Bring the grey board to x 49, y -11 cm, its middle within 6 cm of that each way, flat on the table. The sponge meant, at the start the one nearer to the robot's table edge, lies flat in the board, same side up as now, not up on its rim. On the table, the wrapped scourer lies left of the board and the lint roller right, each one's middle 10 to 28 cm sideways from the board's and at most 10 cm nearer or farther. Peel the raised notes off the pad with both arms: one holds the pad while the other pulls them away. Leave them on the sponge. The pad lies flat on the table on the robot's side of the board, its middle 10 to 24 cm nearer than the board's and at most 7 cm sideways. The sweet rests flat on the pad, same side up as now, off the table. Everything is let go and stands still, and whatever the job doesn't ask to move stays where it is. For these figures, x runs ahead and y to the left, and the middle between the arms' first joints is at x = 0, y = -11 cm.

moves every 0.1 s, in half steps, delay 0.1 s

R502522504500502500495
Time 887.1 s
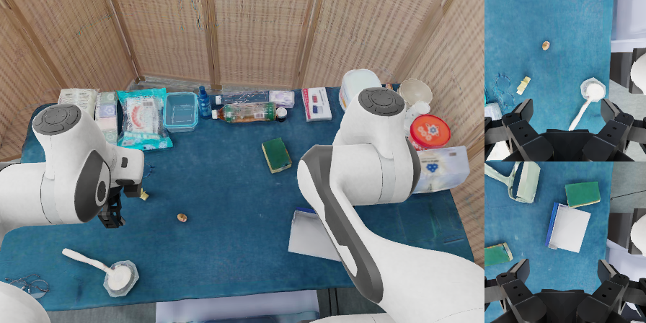C563 R553699335501600497506497400085e560611220 L431698326501600497504497400085e436612210

R505546508500506500495
R507570513502508500488
R509574515502508500492
R507568515502508500494
R507568515502510500491
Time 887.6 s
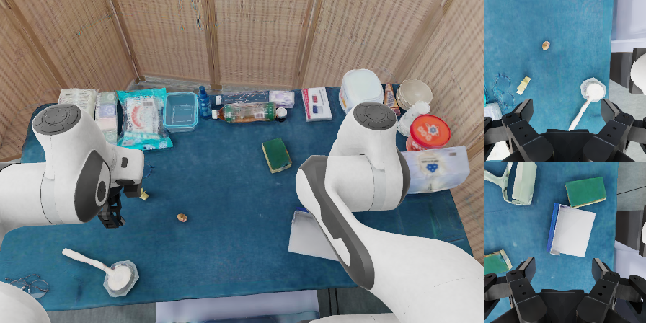C563 R554714337501600497500497400072e559608227 L431698326501600497504497400085e436612210

R507570517502510500491
R507570513502508500494
R507570515502508500492
R507570515502508500492
R507570515500508500494
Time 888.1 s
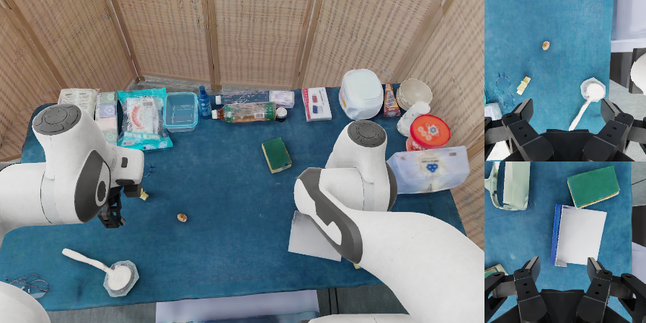C563 R556731340501600499492499400054e558605242 L431698326501600497504497400085e436612210

R507570515500508500491
R507566515502508500491
R505558512502508500491
R503544508
R503532508502504500495
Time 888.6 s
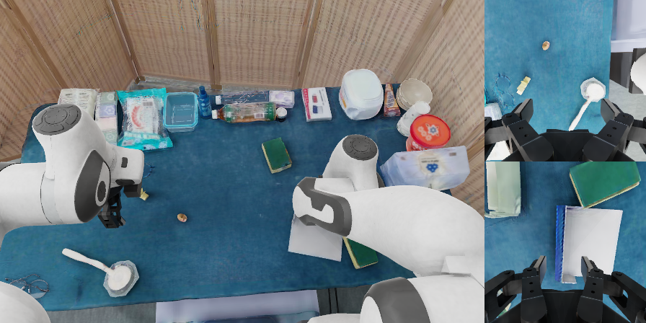C563 R558747343500600499485499401045e558604259 L431698326501600497504497400085e436612210

R503526508502504500495
R503526506
R502524504
R502518506500502500500
R502516504
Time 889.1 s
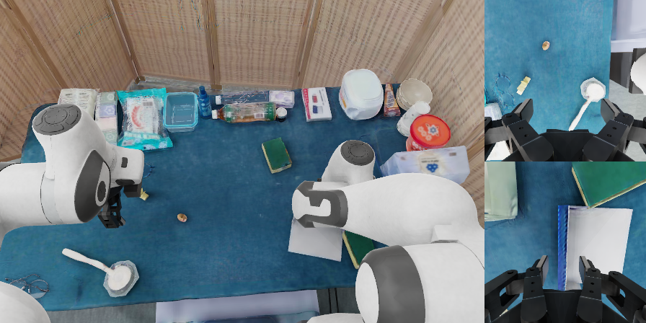C563 R558753344500600500483500402040e558605267 L431698326501600497504497400085e436612210

R502512504
R502512504500502500500
R502514504
R502514504
R500508504
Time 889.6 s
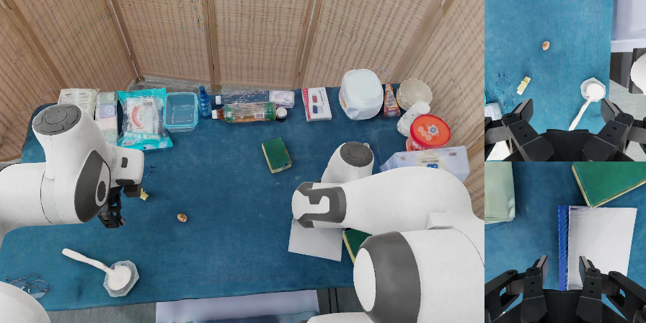C563 R559756344500600500481500402040e558605270 L431698326501600497504497400085e436612210

hold
hold
hold
hold
R500520498
R500542498
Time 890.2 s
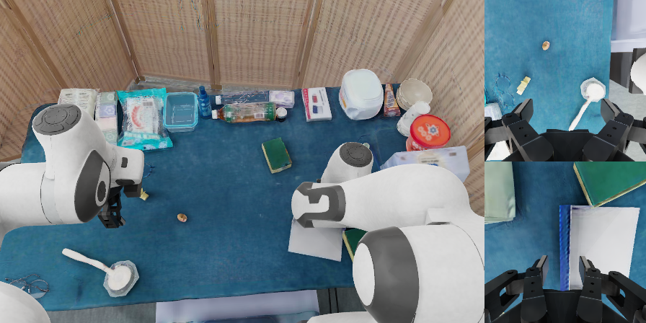C563 R559756345500600499481499402040e559606274 L431698326501600497504497400085e436612210

R500556500
R500552502
R500532504
R502524504
R502514502
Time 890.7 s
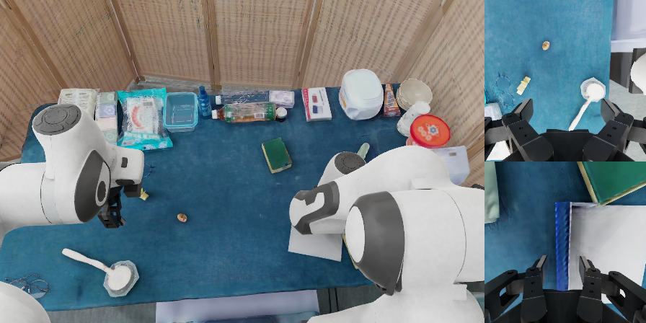C563 R558767344500600499481499402040e559610284 L431698326501600497504497400085e436612210

R502510502
R502504502
hold
R502502502502502500460
R502502502502502500460
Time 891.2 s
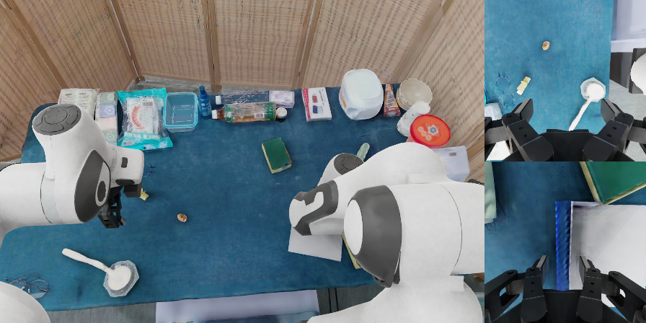C563 R558768344500600500481500402037e559610286 L431698326501600497504497400085e436612210

R502502500500500500463
R500502498500500500473
R500500502500500500481
R500500502500500500484
R500500502502500500484
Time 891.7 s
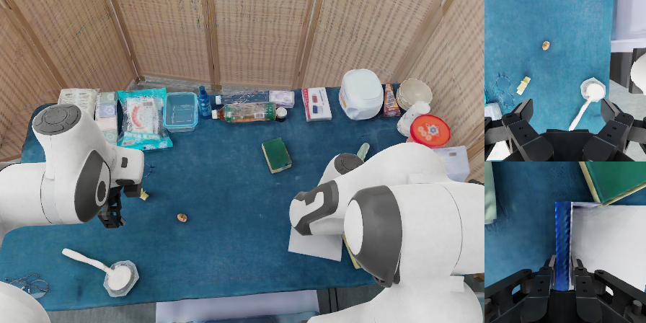C563 R559768344500600499481499402016e559610286 L431698326501600497504497400085e436612210

R500500502502500500484
hold
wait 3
R492478501
R486456505
R480440502
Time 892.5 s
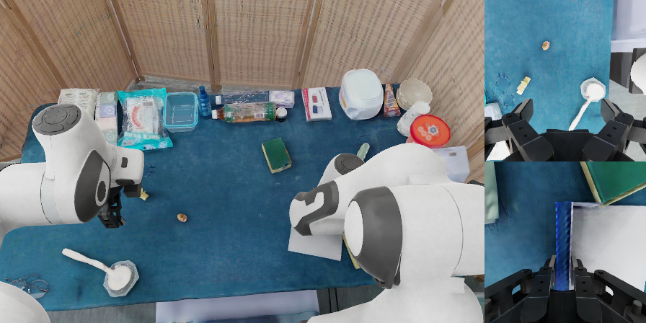C563 R558765345500600501481501402016e559609284 L431698326501600497504497400085e436612210

R480442498
R490470495
R496490496
R498502496
hold
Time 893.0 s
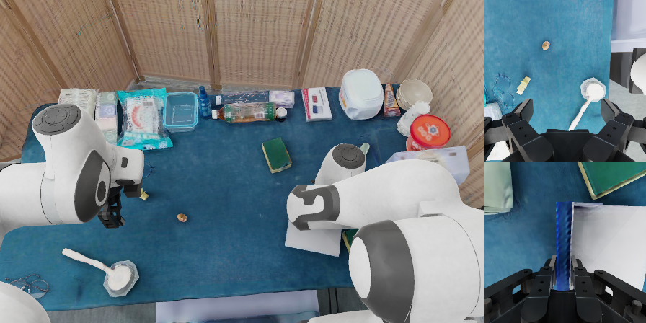C563 R555758345500600500481500402016e558606274 L431698326501600497504497400085e436612210

hold
hold
hold
hold
hold
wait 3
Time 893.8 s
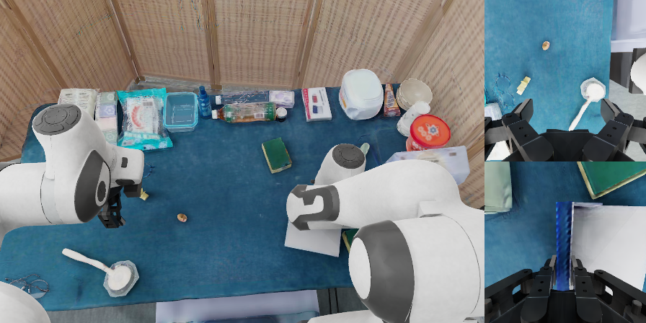C563 R555758345500600500481500402016e557607275 L431698326501600497504497400085e436612210

R479498510498498500490
R458498521
R437500531498496500490
R435504533498494500490
R439504533498494500490
R439500535498494500490
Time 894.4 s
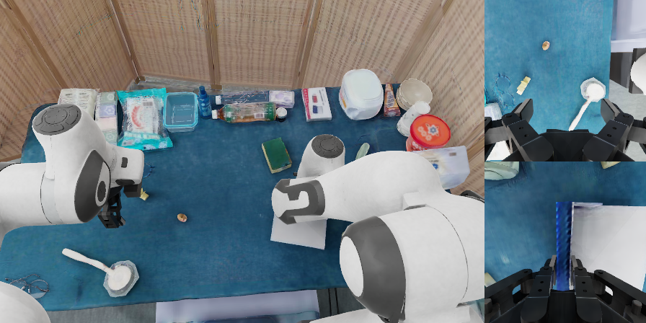C563 R541757352500600499485499401016e555608279 L431698326501600497504497400085e436612210

R437502533498494500490
R439502533498494500490
R439502533498494498490
R439502533498494498490
R437502533498494500490
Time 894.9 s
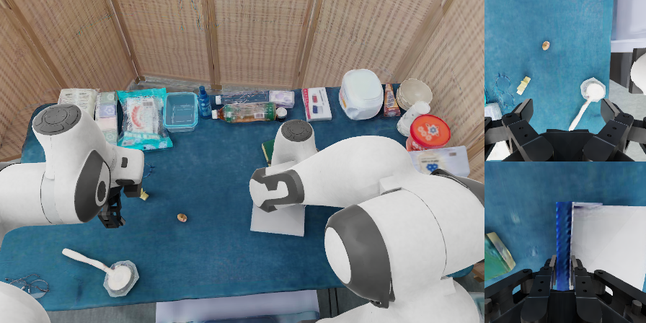C563 R525757360500600498491498400016e551611286 L431698326501600497504497400085e436612210

R437504533498494500490
R441502535
R439502535498494500490
R437502533498494500490
R439504533498494500490
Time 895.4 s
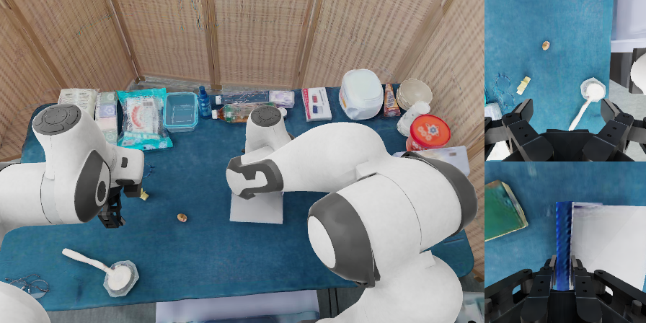C563 R508756368499600496497496400016e546615293 L431698326501600497504497400085e436612210

R439504535498494498490
R439502535498494498490
R439502535498494498490
R439502535498494500490
R445512530
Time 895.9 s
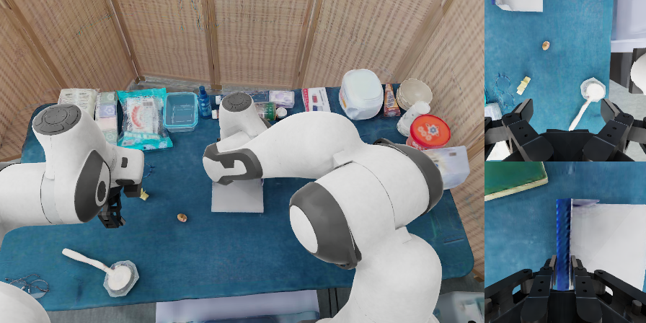C563 R492756376500600495503495400016e541621300 L431698326501600497504497400085e436612210

R456518528498496500490
R477518516
R493524509500496498490
R504528502
R502534502
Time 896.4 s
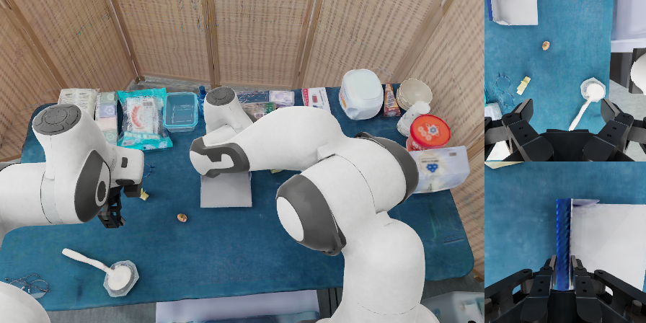C563 R485760379500600493505493400016e537625305 L431698326501600497504497400085e436612210

R500530504500498500490
R502516506
R502512506
R504516502
R504520502
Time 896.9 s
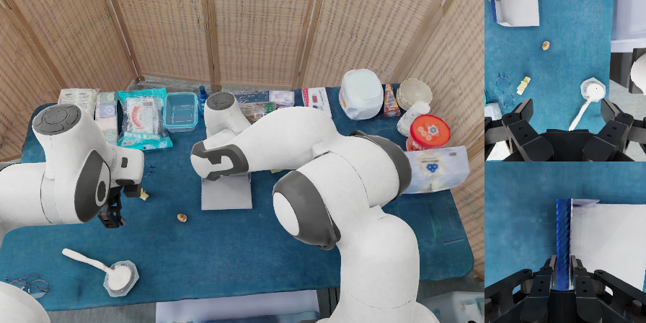C563 R485765379500600493506493400016e537628308 L431698326501600497504497400085e436612210

R502520504
R502514504
R502514504
R502514504
R502512504
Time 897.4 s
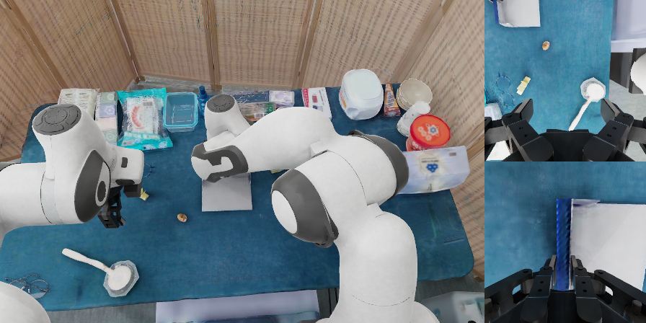C563 R485767379500600493506493400016e536629309 L431698326501600497504497400085e436612210

R504510504
R504510504
R504508502
R504508502
R504508502
R504506502
R504506502502500500522
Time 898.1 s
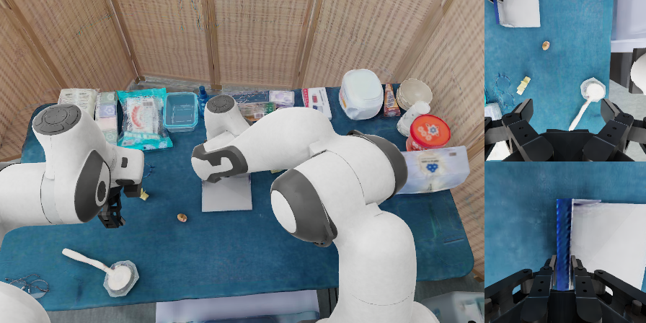C563 R485767379500600493506493400016e536629309 L431698326501600497504497400085e436612210

R504506502502500500522
R504506502500500500522
R500502500500500498514
R500474500500500500505
R502452496
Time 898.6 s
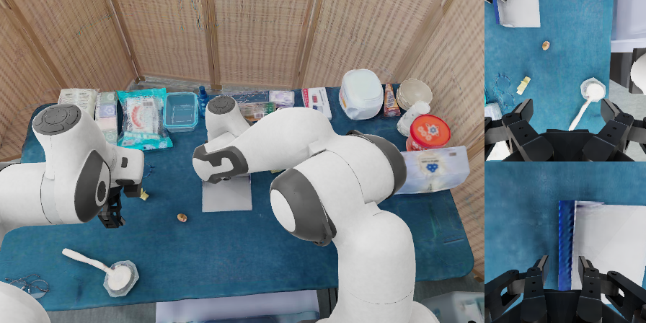C563 R485767380500600494506494400038e537628308 L431698326501600497504497400085e436612210

R519438488498490500500
R530442478498480500500
R545462470498476502505
R551472466500474504505
R557486463500472504506
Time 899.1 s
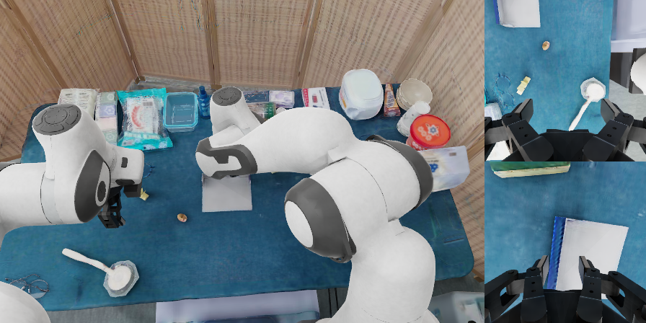C563 R494755375501600493523493403043e542620300 L431698326501600497504497400085e436612210

R559494461500472504500
R560502459500474502500
R559502463500474502500
R559498463500472502505
R559498463500472504505
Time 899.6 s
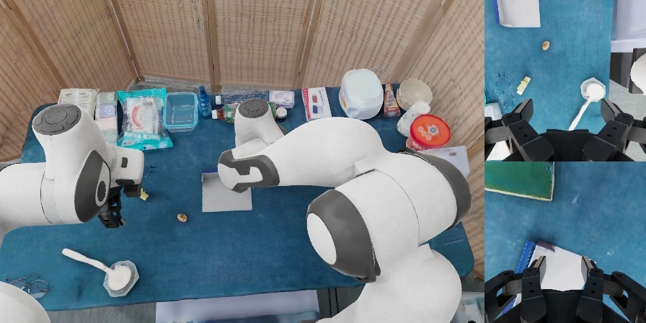C563 R507754367502600494545493411046e547615293 L431698326501600497504497400085e436612210

R561500461500472504506
R560502459500472502500
R559500461500472502500
R559498463502474504500
R561498463502474504505
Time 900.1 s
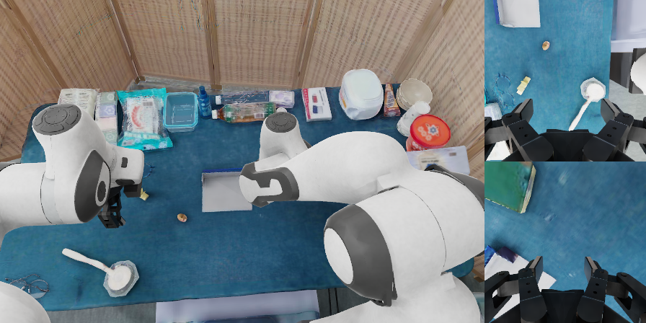C563 R525754357502600494569494428053e552610284 L431698326501600497504497400085e436612210

R561502461500472502505
R557502461500472502506
R559500463500472502500
R563498463502474502500
R563500461500474502500
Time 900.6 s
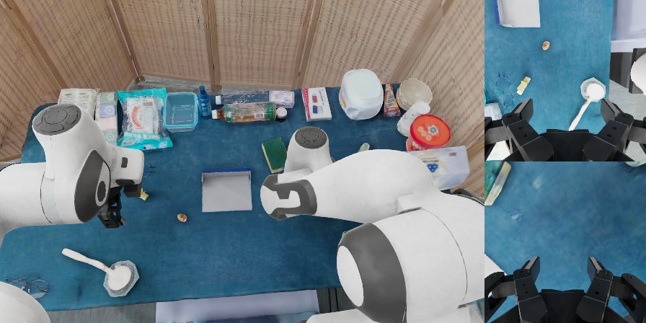C563 R540755347502600494585495448060e555607275 L431698326501600497504497400085e436612210

R561500463500472502505
R561502463500472502505
R561500465502472502506
R561500461500474502500
R561500461500474502500
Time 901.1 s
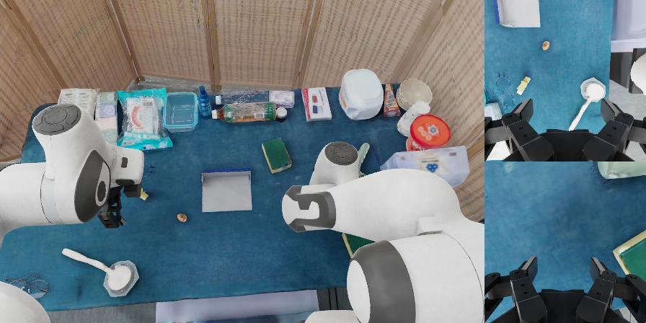C563 R556755338502600494596496471068e557605267 L431698326501600497504497400085e436612210

R561500463500472502500
R563500463502472502500
R563502461502472502500
R563500461500472502507
R559500463500474502507
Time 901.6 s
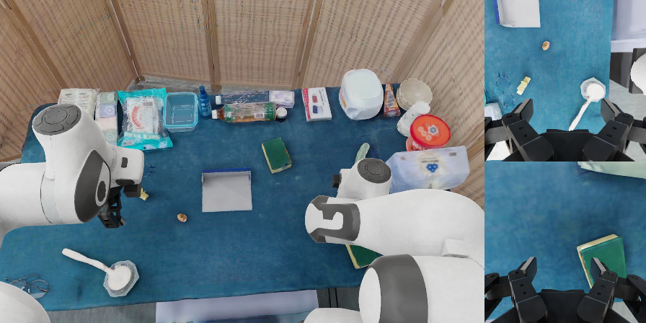C563 R570755330501600494600498494069e559604261 L431698326501600497504497400085e436612210

R538500479500484500505
R530500480500486500500
R528500482500484500500
R536500479502486502500
R532500483502490500500
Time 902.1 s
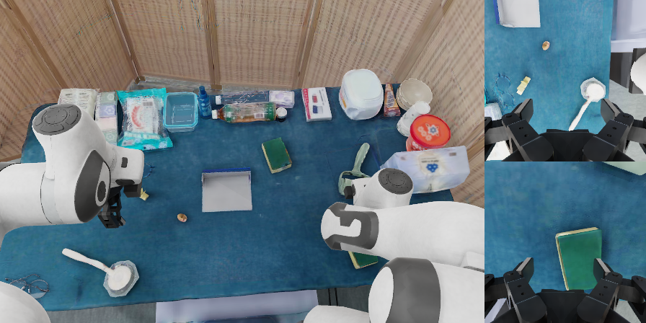C563 R581755324501600495599499512075e561604258 L431698326501600497504497400085e436612210

R519500486500492500500
R515500487500492500500
R515500489500494500500
R515500489500494500500
R513500491500494500500
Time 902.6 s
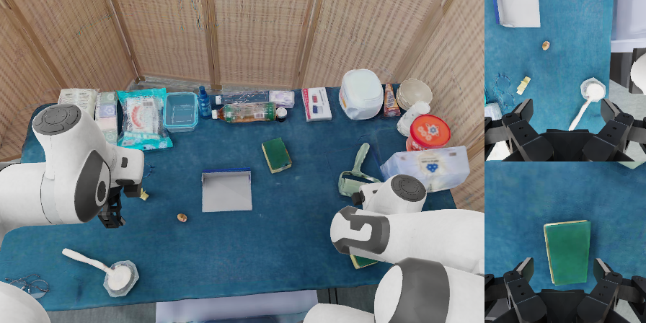C563 R584756321502600495598499518075e562604256 L431698326501600497504497400085e436612210

R515500489500494500500
R511500491
R504500494
hold
hold
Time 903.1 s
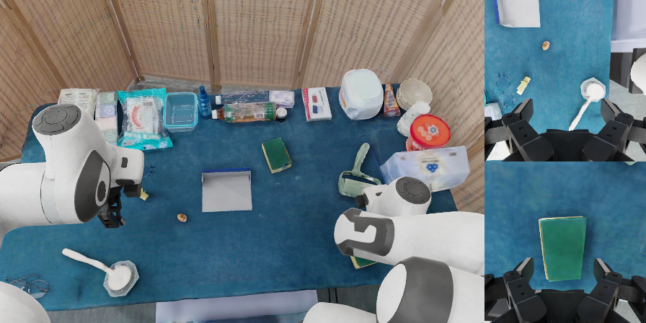C563 R586756320502600495598499521075e563604259 L431698326501600497504497400085e436612210

hold
R500520498500500502507
R500542498500500502507
R500560498500500500505
R500558502
R502540502
R504528502
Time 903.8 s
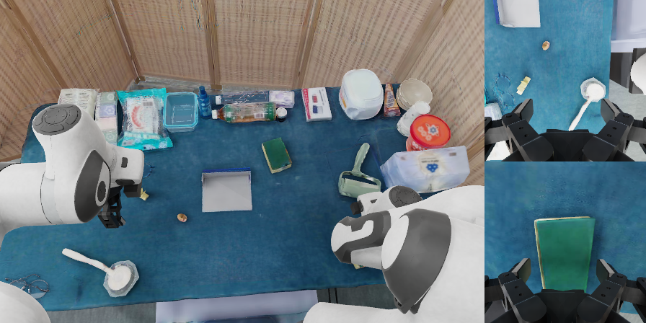C563 R586767319502600495598500521082e567606271 L431698326501600497504497400085e436612210

R502516502
R500512502
R500506500
hold
R502502500500500500460
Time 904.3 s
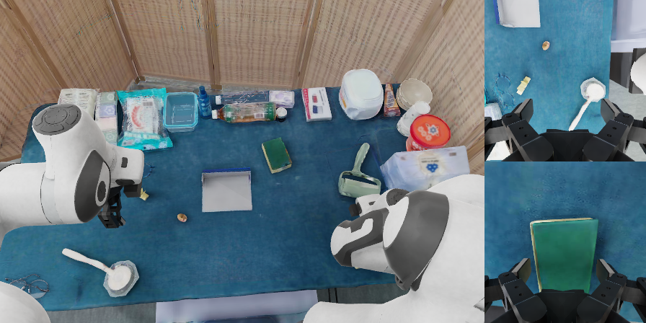C563 R586769319502600495598499521082e569608277 L431698326501600497504497400085e436612210

R502502500500500500460
R502502500500500500460
R502502500500500500460
R502502500500500500460
R500500500500500500460
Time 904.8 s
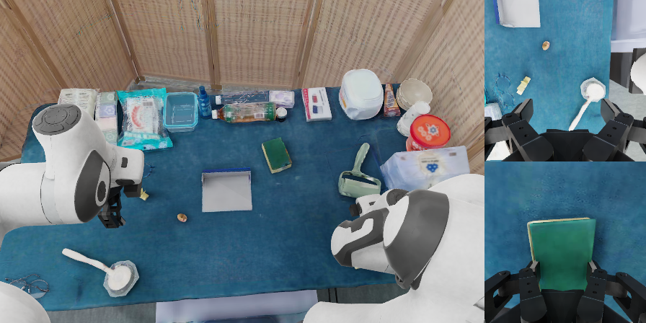C563 R586769319502600495598499521043e569608277 L431698326501600497504497400085e436612210

R500500500500500500460
R500500500500500500460
R500500500500500500460
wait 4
R500478500
R500458500
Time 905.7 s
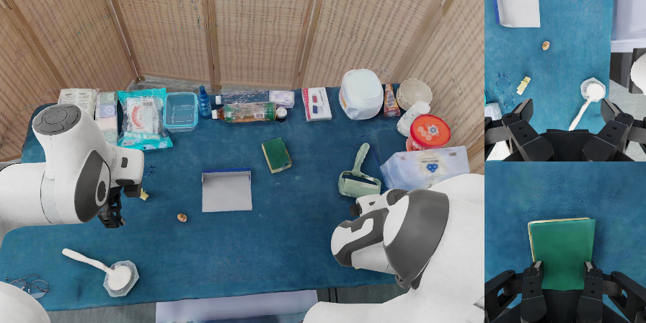C563 R587769319502600495598499521044e568607274 L431698326501600497504497400085e436612210

R498442500
R496446498
R496474498
R496494498
R494504498
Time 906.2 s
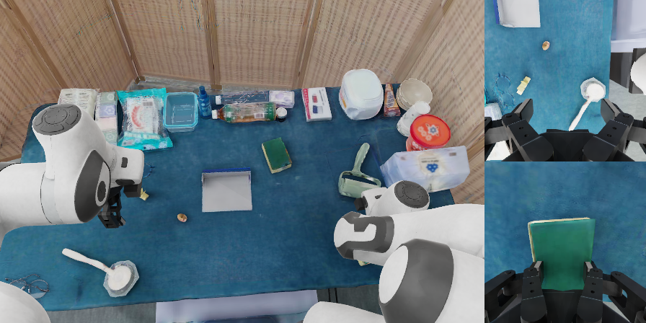C563 R587759320502600495598499521044e564604261 L431698326501600497504497400085e436612210

R496502500
hold
hold
R477488508500510502490
R459478517500522502490
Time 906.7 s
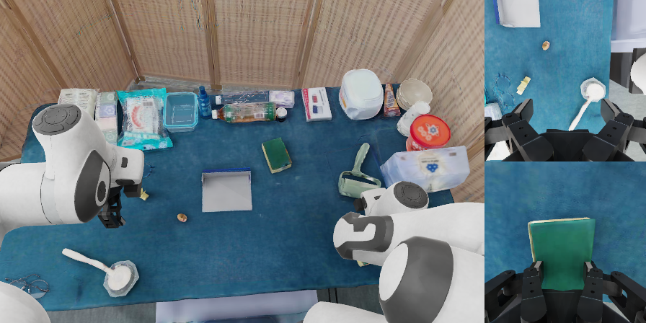C563 R586759320501600495598500518044e563604260 L431698326501600497504497400085e436612210

R440472525500528500490
R438476525500530500490
R436488525500530500490
R434492527498530500490
R431498529498530500490
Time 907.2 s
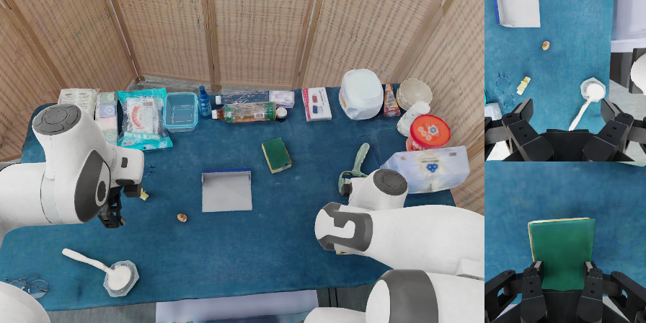C563 R570754326500600495600500491044e559604257 L431698326501600497504497400085e436612210

R433500531498530500490
R435502531500530500490
R433502529500530500490
R431502529500530500490
R433502529500530500490
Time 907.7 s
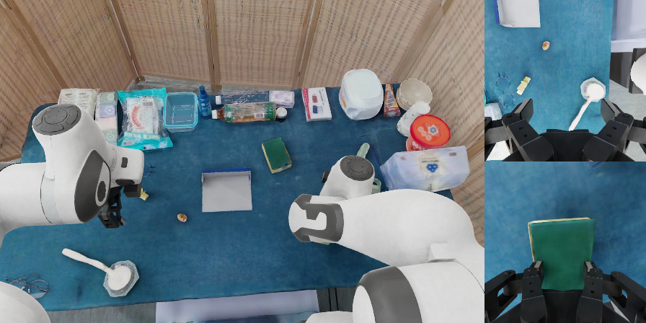C563 R553754334498600495593500464044e556604262 L431698326501600497504497400085e436612210

R433500531500530500490
R433500529500530500490
R431502529498530500490
R433502529498530500490
R433502531500530500490
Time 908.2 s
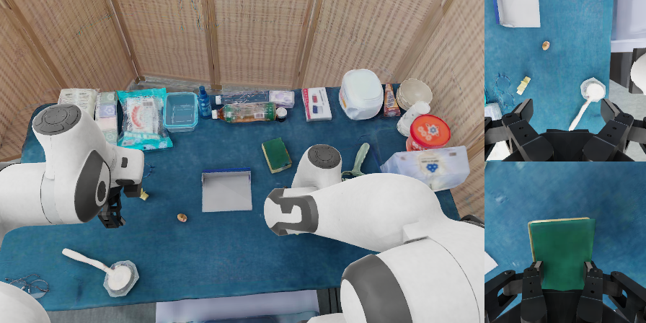C563 R536754341497600496580500440044e553605269 L431698326501600497504497400085e436612210

R433500531500530500490
R433502529500530500490
R435502529498530500490
R435502529498530498490
R433500529500528498490
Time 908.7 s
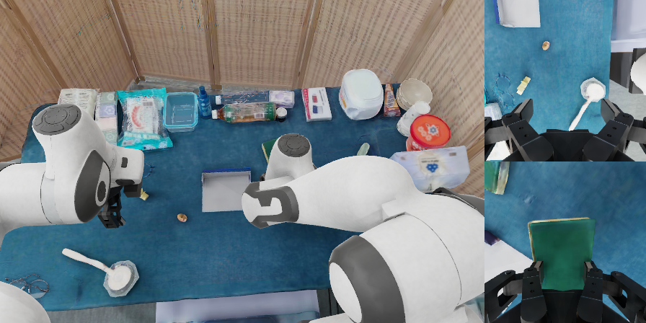C563 R519755348496600497560500420044e550608277 L431698326501600497504497400085e436612210

R433500531500530500490
R435502529500530500490
R437502531498530498490
R435502529498530498490
R435500531500530498490
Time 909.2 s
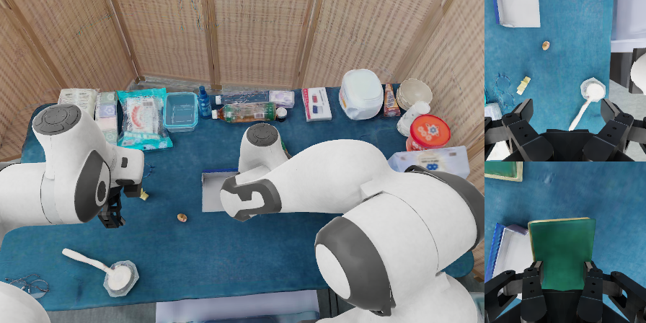C563 R501754355495600498535500406044e547611286 L431698326501600497504497400085e436612210

R437502531500530500490
R442508527500530498490
R448514528500530498490
R468530517500526498490
R487540509500522500490
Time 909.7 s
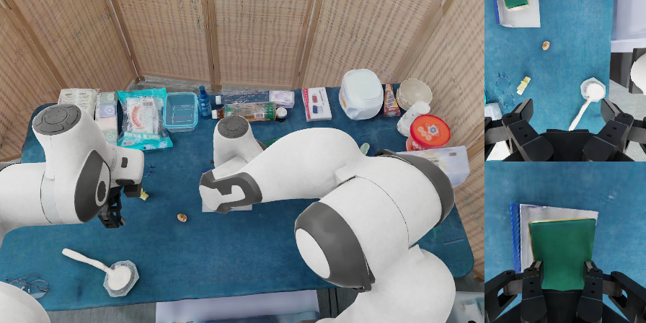C563 R487757361495600499509500400043e541616293 L431698326501600497504497400085e436612210

R500540506500518500490
R500522506500510498490
R498514504500504498490
R500514502500504500490
R504520502500506500490
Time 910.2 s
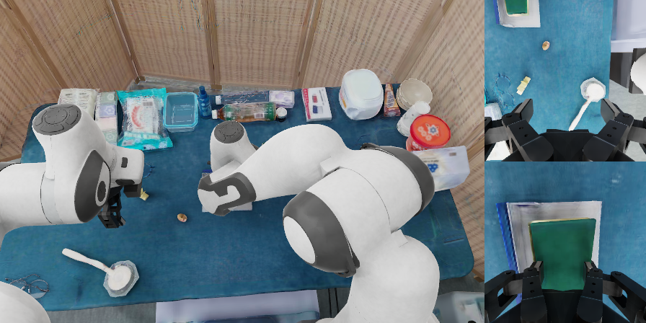C563 R487764362495600499500499400043e539619297 L431698326501600497504497400085e436612210

R502520502
R500512502502504498490
R500512502
R500514502
R502516502
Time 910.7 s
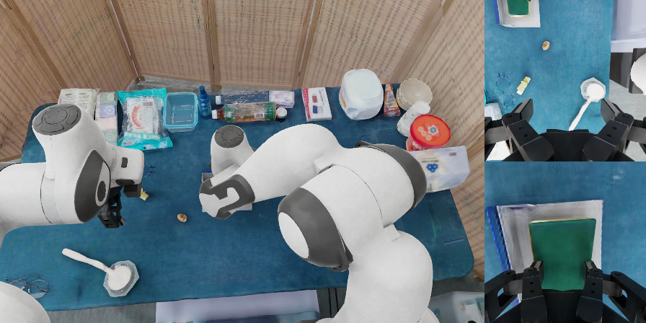C563 R487767362495600500497500400043e537621299 L431698326501600497504497400085e436612210

R502508504
hold
hold
hold
hold
R502500502500500500536
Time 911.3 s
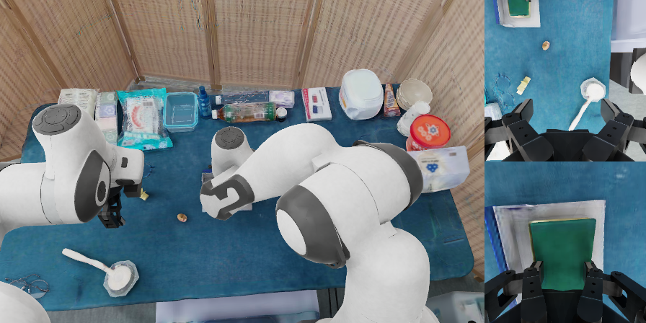C563 R487769362495600500497500400043e537622300 L431698326501600497504497400085e436612210

R500500500500500500536
R500498500500500500536
R500498500500500500528
R500498500500500500519
R500498500500500500511
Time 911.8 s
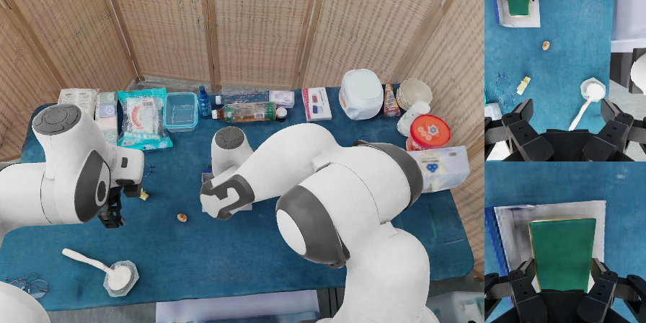C563 R487768362495600500497500400077e537621299 L431698326501600497504497400085e436612210

R502476500
R504454500
R518440501498492500500
R534444503498486500500
R555466511500482500495
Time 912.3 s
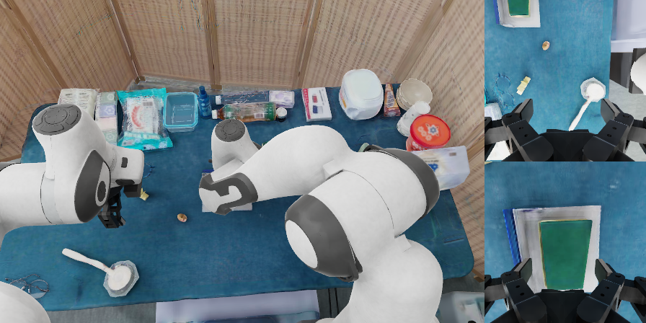C563 R490758363496600500502500400079e541617295 L431698326501600497504497400085e436612210

R565480515500478502495
R561488511500480502500
R561492513500482500500
R561494511500480500500
R565498511500480500500
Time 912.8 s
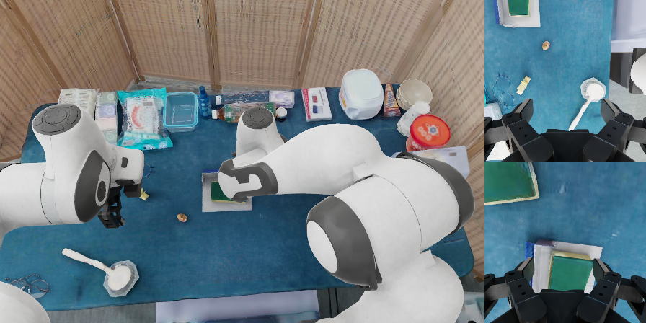C563 R506754367496600500521500402074e547614291 L431698326501600497504497400085e436612210

R571498518500480500494
R567496515500480500494
R565498513500480500500
R567498515500480500500
R569498516500480500500
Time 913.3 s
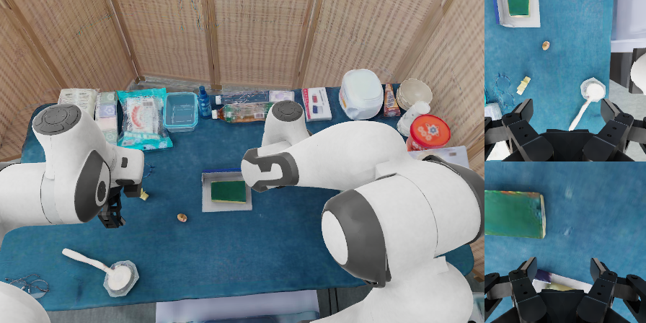C563 R524754371497600499538500408067e553613291 L431698326501600497504497400085e436612210

R565496515500480500500
R565496515500480500493
R567498515500480500493
R567498515502480500495
R567498517502480500500
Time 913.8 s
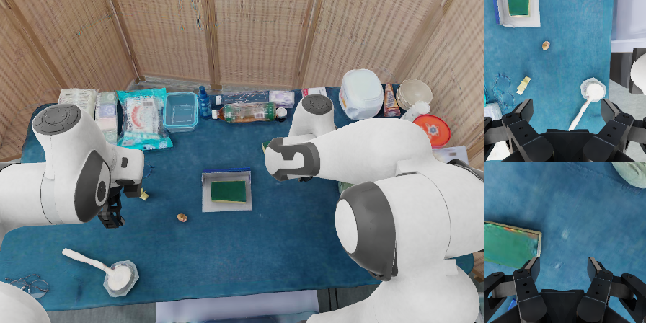C563 R540753375498600499553500415060e557613291 L431698326501600497504497400085e436612210

R567498517500478500500
R567498517500480500500
R569500518500480500494
R567502519500478500494
R565502517500480500500
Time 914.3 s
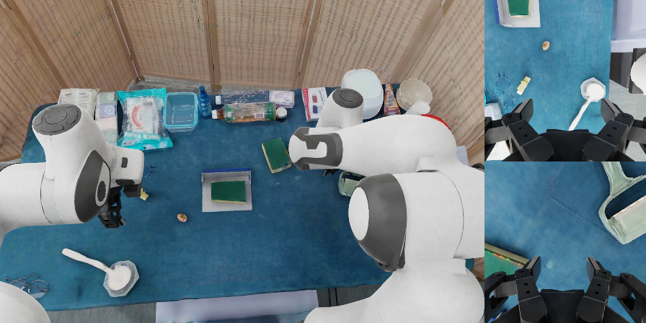C563 R560753379498600499570500428054e563613292 L431698326501600497504497400085e436612210

R567500519500480500500
R569500518500480498500
R567500517500480498500
R567500519500480500493
R563500517500480500493
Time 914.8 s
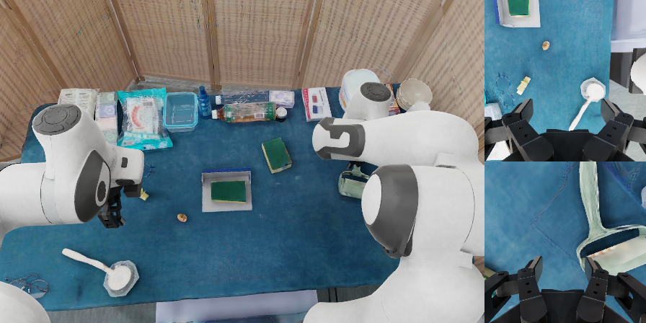C563 R577752384500600499582500442052e568615294 L431698326501600497504497400085e436612210

R557500517500484500495
R539502511500488500500
R527502508500490500500
R525502508502490500500
R527500508500492500500
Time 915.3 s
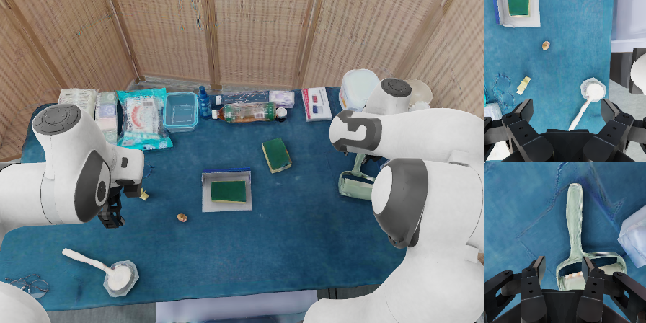C563 R588751386500600500588500452047e571616296 L431698326501600497504497400085e436612210

R523502508500494500500
R515502507
R514502505500496500500
R512502503
R514502503500496502500
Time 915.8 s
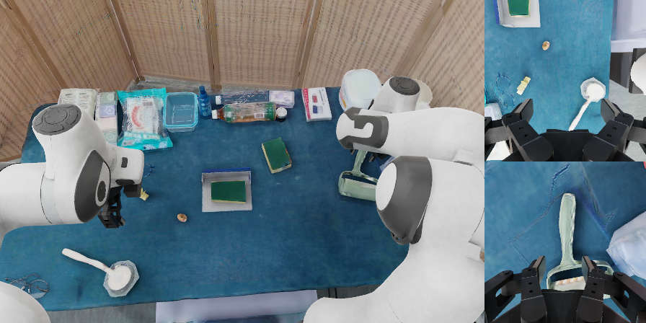C563 R592751387501600500589499455047e573617296 L431698326501600497504497400085e436612210

R512502505500494502500
R510502505
R504502504
hold
hold
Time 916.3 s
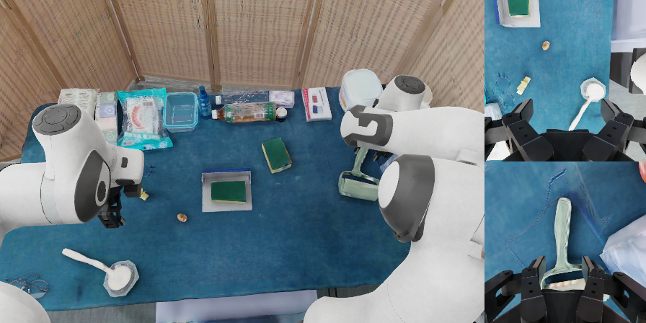C563 R594751388500600499591500458047e574618297 L431698326501600497504497400085e436612210

hold
hold
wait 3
R498524500502500500491
R498546502502500500491
R498566500500500500494
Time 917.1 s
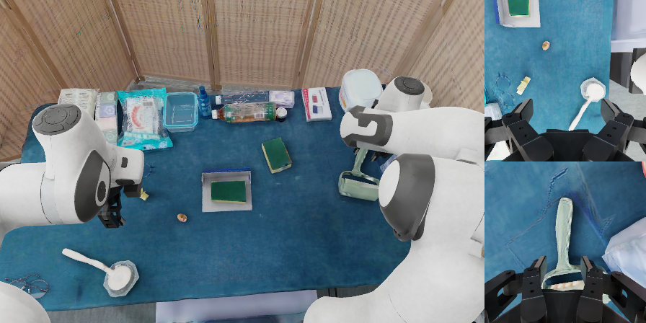C563 R593756388499600500591501458038e575619299 L431698326501600497504497400085e436612210

R500566502
R502548502
R502538502
R504524500
R504518502
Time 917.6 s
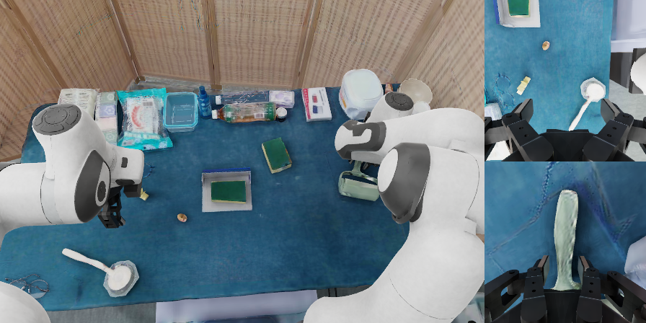C563 R593768388499600500591501458038e577625306 L431698326501600497504497400085e436612210

R502508502
hold
R502498498500500498462
R502498498500500498462
R500498498500500498466
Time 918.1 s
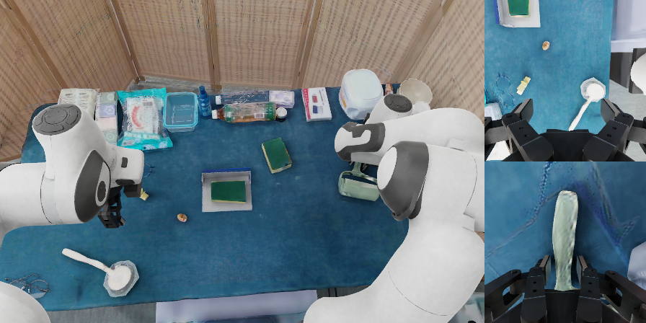C563 R594770388499600500591501458030e578626307 L431698326501600497504497400085e436612210

R498498498500500498475
R500500498500500500479
R500500500500500500479
R502500500500500500479
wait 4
R490480497
R481460492
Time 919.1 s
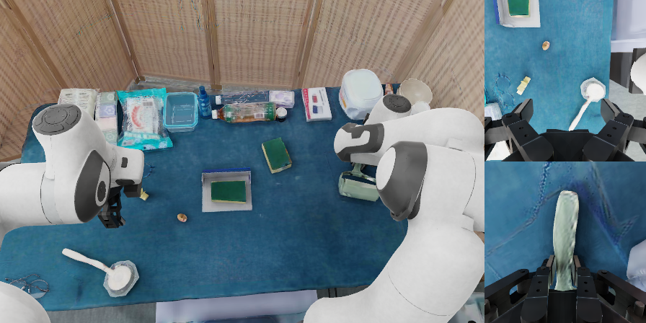C563 R593769388500600500591500458021e576625305 L431698326501600497504497400085e436612210

R471440486
R469438483
R479462486
R489480491
R496498496
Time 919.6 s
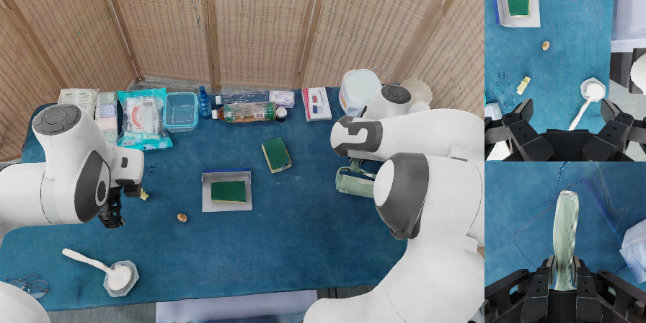C563 R588757386500600500591500458021e573618298 L431698326501600497504497400085e436612210

hold
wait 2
R477498490
R456496478
R436496469
R434496469
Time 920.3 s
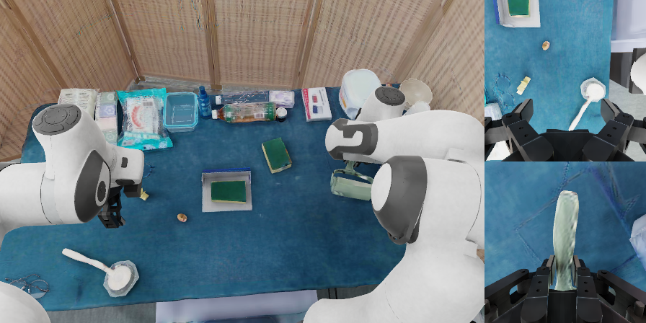C563 R580756382500600500591500458021e570617296 L431698326501600497504497400085e436612210

R440498469
R438496469
R436496469
R436496469
R438498471
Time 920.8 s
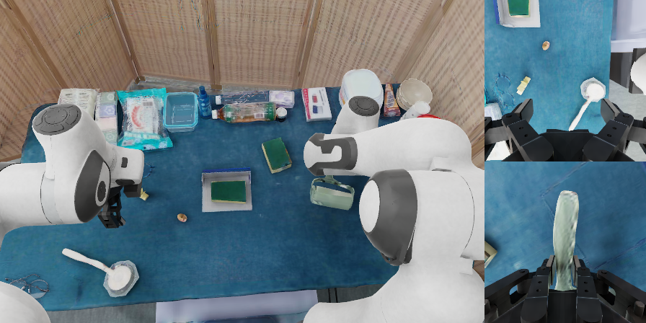C563 R564756374500600500591500458021e564613291 L431698326501600497504497400085e436612210

R438496469
R438496469
R438496469
R442500471
R456518478
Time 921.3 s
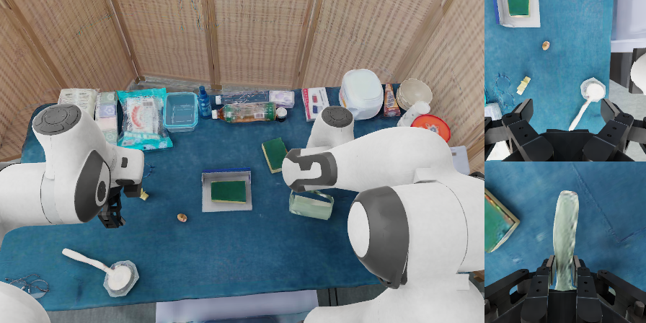C563 R548755367500600500591500458021e560611287 L431698326501600497504497400085e436612210

R469532485
R488528495
R498528502
R502524504
R500530504
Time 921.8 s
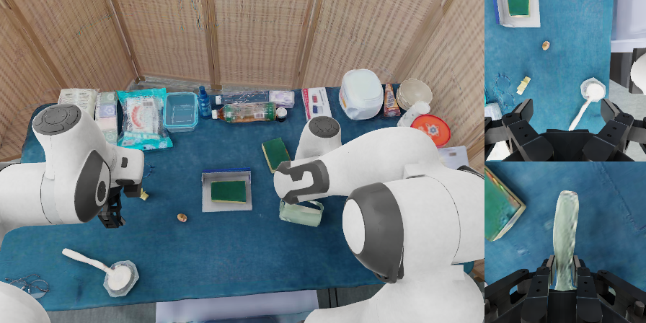C563 R544761364500600500591500458021e559612290 L431698326501600497504497400085e436612210

R500528504
R500514504
R500512502
R500514502
R500518502
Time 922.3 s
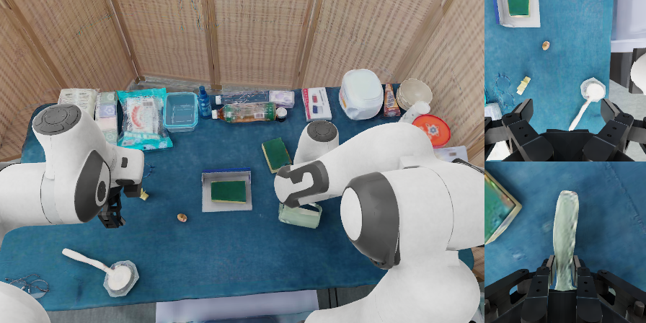C563 R544766364500600500591500458021e559614294 L431698326501600497504497400085e436612210

R500516502
R500510502
R500510502
R500506502
R500504502
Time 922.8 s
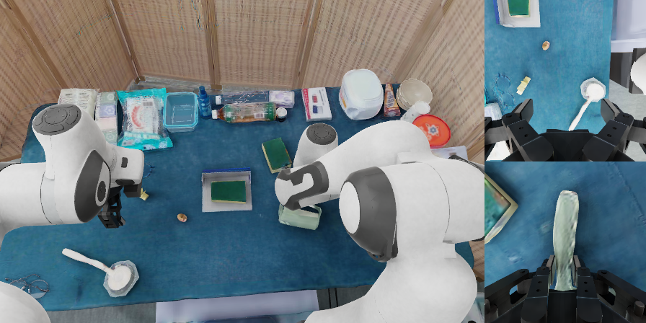C563 R544768364500600500591500458021e559616296 L431698326501600497504497400085e436612210

hold
hold
R500502502500500500523 L493518513498504494500
R500502502500500500523 L486536527497510488500
R500502502500500500523 L479556540495512482490
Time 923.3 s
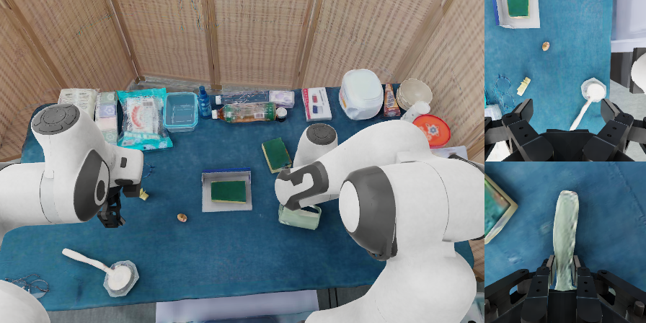C563 R544768365500600500591500458029e559616297 L430702328505600496501496400085e435610215

R500502500500500500514 L478558544496512480490
R500500500500500500506 L482552543498514480493
R498486500 L481552541498514480494
R498470498 L481554541495514482494
R497460494 L478554542495514482500
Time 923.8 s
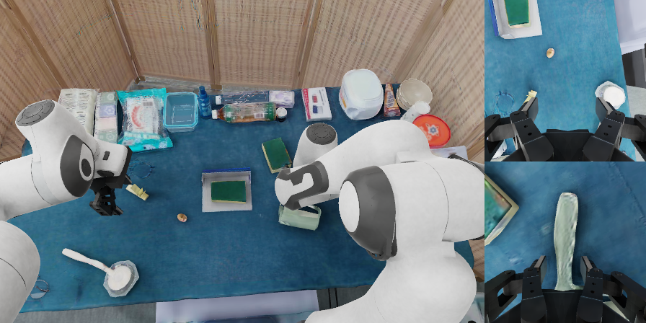C563 R544766365500600500591500458044e559615295 L425716337521597490488493401069e430605236

R493458485500494502500 L480554545496512480493
R490462479500490502500 L480552545498512480493
R490462479500488504500 L478554542496514480500
R483458468500484504507 L480552543495514482494
R475458458500480506507 L480552543496514480494
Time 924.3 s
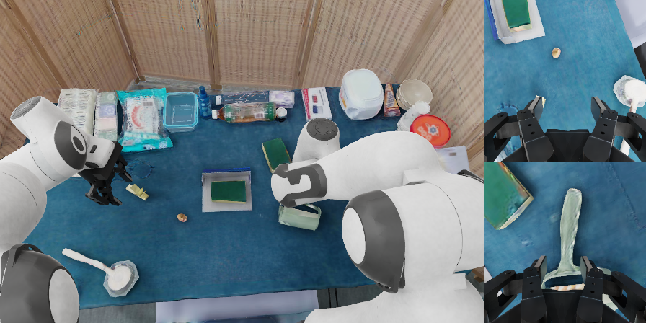C563 R541756361498600501594502466046e557610283 L419731347536592483475492404060e428607263

R470458449500478506505 L478552542498514480500
R468464447500478506500 L476552542496512480494
R468472447500478506500 L476554542495512482494
R465480443502476506500 L478552542495514482500
R463482443502476504509 L480554543496514480493
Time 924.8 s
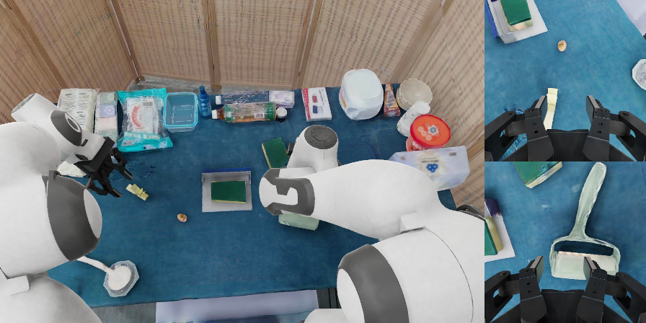C563 R533748349494600500599506487051e553605268 L414745357548584475462494408050e425617288

R467482443502480504509 L479550540496512480493
R470486451500482504506 L481544535497510484500
R481490464500486504500 L488532525499508488500
R486494475500490504500 L494524520499508490500
R490494481500494502500 L495522516499506492500
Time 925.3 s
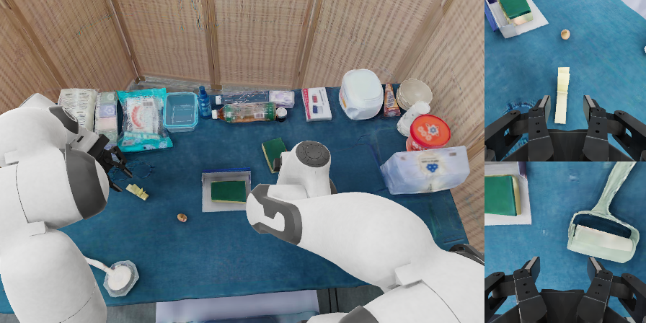C563 R526745339491600500600509501060e550604256 L410755364555577469454498411043e420629303

R491494481500494502500 L493524513497504492500
R493494483 L495520510498504494500
R495496488500496502500 L495514508498504494500
R497498490 L495512508
R497498492 L498508506498502496500
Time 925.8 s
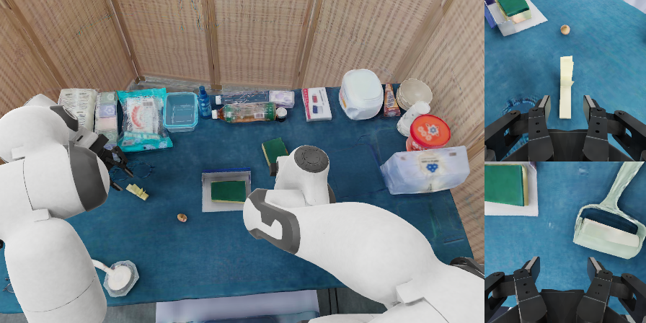C563 R524744336490599499599510506060e550604253 L409760367558573465450499413043e417636308

R498498494 L498510506500502496495
R500498496 L498512506500502496495
L498512506500502496500
R502500496 L498506504
R502500496 L500500502
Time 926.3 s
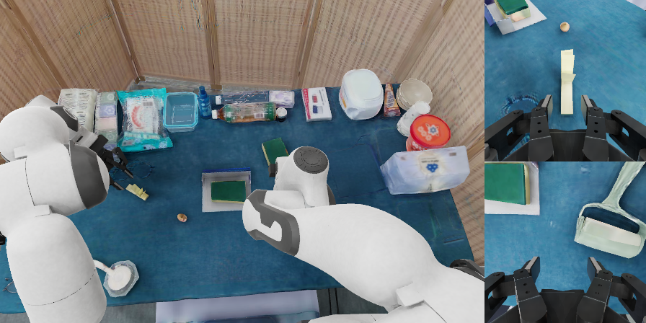C563 R524744335490599499599510506060e550604252 L408762368560572464449500414038e416639310

hold
hold
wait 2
L504506498
L506510497
L506512497
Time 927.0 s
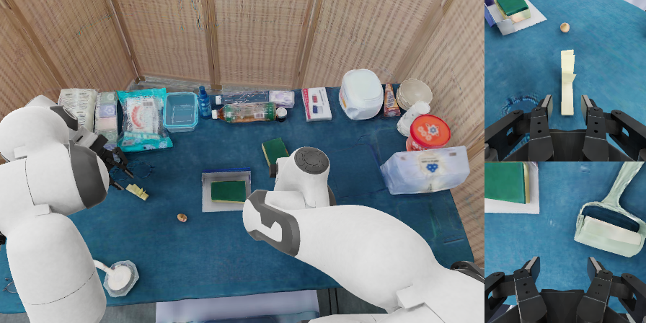C563 R524744335490599499599510506060e550604252 L409763367560571464449500414038e416639311

L504514496
L504514496
L506512497
L506514498
L506514498
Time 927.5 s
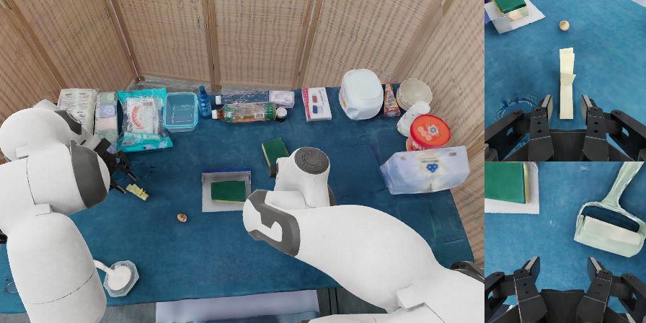C563 R524744335490599499599510506060e550604252 L410765366560571464449500414038e416640311

L504514498
L502514498
L500514500
L500514500
L500514502
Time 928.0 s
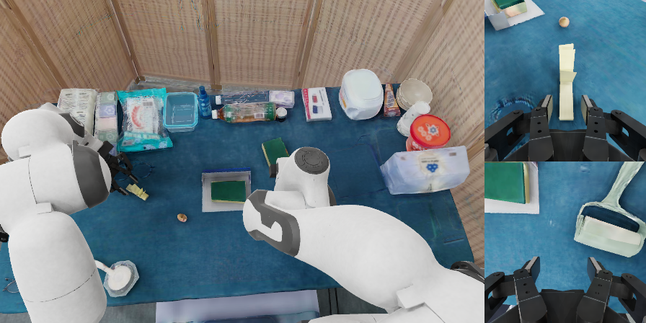C563 R524744335490599499599510506060e550604252 L411769365560572464449500414038e416641312

L500510502
L500508502
L500508502
L500510502
L500512502
L500514502
L500518502
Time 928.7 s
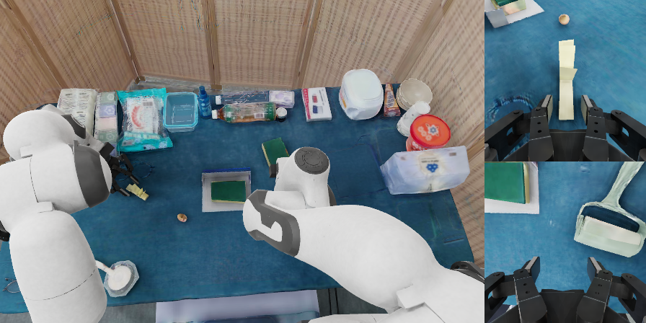C563 R524744335490599499599510506060e550604252 L411769365560571464449500414038e416642312

L500500500
hold
hold
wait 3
L498498500498500500492
L498498502498500500492
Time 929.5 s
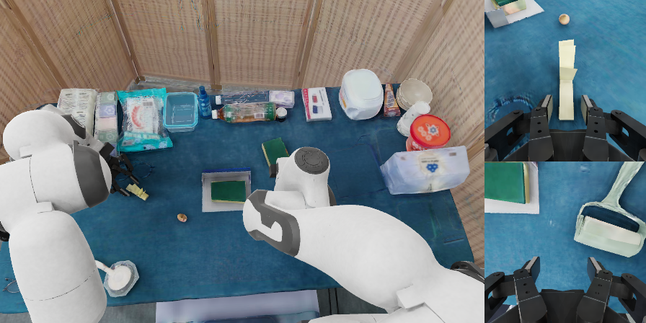C563 R524744335490599499599510506060e550604252 L411769365560572464449500414035e416641312

L498498504500500500465
L498500502500500500470
L500500500500500500474
L500500500500500500483
L500500500500500500484
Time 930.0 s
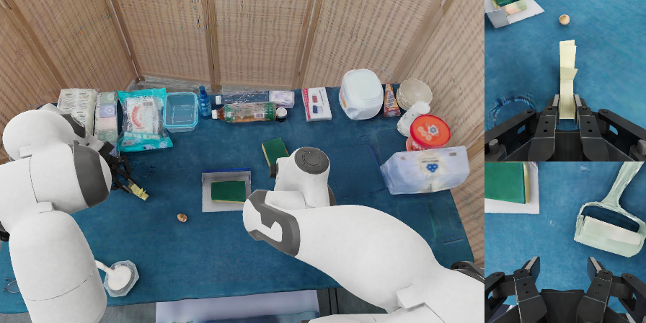C563 R524744335490599499599510506060e550604252 L411769366560572464449500414016e416640311

L500500500500500500484
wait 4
L502482498
L504462496
L504450494
L504452494
L502480496
L502496498
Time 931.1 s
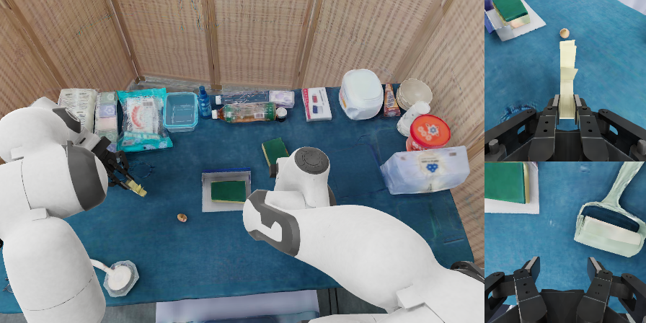C563 R524744335490599499599510506060e550604252 L411760365560572465449500414016e416636308

hold
hold
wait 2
L519498488498496500490
L538498473498490500490
L557498461500486500490
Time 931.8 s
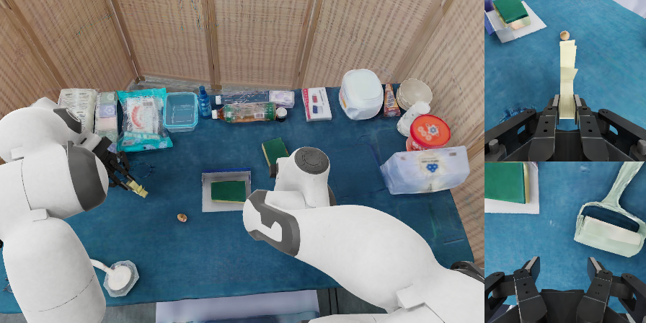C563 R524744335490599499599510506060e550604252 L415760363561571465451499413016e418634307

L562498457502486500490
L560498457502486500490
L558498459502486502490
L559498461502486502490
L559496461502486500490
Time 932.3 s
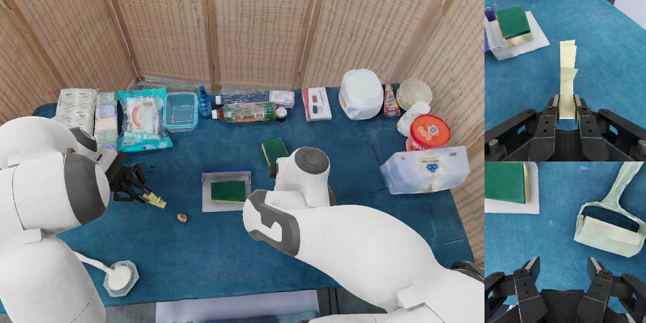C563 R524744335490599499599510506060e550604252 L430760352564572473463499407016e423624298

L561498463500486500490
L561500463500486500490
L563498467502486500490
R484502499 L563498469502486500490
R468504495 L563498469500484500490
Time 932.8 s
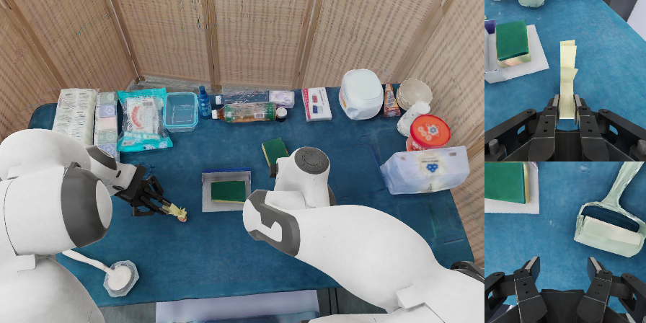C563 R524744335490599499599510506060e550604252 L444759344567571481473499404016e427618291

R458504495 L563500471500486500490
R446508494 L566500473502486502490
R438510493 L566500475502486502490
R429512490 L566498475502486500490
R431512490 L566500475500486500490
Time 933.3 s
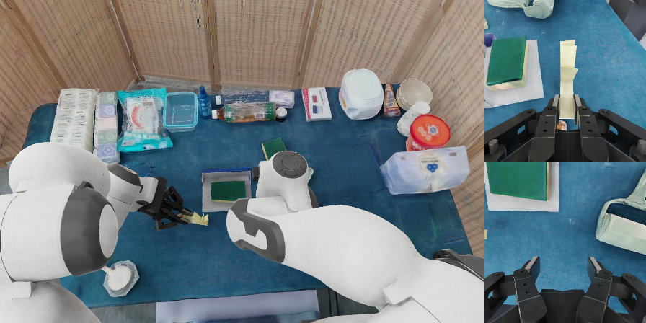C563 R511746333490599499599510506060e549604254 L461759337569572489486499401016e432613283

R436510493 L566500477500486500490
R436510493 L566500477502486502490
R456508496 L566502477502486502490
R480506498 L560504479502486500490
R494504502 L554504482500488500490
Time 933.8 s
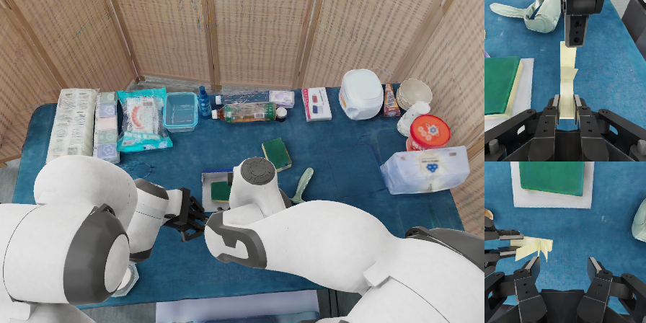C563 R497748330490599499599510506060e546605260 L479759331570572499499499400016e438611279

R494502502 L533504491500492500490
R494502502 L514514497502494500490
R496502502 L504524500502492500490
L502530498500494500490
L504524500500496500490
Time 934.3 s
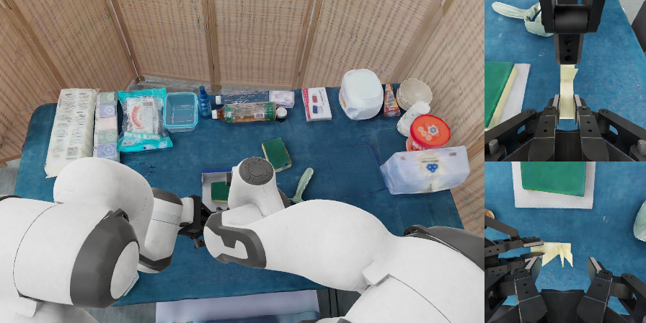C563 R497748330490599499599510506060e546605261 L484764329570572503506499400016e441612280

L502510504
L500510500
L502512498
L502516500
L502516502
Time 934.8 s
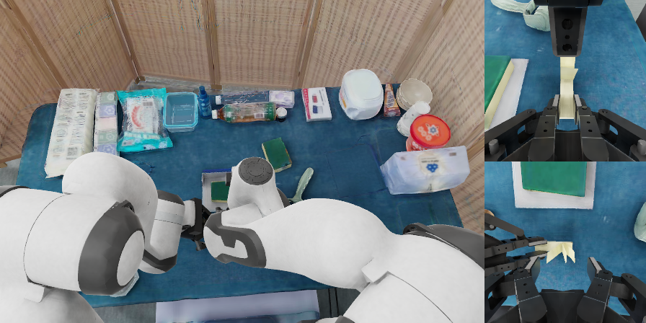C563 R497748330490599499599510506060e546605261 L484766329570572504507499400016e441614284

L500512502
L500508500
L500504500
hold
hold
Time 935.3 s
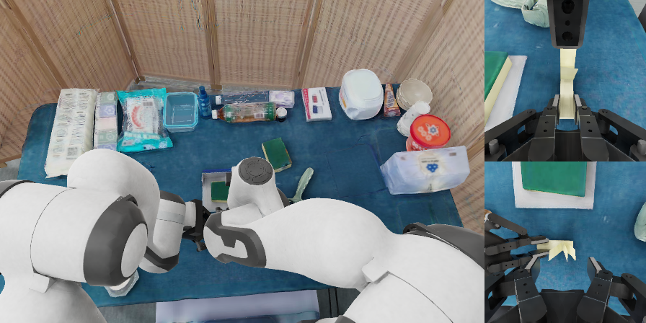C563 R497748330490599499599510506060e546605264 L484768329569572504507499400016e442615286

hold
R496520500500496500500
R490542497
R490556499
R496550502
R502534504502498500487
R504526502500498500487
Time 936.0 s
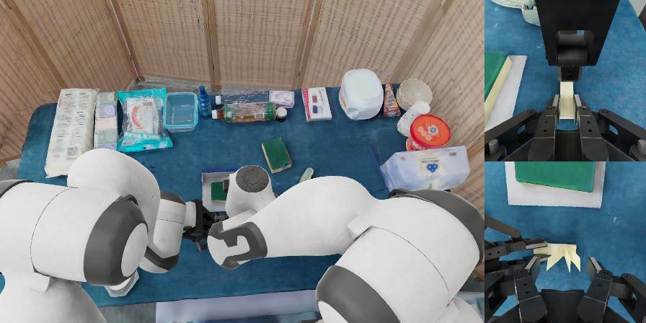C563 R495758330490599499599510508058e545607274 L484768329569572504507499400016e442615286

R502516500500500500488
R502508500
R498502502502500500460
R500500500500500500460
R502500500500500500460
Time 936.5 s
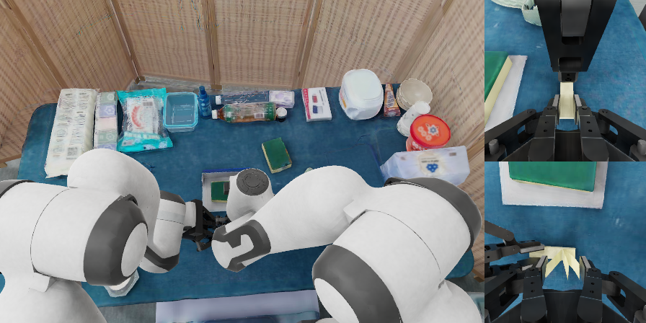C563 R495761330489599499599511508036e545609279 L484768329569572504507499400016e442615286

R502500500500500500469
R502500500500500500478
R502500500500500500486
R502500500500500500495
R500498500
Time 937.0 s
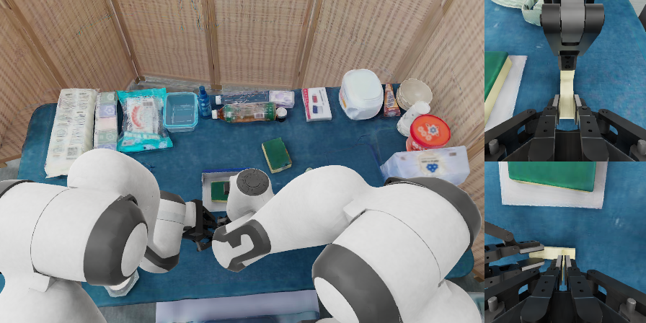C563 R495761330489599499599511508003e545609279 L484768329569572504507499400016e442615286

hold
hold
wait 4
R504494500
R506488500
R510478499
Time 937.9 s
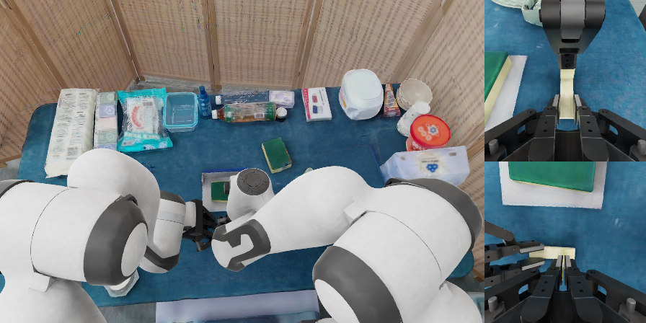C563 R496760330489599499599511508003e545608276 L484768329569572504507499400016e442615287

R510472499
R514458499
R518446501
R514458499
R508476499
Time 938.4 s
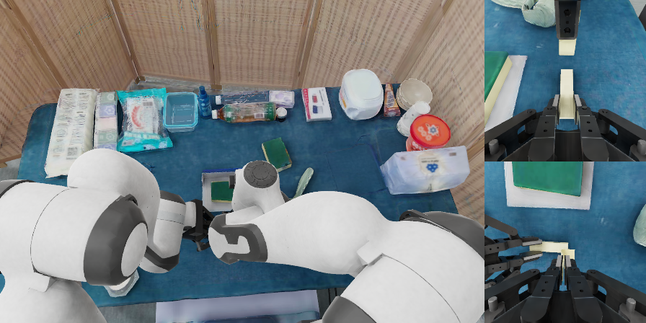C563 R500749331490599500599510508003e546605265 L484768329569572504507499400016e442615287

hold
hold
hold
hold
hold
hold
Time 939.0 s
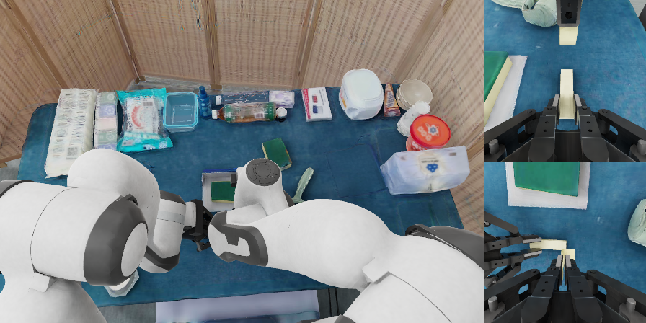C563 R500749330490599499599510508003e546605261 L484768329569572504507499400016e442615287

hold
hold
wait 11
R490500521 L500500500500500500522
R480500543 L500500500500500500522
R473502564 L500500500500500500522
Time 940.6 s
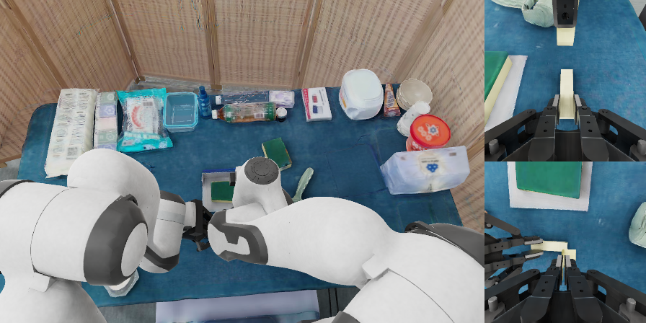C563 R498749334489599500599511509003e546606265 L484768329569572504507499400025e441615286

R474504568 L500500500500500500513
R475500564 L500500500500500500505
R473498564 L492486499
R473498564 L484472499
R473500564 L480464498
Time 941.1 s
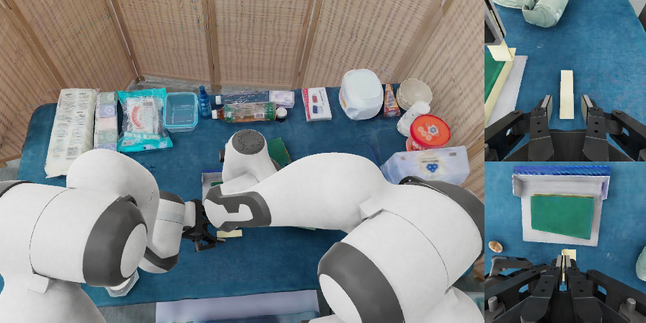C563 R491749351489599499599511509003e547609280 L483766330569572505507500400038e441614284

R476502552 L466460495
R481502537 L458464495
R488502523 L456464496
R490502519 L466470497
R495500514 L484486497
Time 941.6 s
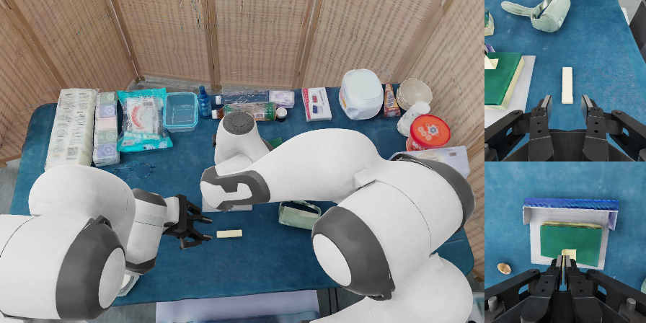C563 R487750361489599499599511509003e547613290 L474757329570572505507500400038e437609274

R496508506 L486488497
R498514500 L484488497
R498516500 L482484499
R498512502 L484488499
R500508502 L488492499
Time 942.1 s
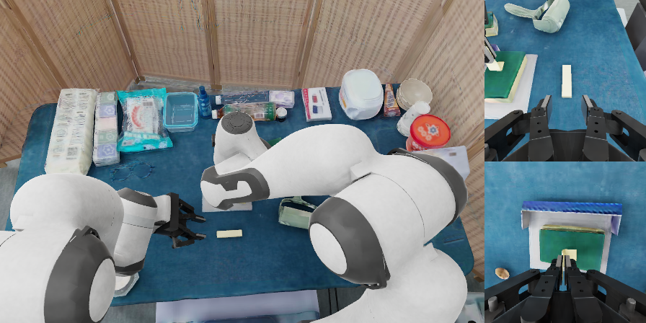C563 R487753361490599499599511509003e546615293 L470754328570572505507500400038e435607269

R498506500 L492494499
R498508500 L496494500
R498510502
R498510502
R498506502
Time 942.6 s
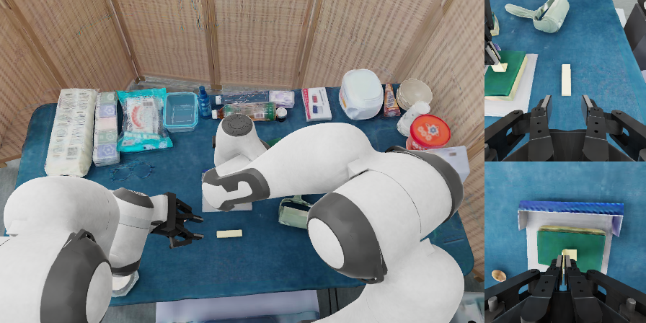C563 R487755361490599499599510509003e546615294 L469753328570572505507500400038e435607268

hold
hold
hold
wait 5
R500498498500500500540
R500498498500500500540
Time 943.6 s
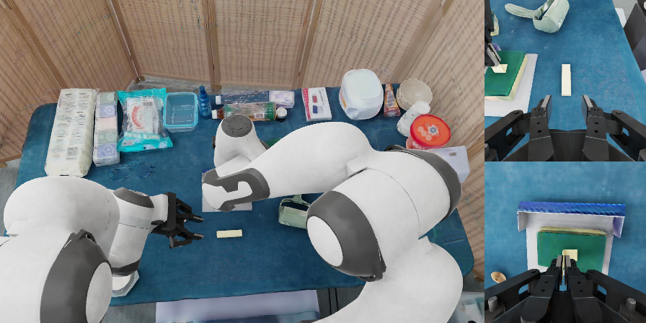C563 R487756362490599499599511508006e546616295 L469753328570572504507499400038e435607268

R500498500500500500540
R500500500500500500540
R500500500500500500539
R500500500500500500531
R500500500500500500522
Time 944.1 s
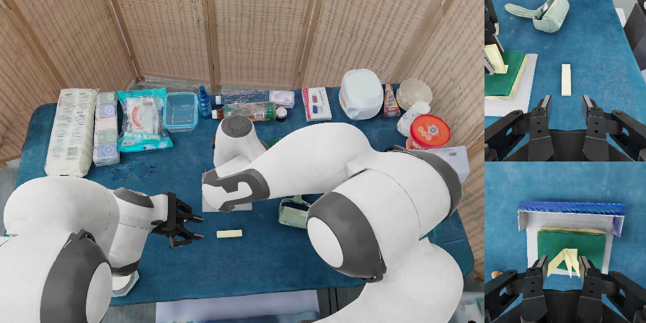C563 R487755361490599499599510508049e546615294 L469753328569572504507499400038e435607268

R500500500500500500513
R500476500500500500505
R502452500
R510428499 L493502507503508508500
R518426497 L487502513505516516500
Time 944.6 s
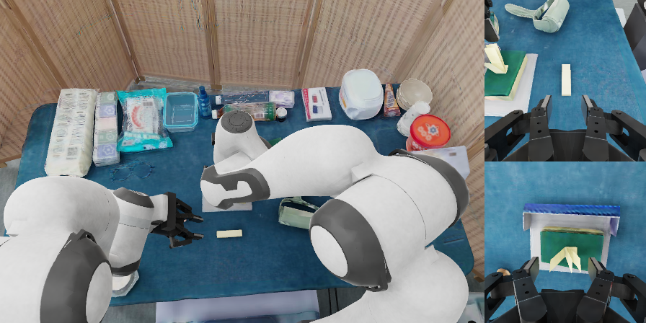C563 R487747362490599500599510508062e547613289 L468754329568573504505500400038e435607268

R520440498 L487502515505516518500
R541460495 L487502511505516518500
R559476491 L483504511506516521500
R567484491 L485500513505516518500
R563486493 L489500511503516516500
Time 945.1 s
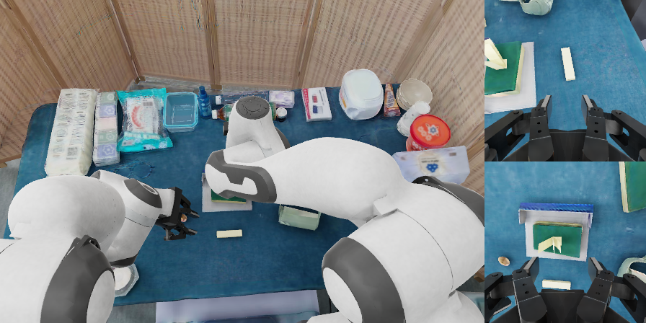C563 R499737361490599500599510508062e549607276 L464754333554584499489506401038e436607267

R561486493 L485502509505516518500
R569490492 L485504513505516518500
R571488492 L487502511505516518500
R567488491 L485502513505516518500
R569488492 L483504513505514518500
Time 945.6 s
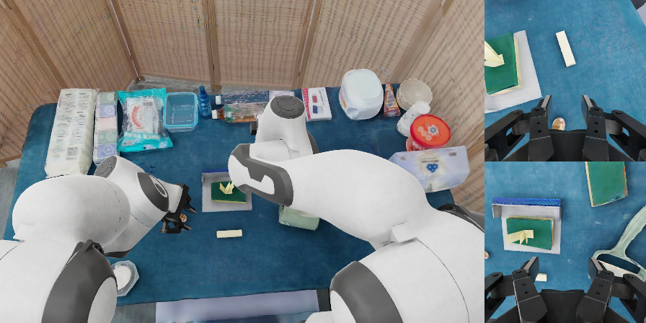C563 R516734360490599499599510508062e551605267 L460754336540592496473507404038e437606266

R571488492 L487506509505516518500
R567488493 L487508511505516518500
R557490493 L489508509503514516500
R539492495 L494506505501510510500
R531494494 L491508507503512512500
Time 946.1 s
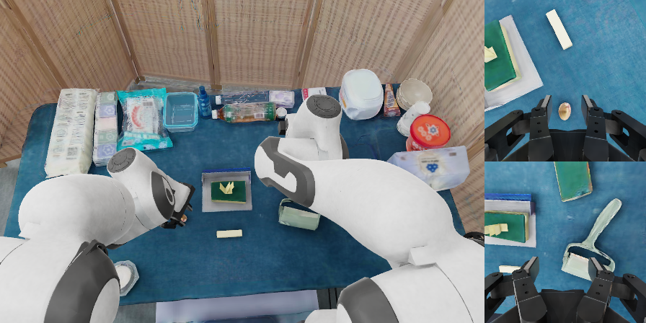C563 R532732358490599499599510508062e552604261 L457755338526596495460506408038e438607267

R528494496 L489510509505514516500
R530494496 L489512509505512518500
R520496498 L494510505503508512500
R506498498 L490510505503510512500
L490512505503512514500
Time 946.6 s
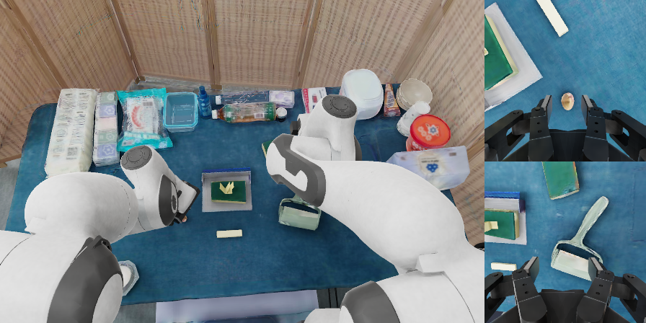C563 R537731358490599499599510508062e553604259 L455757341513599497450504414038e438607269

L489514507503512516500
L494512505503512512500
L492512505503510512500
L492514505503510512500
L494510503501506508500
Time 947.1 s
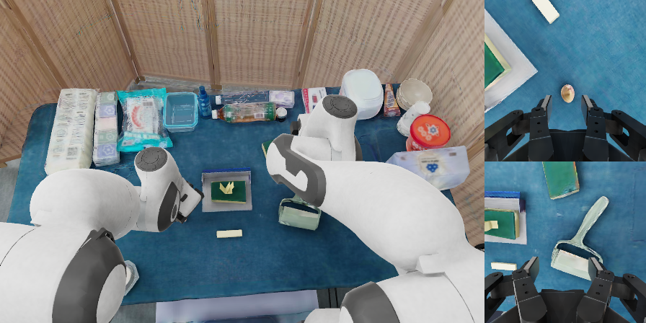C563 R537731358490599499599510508062e553604259 L453759342501600499441500420038e439608271

L498506502
hold
hold
hold
L500522498500490500500
L500540496500478500500
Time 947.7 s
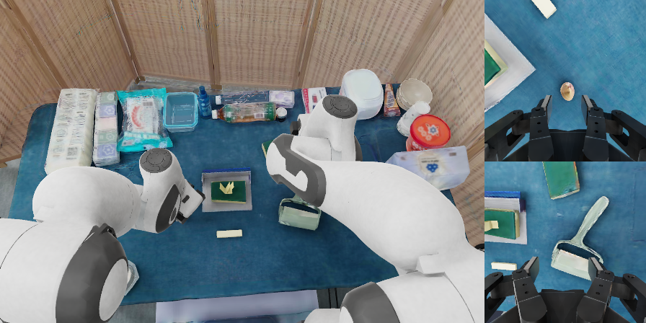C563 R537731358490599499599510508062e553604259 L452760342500600499443500418038e439609274

L500550498500484500500
L500542500500494500500
L500524504
L500518502
L500510502
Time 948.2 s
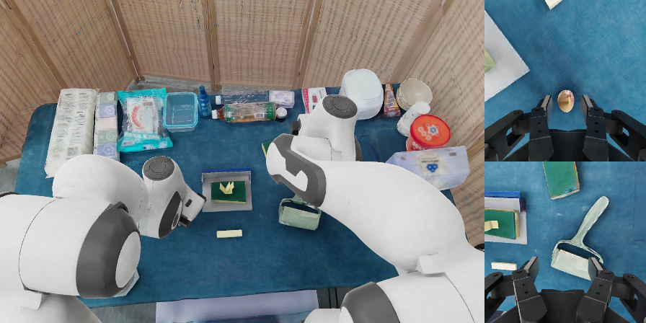C563 R537731358490599499599510508062e553604259 L453769342500600499449500414038e440613282

L500504502
L500500502500500500462
L500500500500500500462
L500500500500500500465
L500500500500500500475
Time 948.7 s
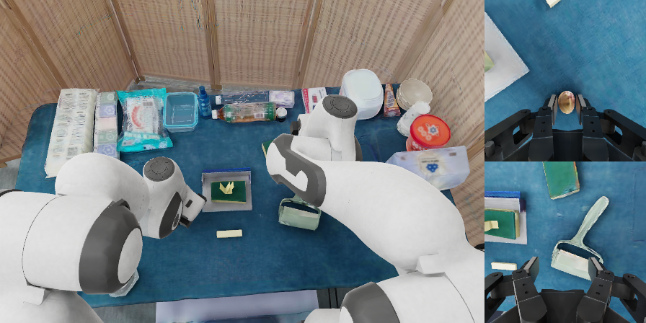C563 R537731358490599499599510508062e553604259 L453770342500600500449500414021e440613282

L500502500500500500479
L500502500500500500479
L500502500500500500479
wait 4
L500478500
L500456500
L500452498
L498466496
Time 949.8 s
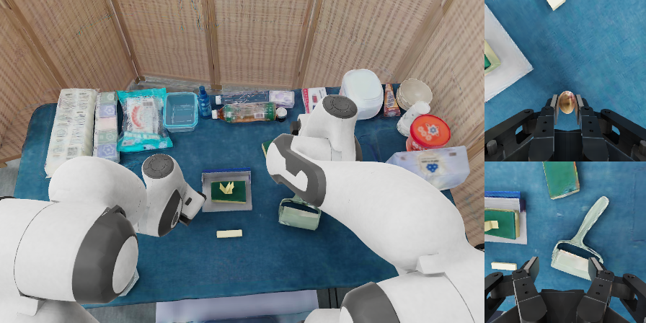C563 R537731358490599499599510508062e553604259 L453763343500600500449500414021e440611279

L500492496
hold
hold
hold
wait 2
L523496492500490500490
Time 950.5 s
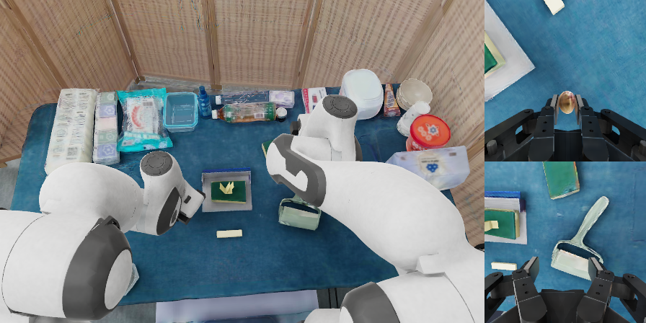C563 R537731358490599499599510508062e553604259 L453763342500600500449500414021e439610275

L545496486500480500490
L568498477500474500490
L568500475500472502490
L564498477500472502490
L566498477500472500490
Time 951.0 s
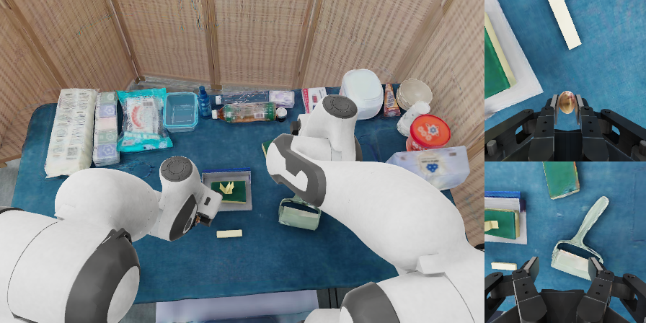C563 R537731358490599499599510508062e553604259 L467762337500600499470499405021e443609273

L566496477500472500490
L566498477500472500490
L562498479500474502490
L553500484500478502490
L539502487500482500490
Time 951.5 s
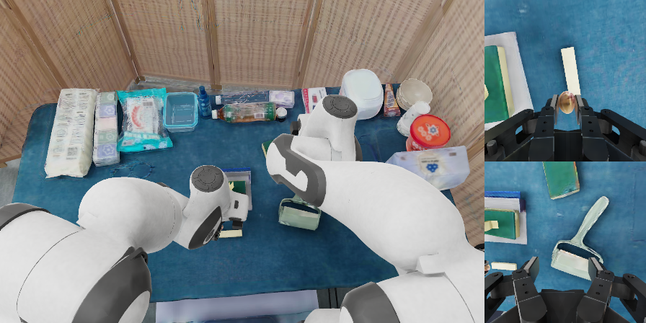C563 R537731358490599499599510508062e553604259 L483761332500600499494499400021e448609272

L529508492502484500490
L523514492500484500490
L518516495500488500490
L512512499500492500490
L506510500
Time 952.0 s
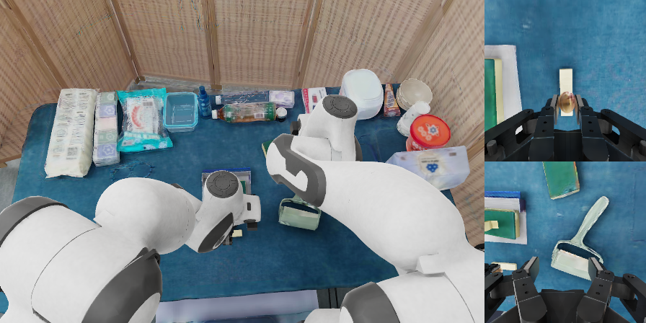C563 R537731358490599499599510508062e553604259 L489764330500600499506499400021e450611274

L502514500
L500518502
L500518502502498500490
L502512502
L502508500
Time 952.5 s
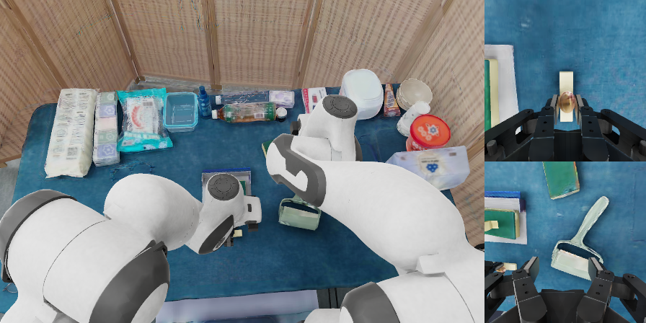C563 R537731358490599499599510508062e553604259 L489767330500600500507500400021e452612277

L500506502
L498504502
L500502502
hold
hold
L500500500500500500521
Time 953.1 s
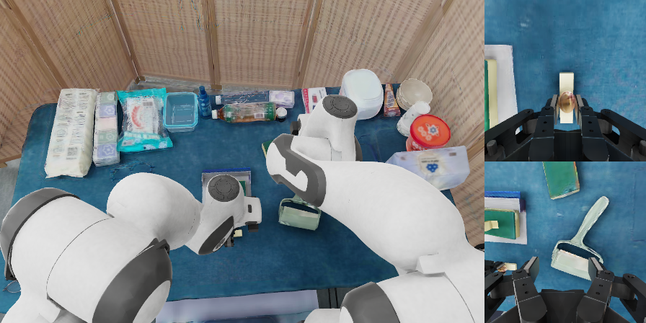C563 R537731358490599499599510508062e553604259 L489767330500600500507500400021e452612277

L500500500500500500521
L500500500500500500521
L500500500500500500514
L500500500500500500505
hold
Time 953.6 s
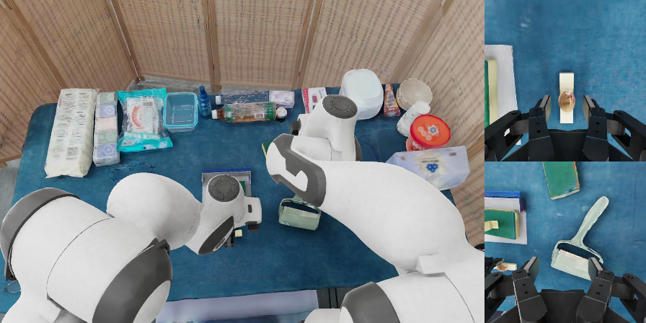C563 R537731358490599499599510508062e553604259 L489767330500600500507500400042e452612276

L494480500
L488460497500502500500
L455436486498508498500
L430432478498514498500
L417452479498514498500
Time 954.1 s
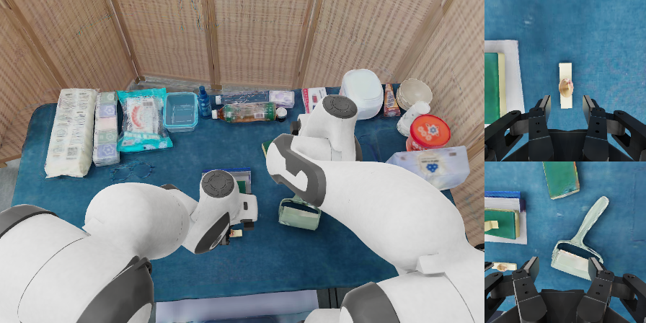C563 R537731358490599499599510508062e553604259 L482757328501600499501499400042e446608267

L427470484500512498500
L445484489498510496500
L437490491500510496500
L430494492500510498500
L428500492500510498500
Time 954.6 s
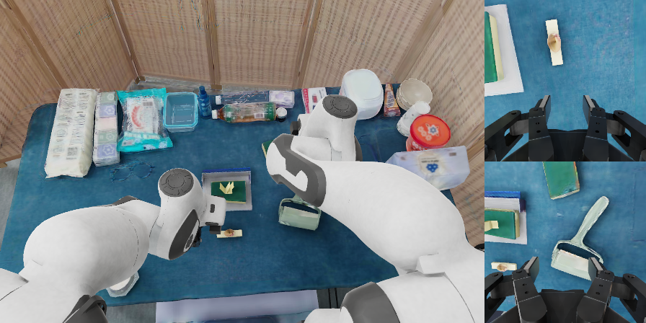C563 R537731358490599499599510508062e553604259 L465753325503600499492499400042e437604255

L430500494500510498500
L430498492498510498500
L430498492498510498500
L429498490500512498500
L429498488500512498500
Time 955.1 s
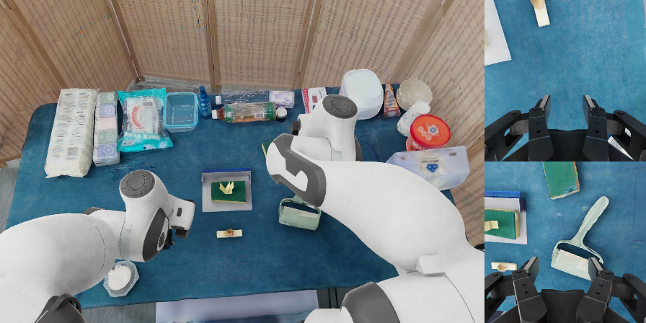C563 R537731358490599499599510508062e553604259 L447753324505600498482499402042e432604251

L433498486500510498500
L433498485500510498500
L433500483500510498500
L434500479498510498500
L434498479498510498496
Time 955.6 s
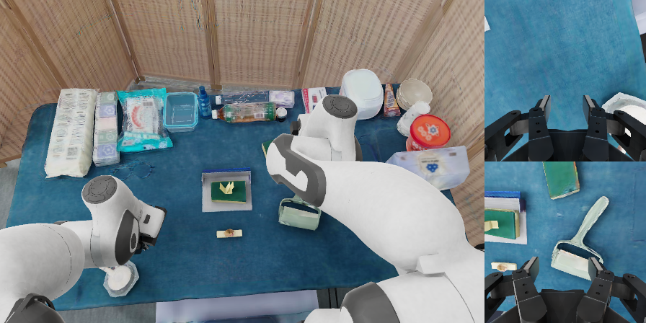C563 R537731358490599499599510508062e553604259 L429753320506600498474499404042e428604246

L436498475500512498500
L438498475500510498500
L438498469500510496500
L438498469498512498500
L438498467500510498500
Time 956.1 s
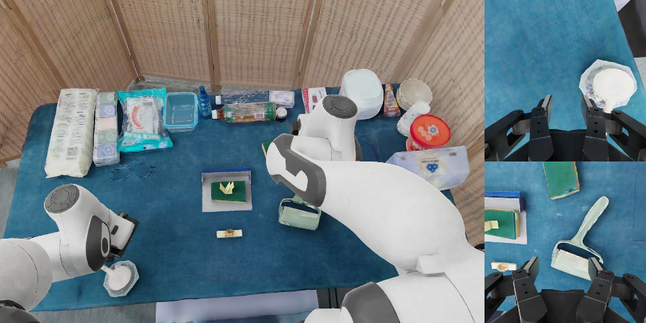C563 R537731358490599499599510508062e553604259 L413753314508600496464499407037e426604241

L448500470500508498500
L462498475500508498500
L472500480498506498500
L475498484500504500500
L479498486500504500500
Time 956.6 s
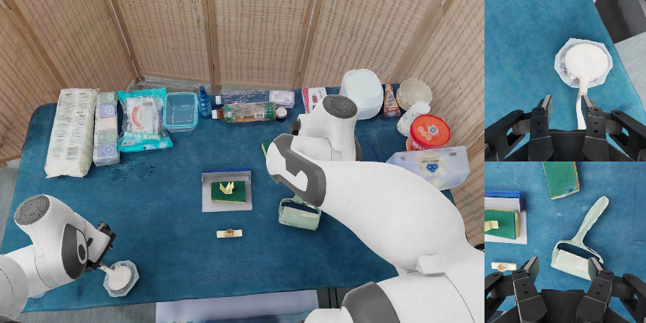C563 R537731358490599499599510508062e553604259 L404753308509599495459500409037e424605238

L483498489
L489498489500504498500
L489498491
L487498491
L487498491
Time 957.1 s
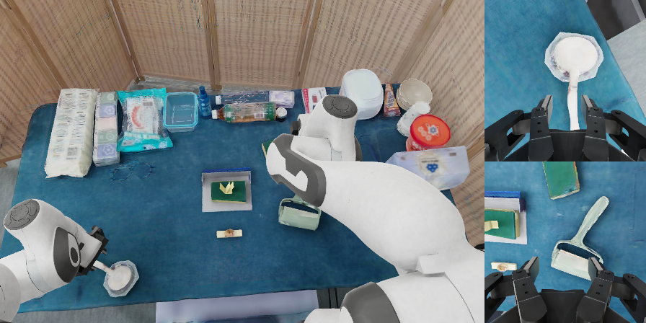C563 R537731358490599499599510508062e553604259 L400753306509599496457500410037e424605237

L491498491500502500500
L496498496
hold
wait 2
L504520496497502494500
L506540495495502490500
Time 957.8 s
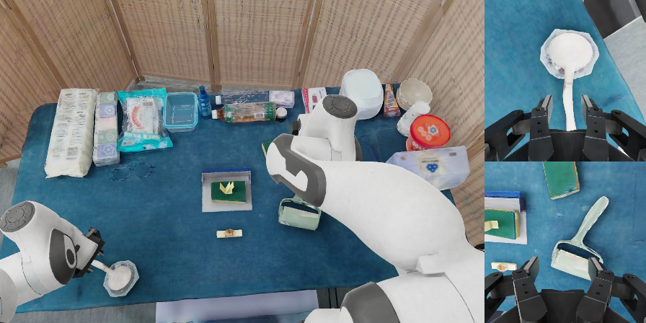C563 R537731358490599499599510508062e553604259 L399754305510599495456500410037e424605240

L504552498497502492500
L502548504
L504534500
L502526498
L500514500
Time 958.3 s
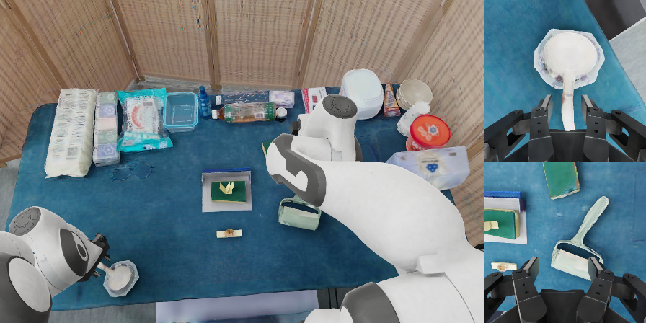C563 R537731358490599499599510508062e553604259 L400764304514599493455500410037e422605255

L500508502
L498504500
hold
L498502500498500500463
L498500502498500500463
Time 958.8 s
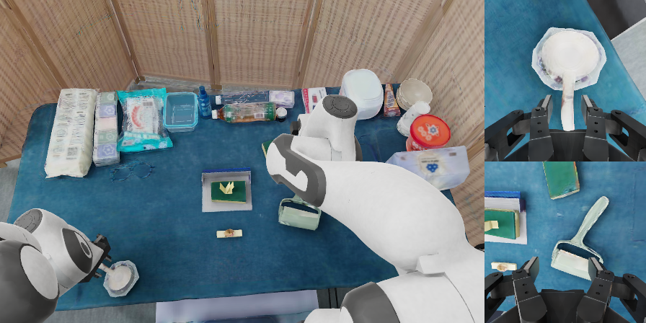C563 R537731358490599499599510508062e553604259 L401765304514599493455500411034e422606258

L498500502500500500466
L500500500500500500475
L502502498500500500485
L502502498500500500490
L502502498500500500490
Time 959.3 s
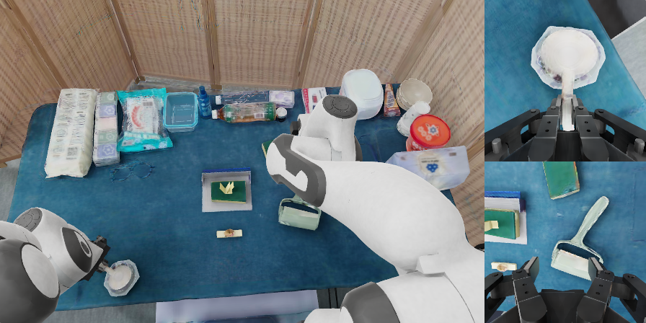C563 R537731358490599499599510508062e553604259 L400765304514599493455500410010e422606259

L500502498500500500490
hold
hold
hold
hold
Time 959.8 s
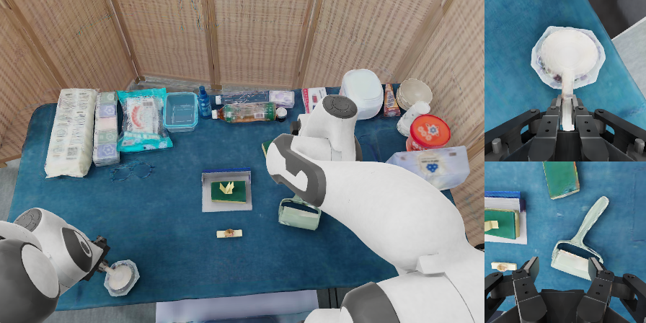C563 R537731358490599499599510508062e553604259 L400765304514599493456500410010e422606257

L500482498
L500464498
L500450498
L498452498
L500478498
L500494500
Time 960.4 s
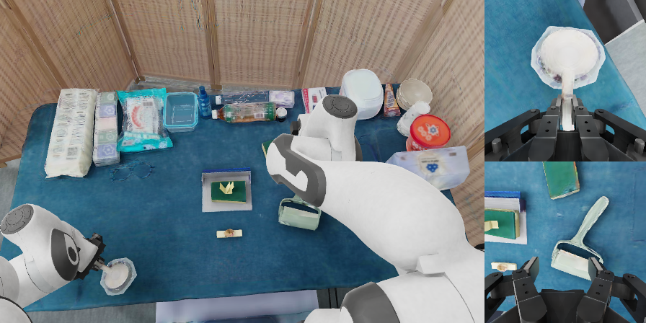C563 R537731358490599499599510508062e553604259 L401756304514599493455501410010e421605242

hold
hold
hold
hold
L512498521500496500490
L525498542500492500490
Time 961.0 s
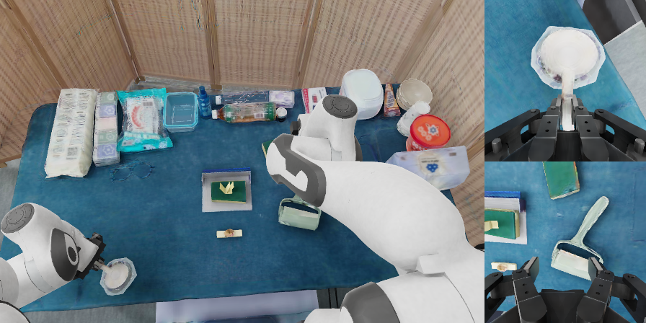C563 R537731358490599499599510508062e553604259 L401756304514599494457500410010e422605243

L537498561498492500490
L539500563498490500490
L537498563500488500490
L537498561500488500490
L537500559500490500490
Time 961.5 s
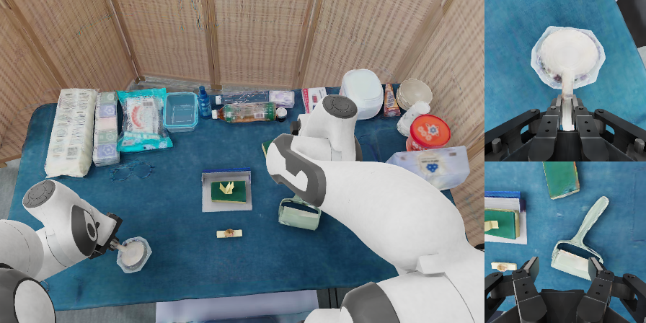C563 R537731358490599499599510508062e553604259 L410756319515599494464500407010e424605252

L537500561500490500490
L537498561500490500490
L537498561500490500490
L539498561498490500490
L539500561498490500490
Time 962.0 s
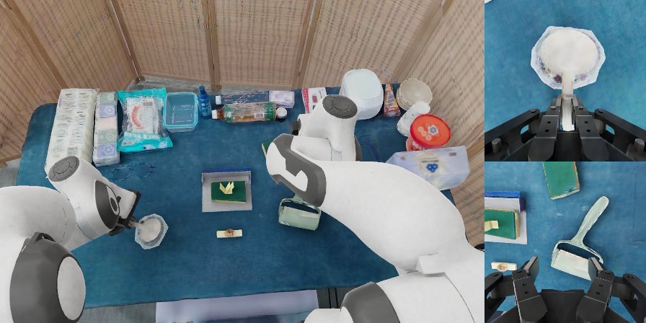C563 R537731358490599499599510508062e553604259 L421755336515599496474500403010e430606264

L537500563498488500490
L537498561500488500490
L537500561500490500490
L535502557500490500490
L528506548498490498490
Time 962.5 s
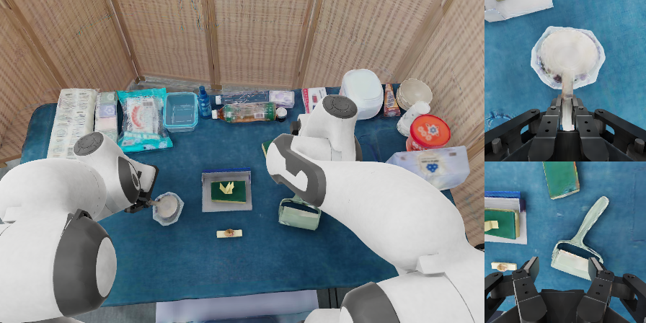C563 R537731358490599499599510508062e553604259 L431755351515599498484500401010e435609274

L517504532500494500490
L507516515500496500490
L502526504500496500490
L500532502500496500490
L502522506
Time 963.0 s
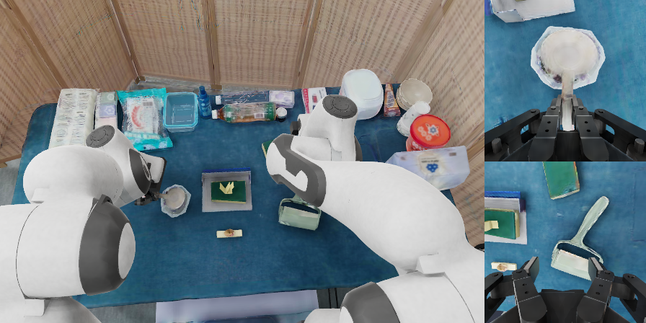C563 R537731358490599499599510508062e553604259 L433760355515599498488499401010e439612280

L502508504500498498490
L498508502
L496512502
L498516502
L500514502
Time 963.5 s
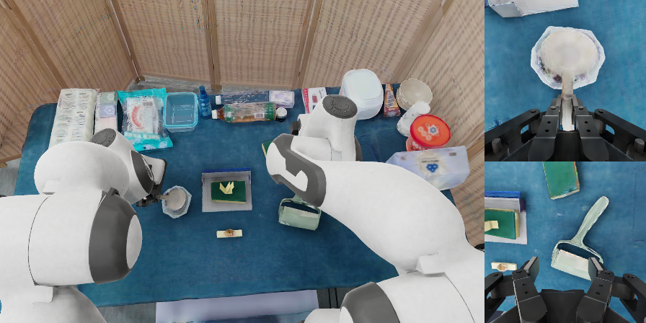C563 R537731358490599499599510508062e553604259 L433763355516599498489499401010e440613284

L500510502
L498508502
L500504502
L500502502
hold
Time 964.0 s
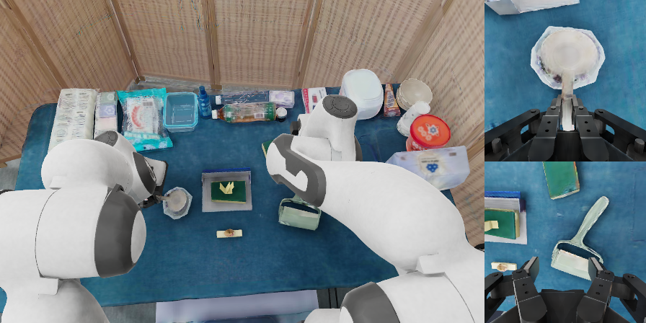C563 R537731358490599499599510508062e553604259 L433765355516599498489499401010e440614285

hold
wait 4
L500500500500500500526
L500500500500500500526
L500500500500500500525
L500500500500500500516
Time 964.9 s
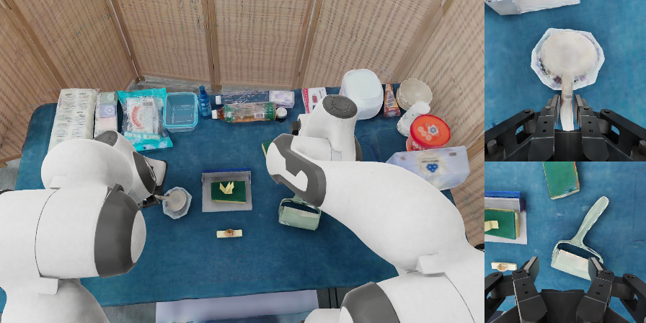C563 R537731358490599499599510508062e553604259 L433765356516599498489500401029e440614284

L498478500500500500508
L498456500
L494436498
L491432493
L481442488
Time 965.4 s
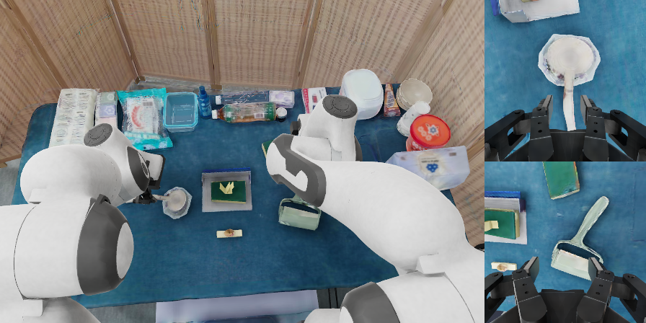C563 R537731358490599499599510508062e553604259 L432754356516599498489500401036e436610276

L473446482
L452446470
L437440461
L439446461
L453456466
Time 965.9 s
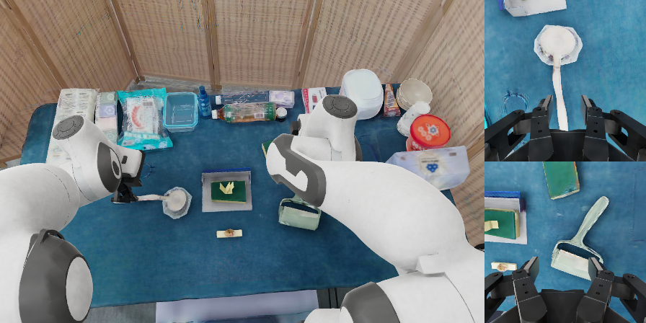C563 R537731358490599499599510508062e553604259 L420739350517599499489500401036e429606262

L475478482
L485488489
L494496496
L498498496
hold
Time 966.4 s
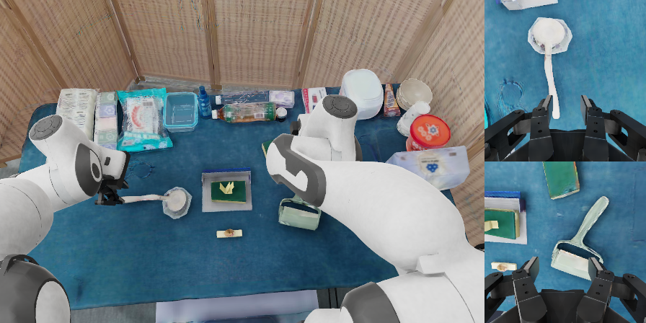C563 R537731358490599499599510508062e553604259 L416736347516599498489500401036e426605255

hold
hold
hold
hold
hold
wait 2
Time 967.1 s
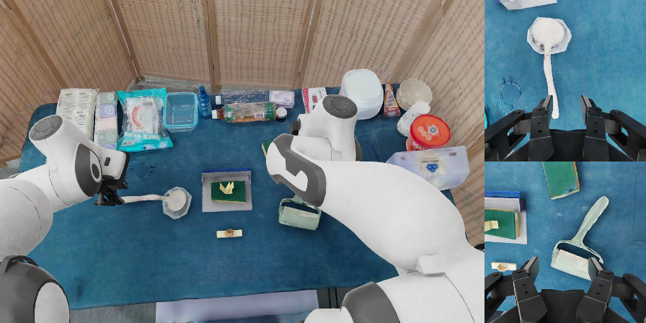C563 R537731358490599499599510508062e553604259 L416736347516599498489500401036e426605255

hold
hold
hold
hold
hold
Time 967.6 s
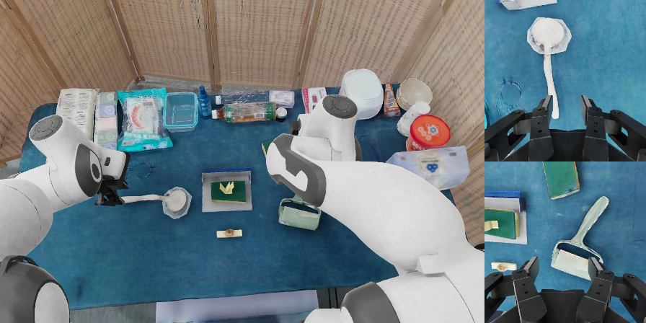C563 R537731358490599499599510508062e553604259 L416736347516599498489500401036e426605255

done
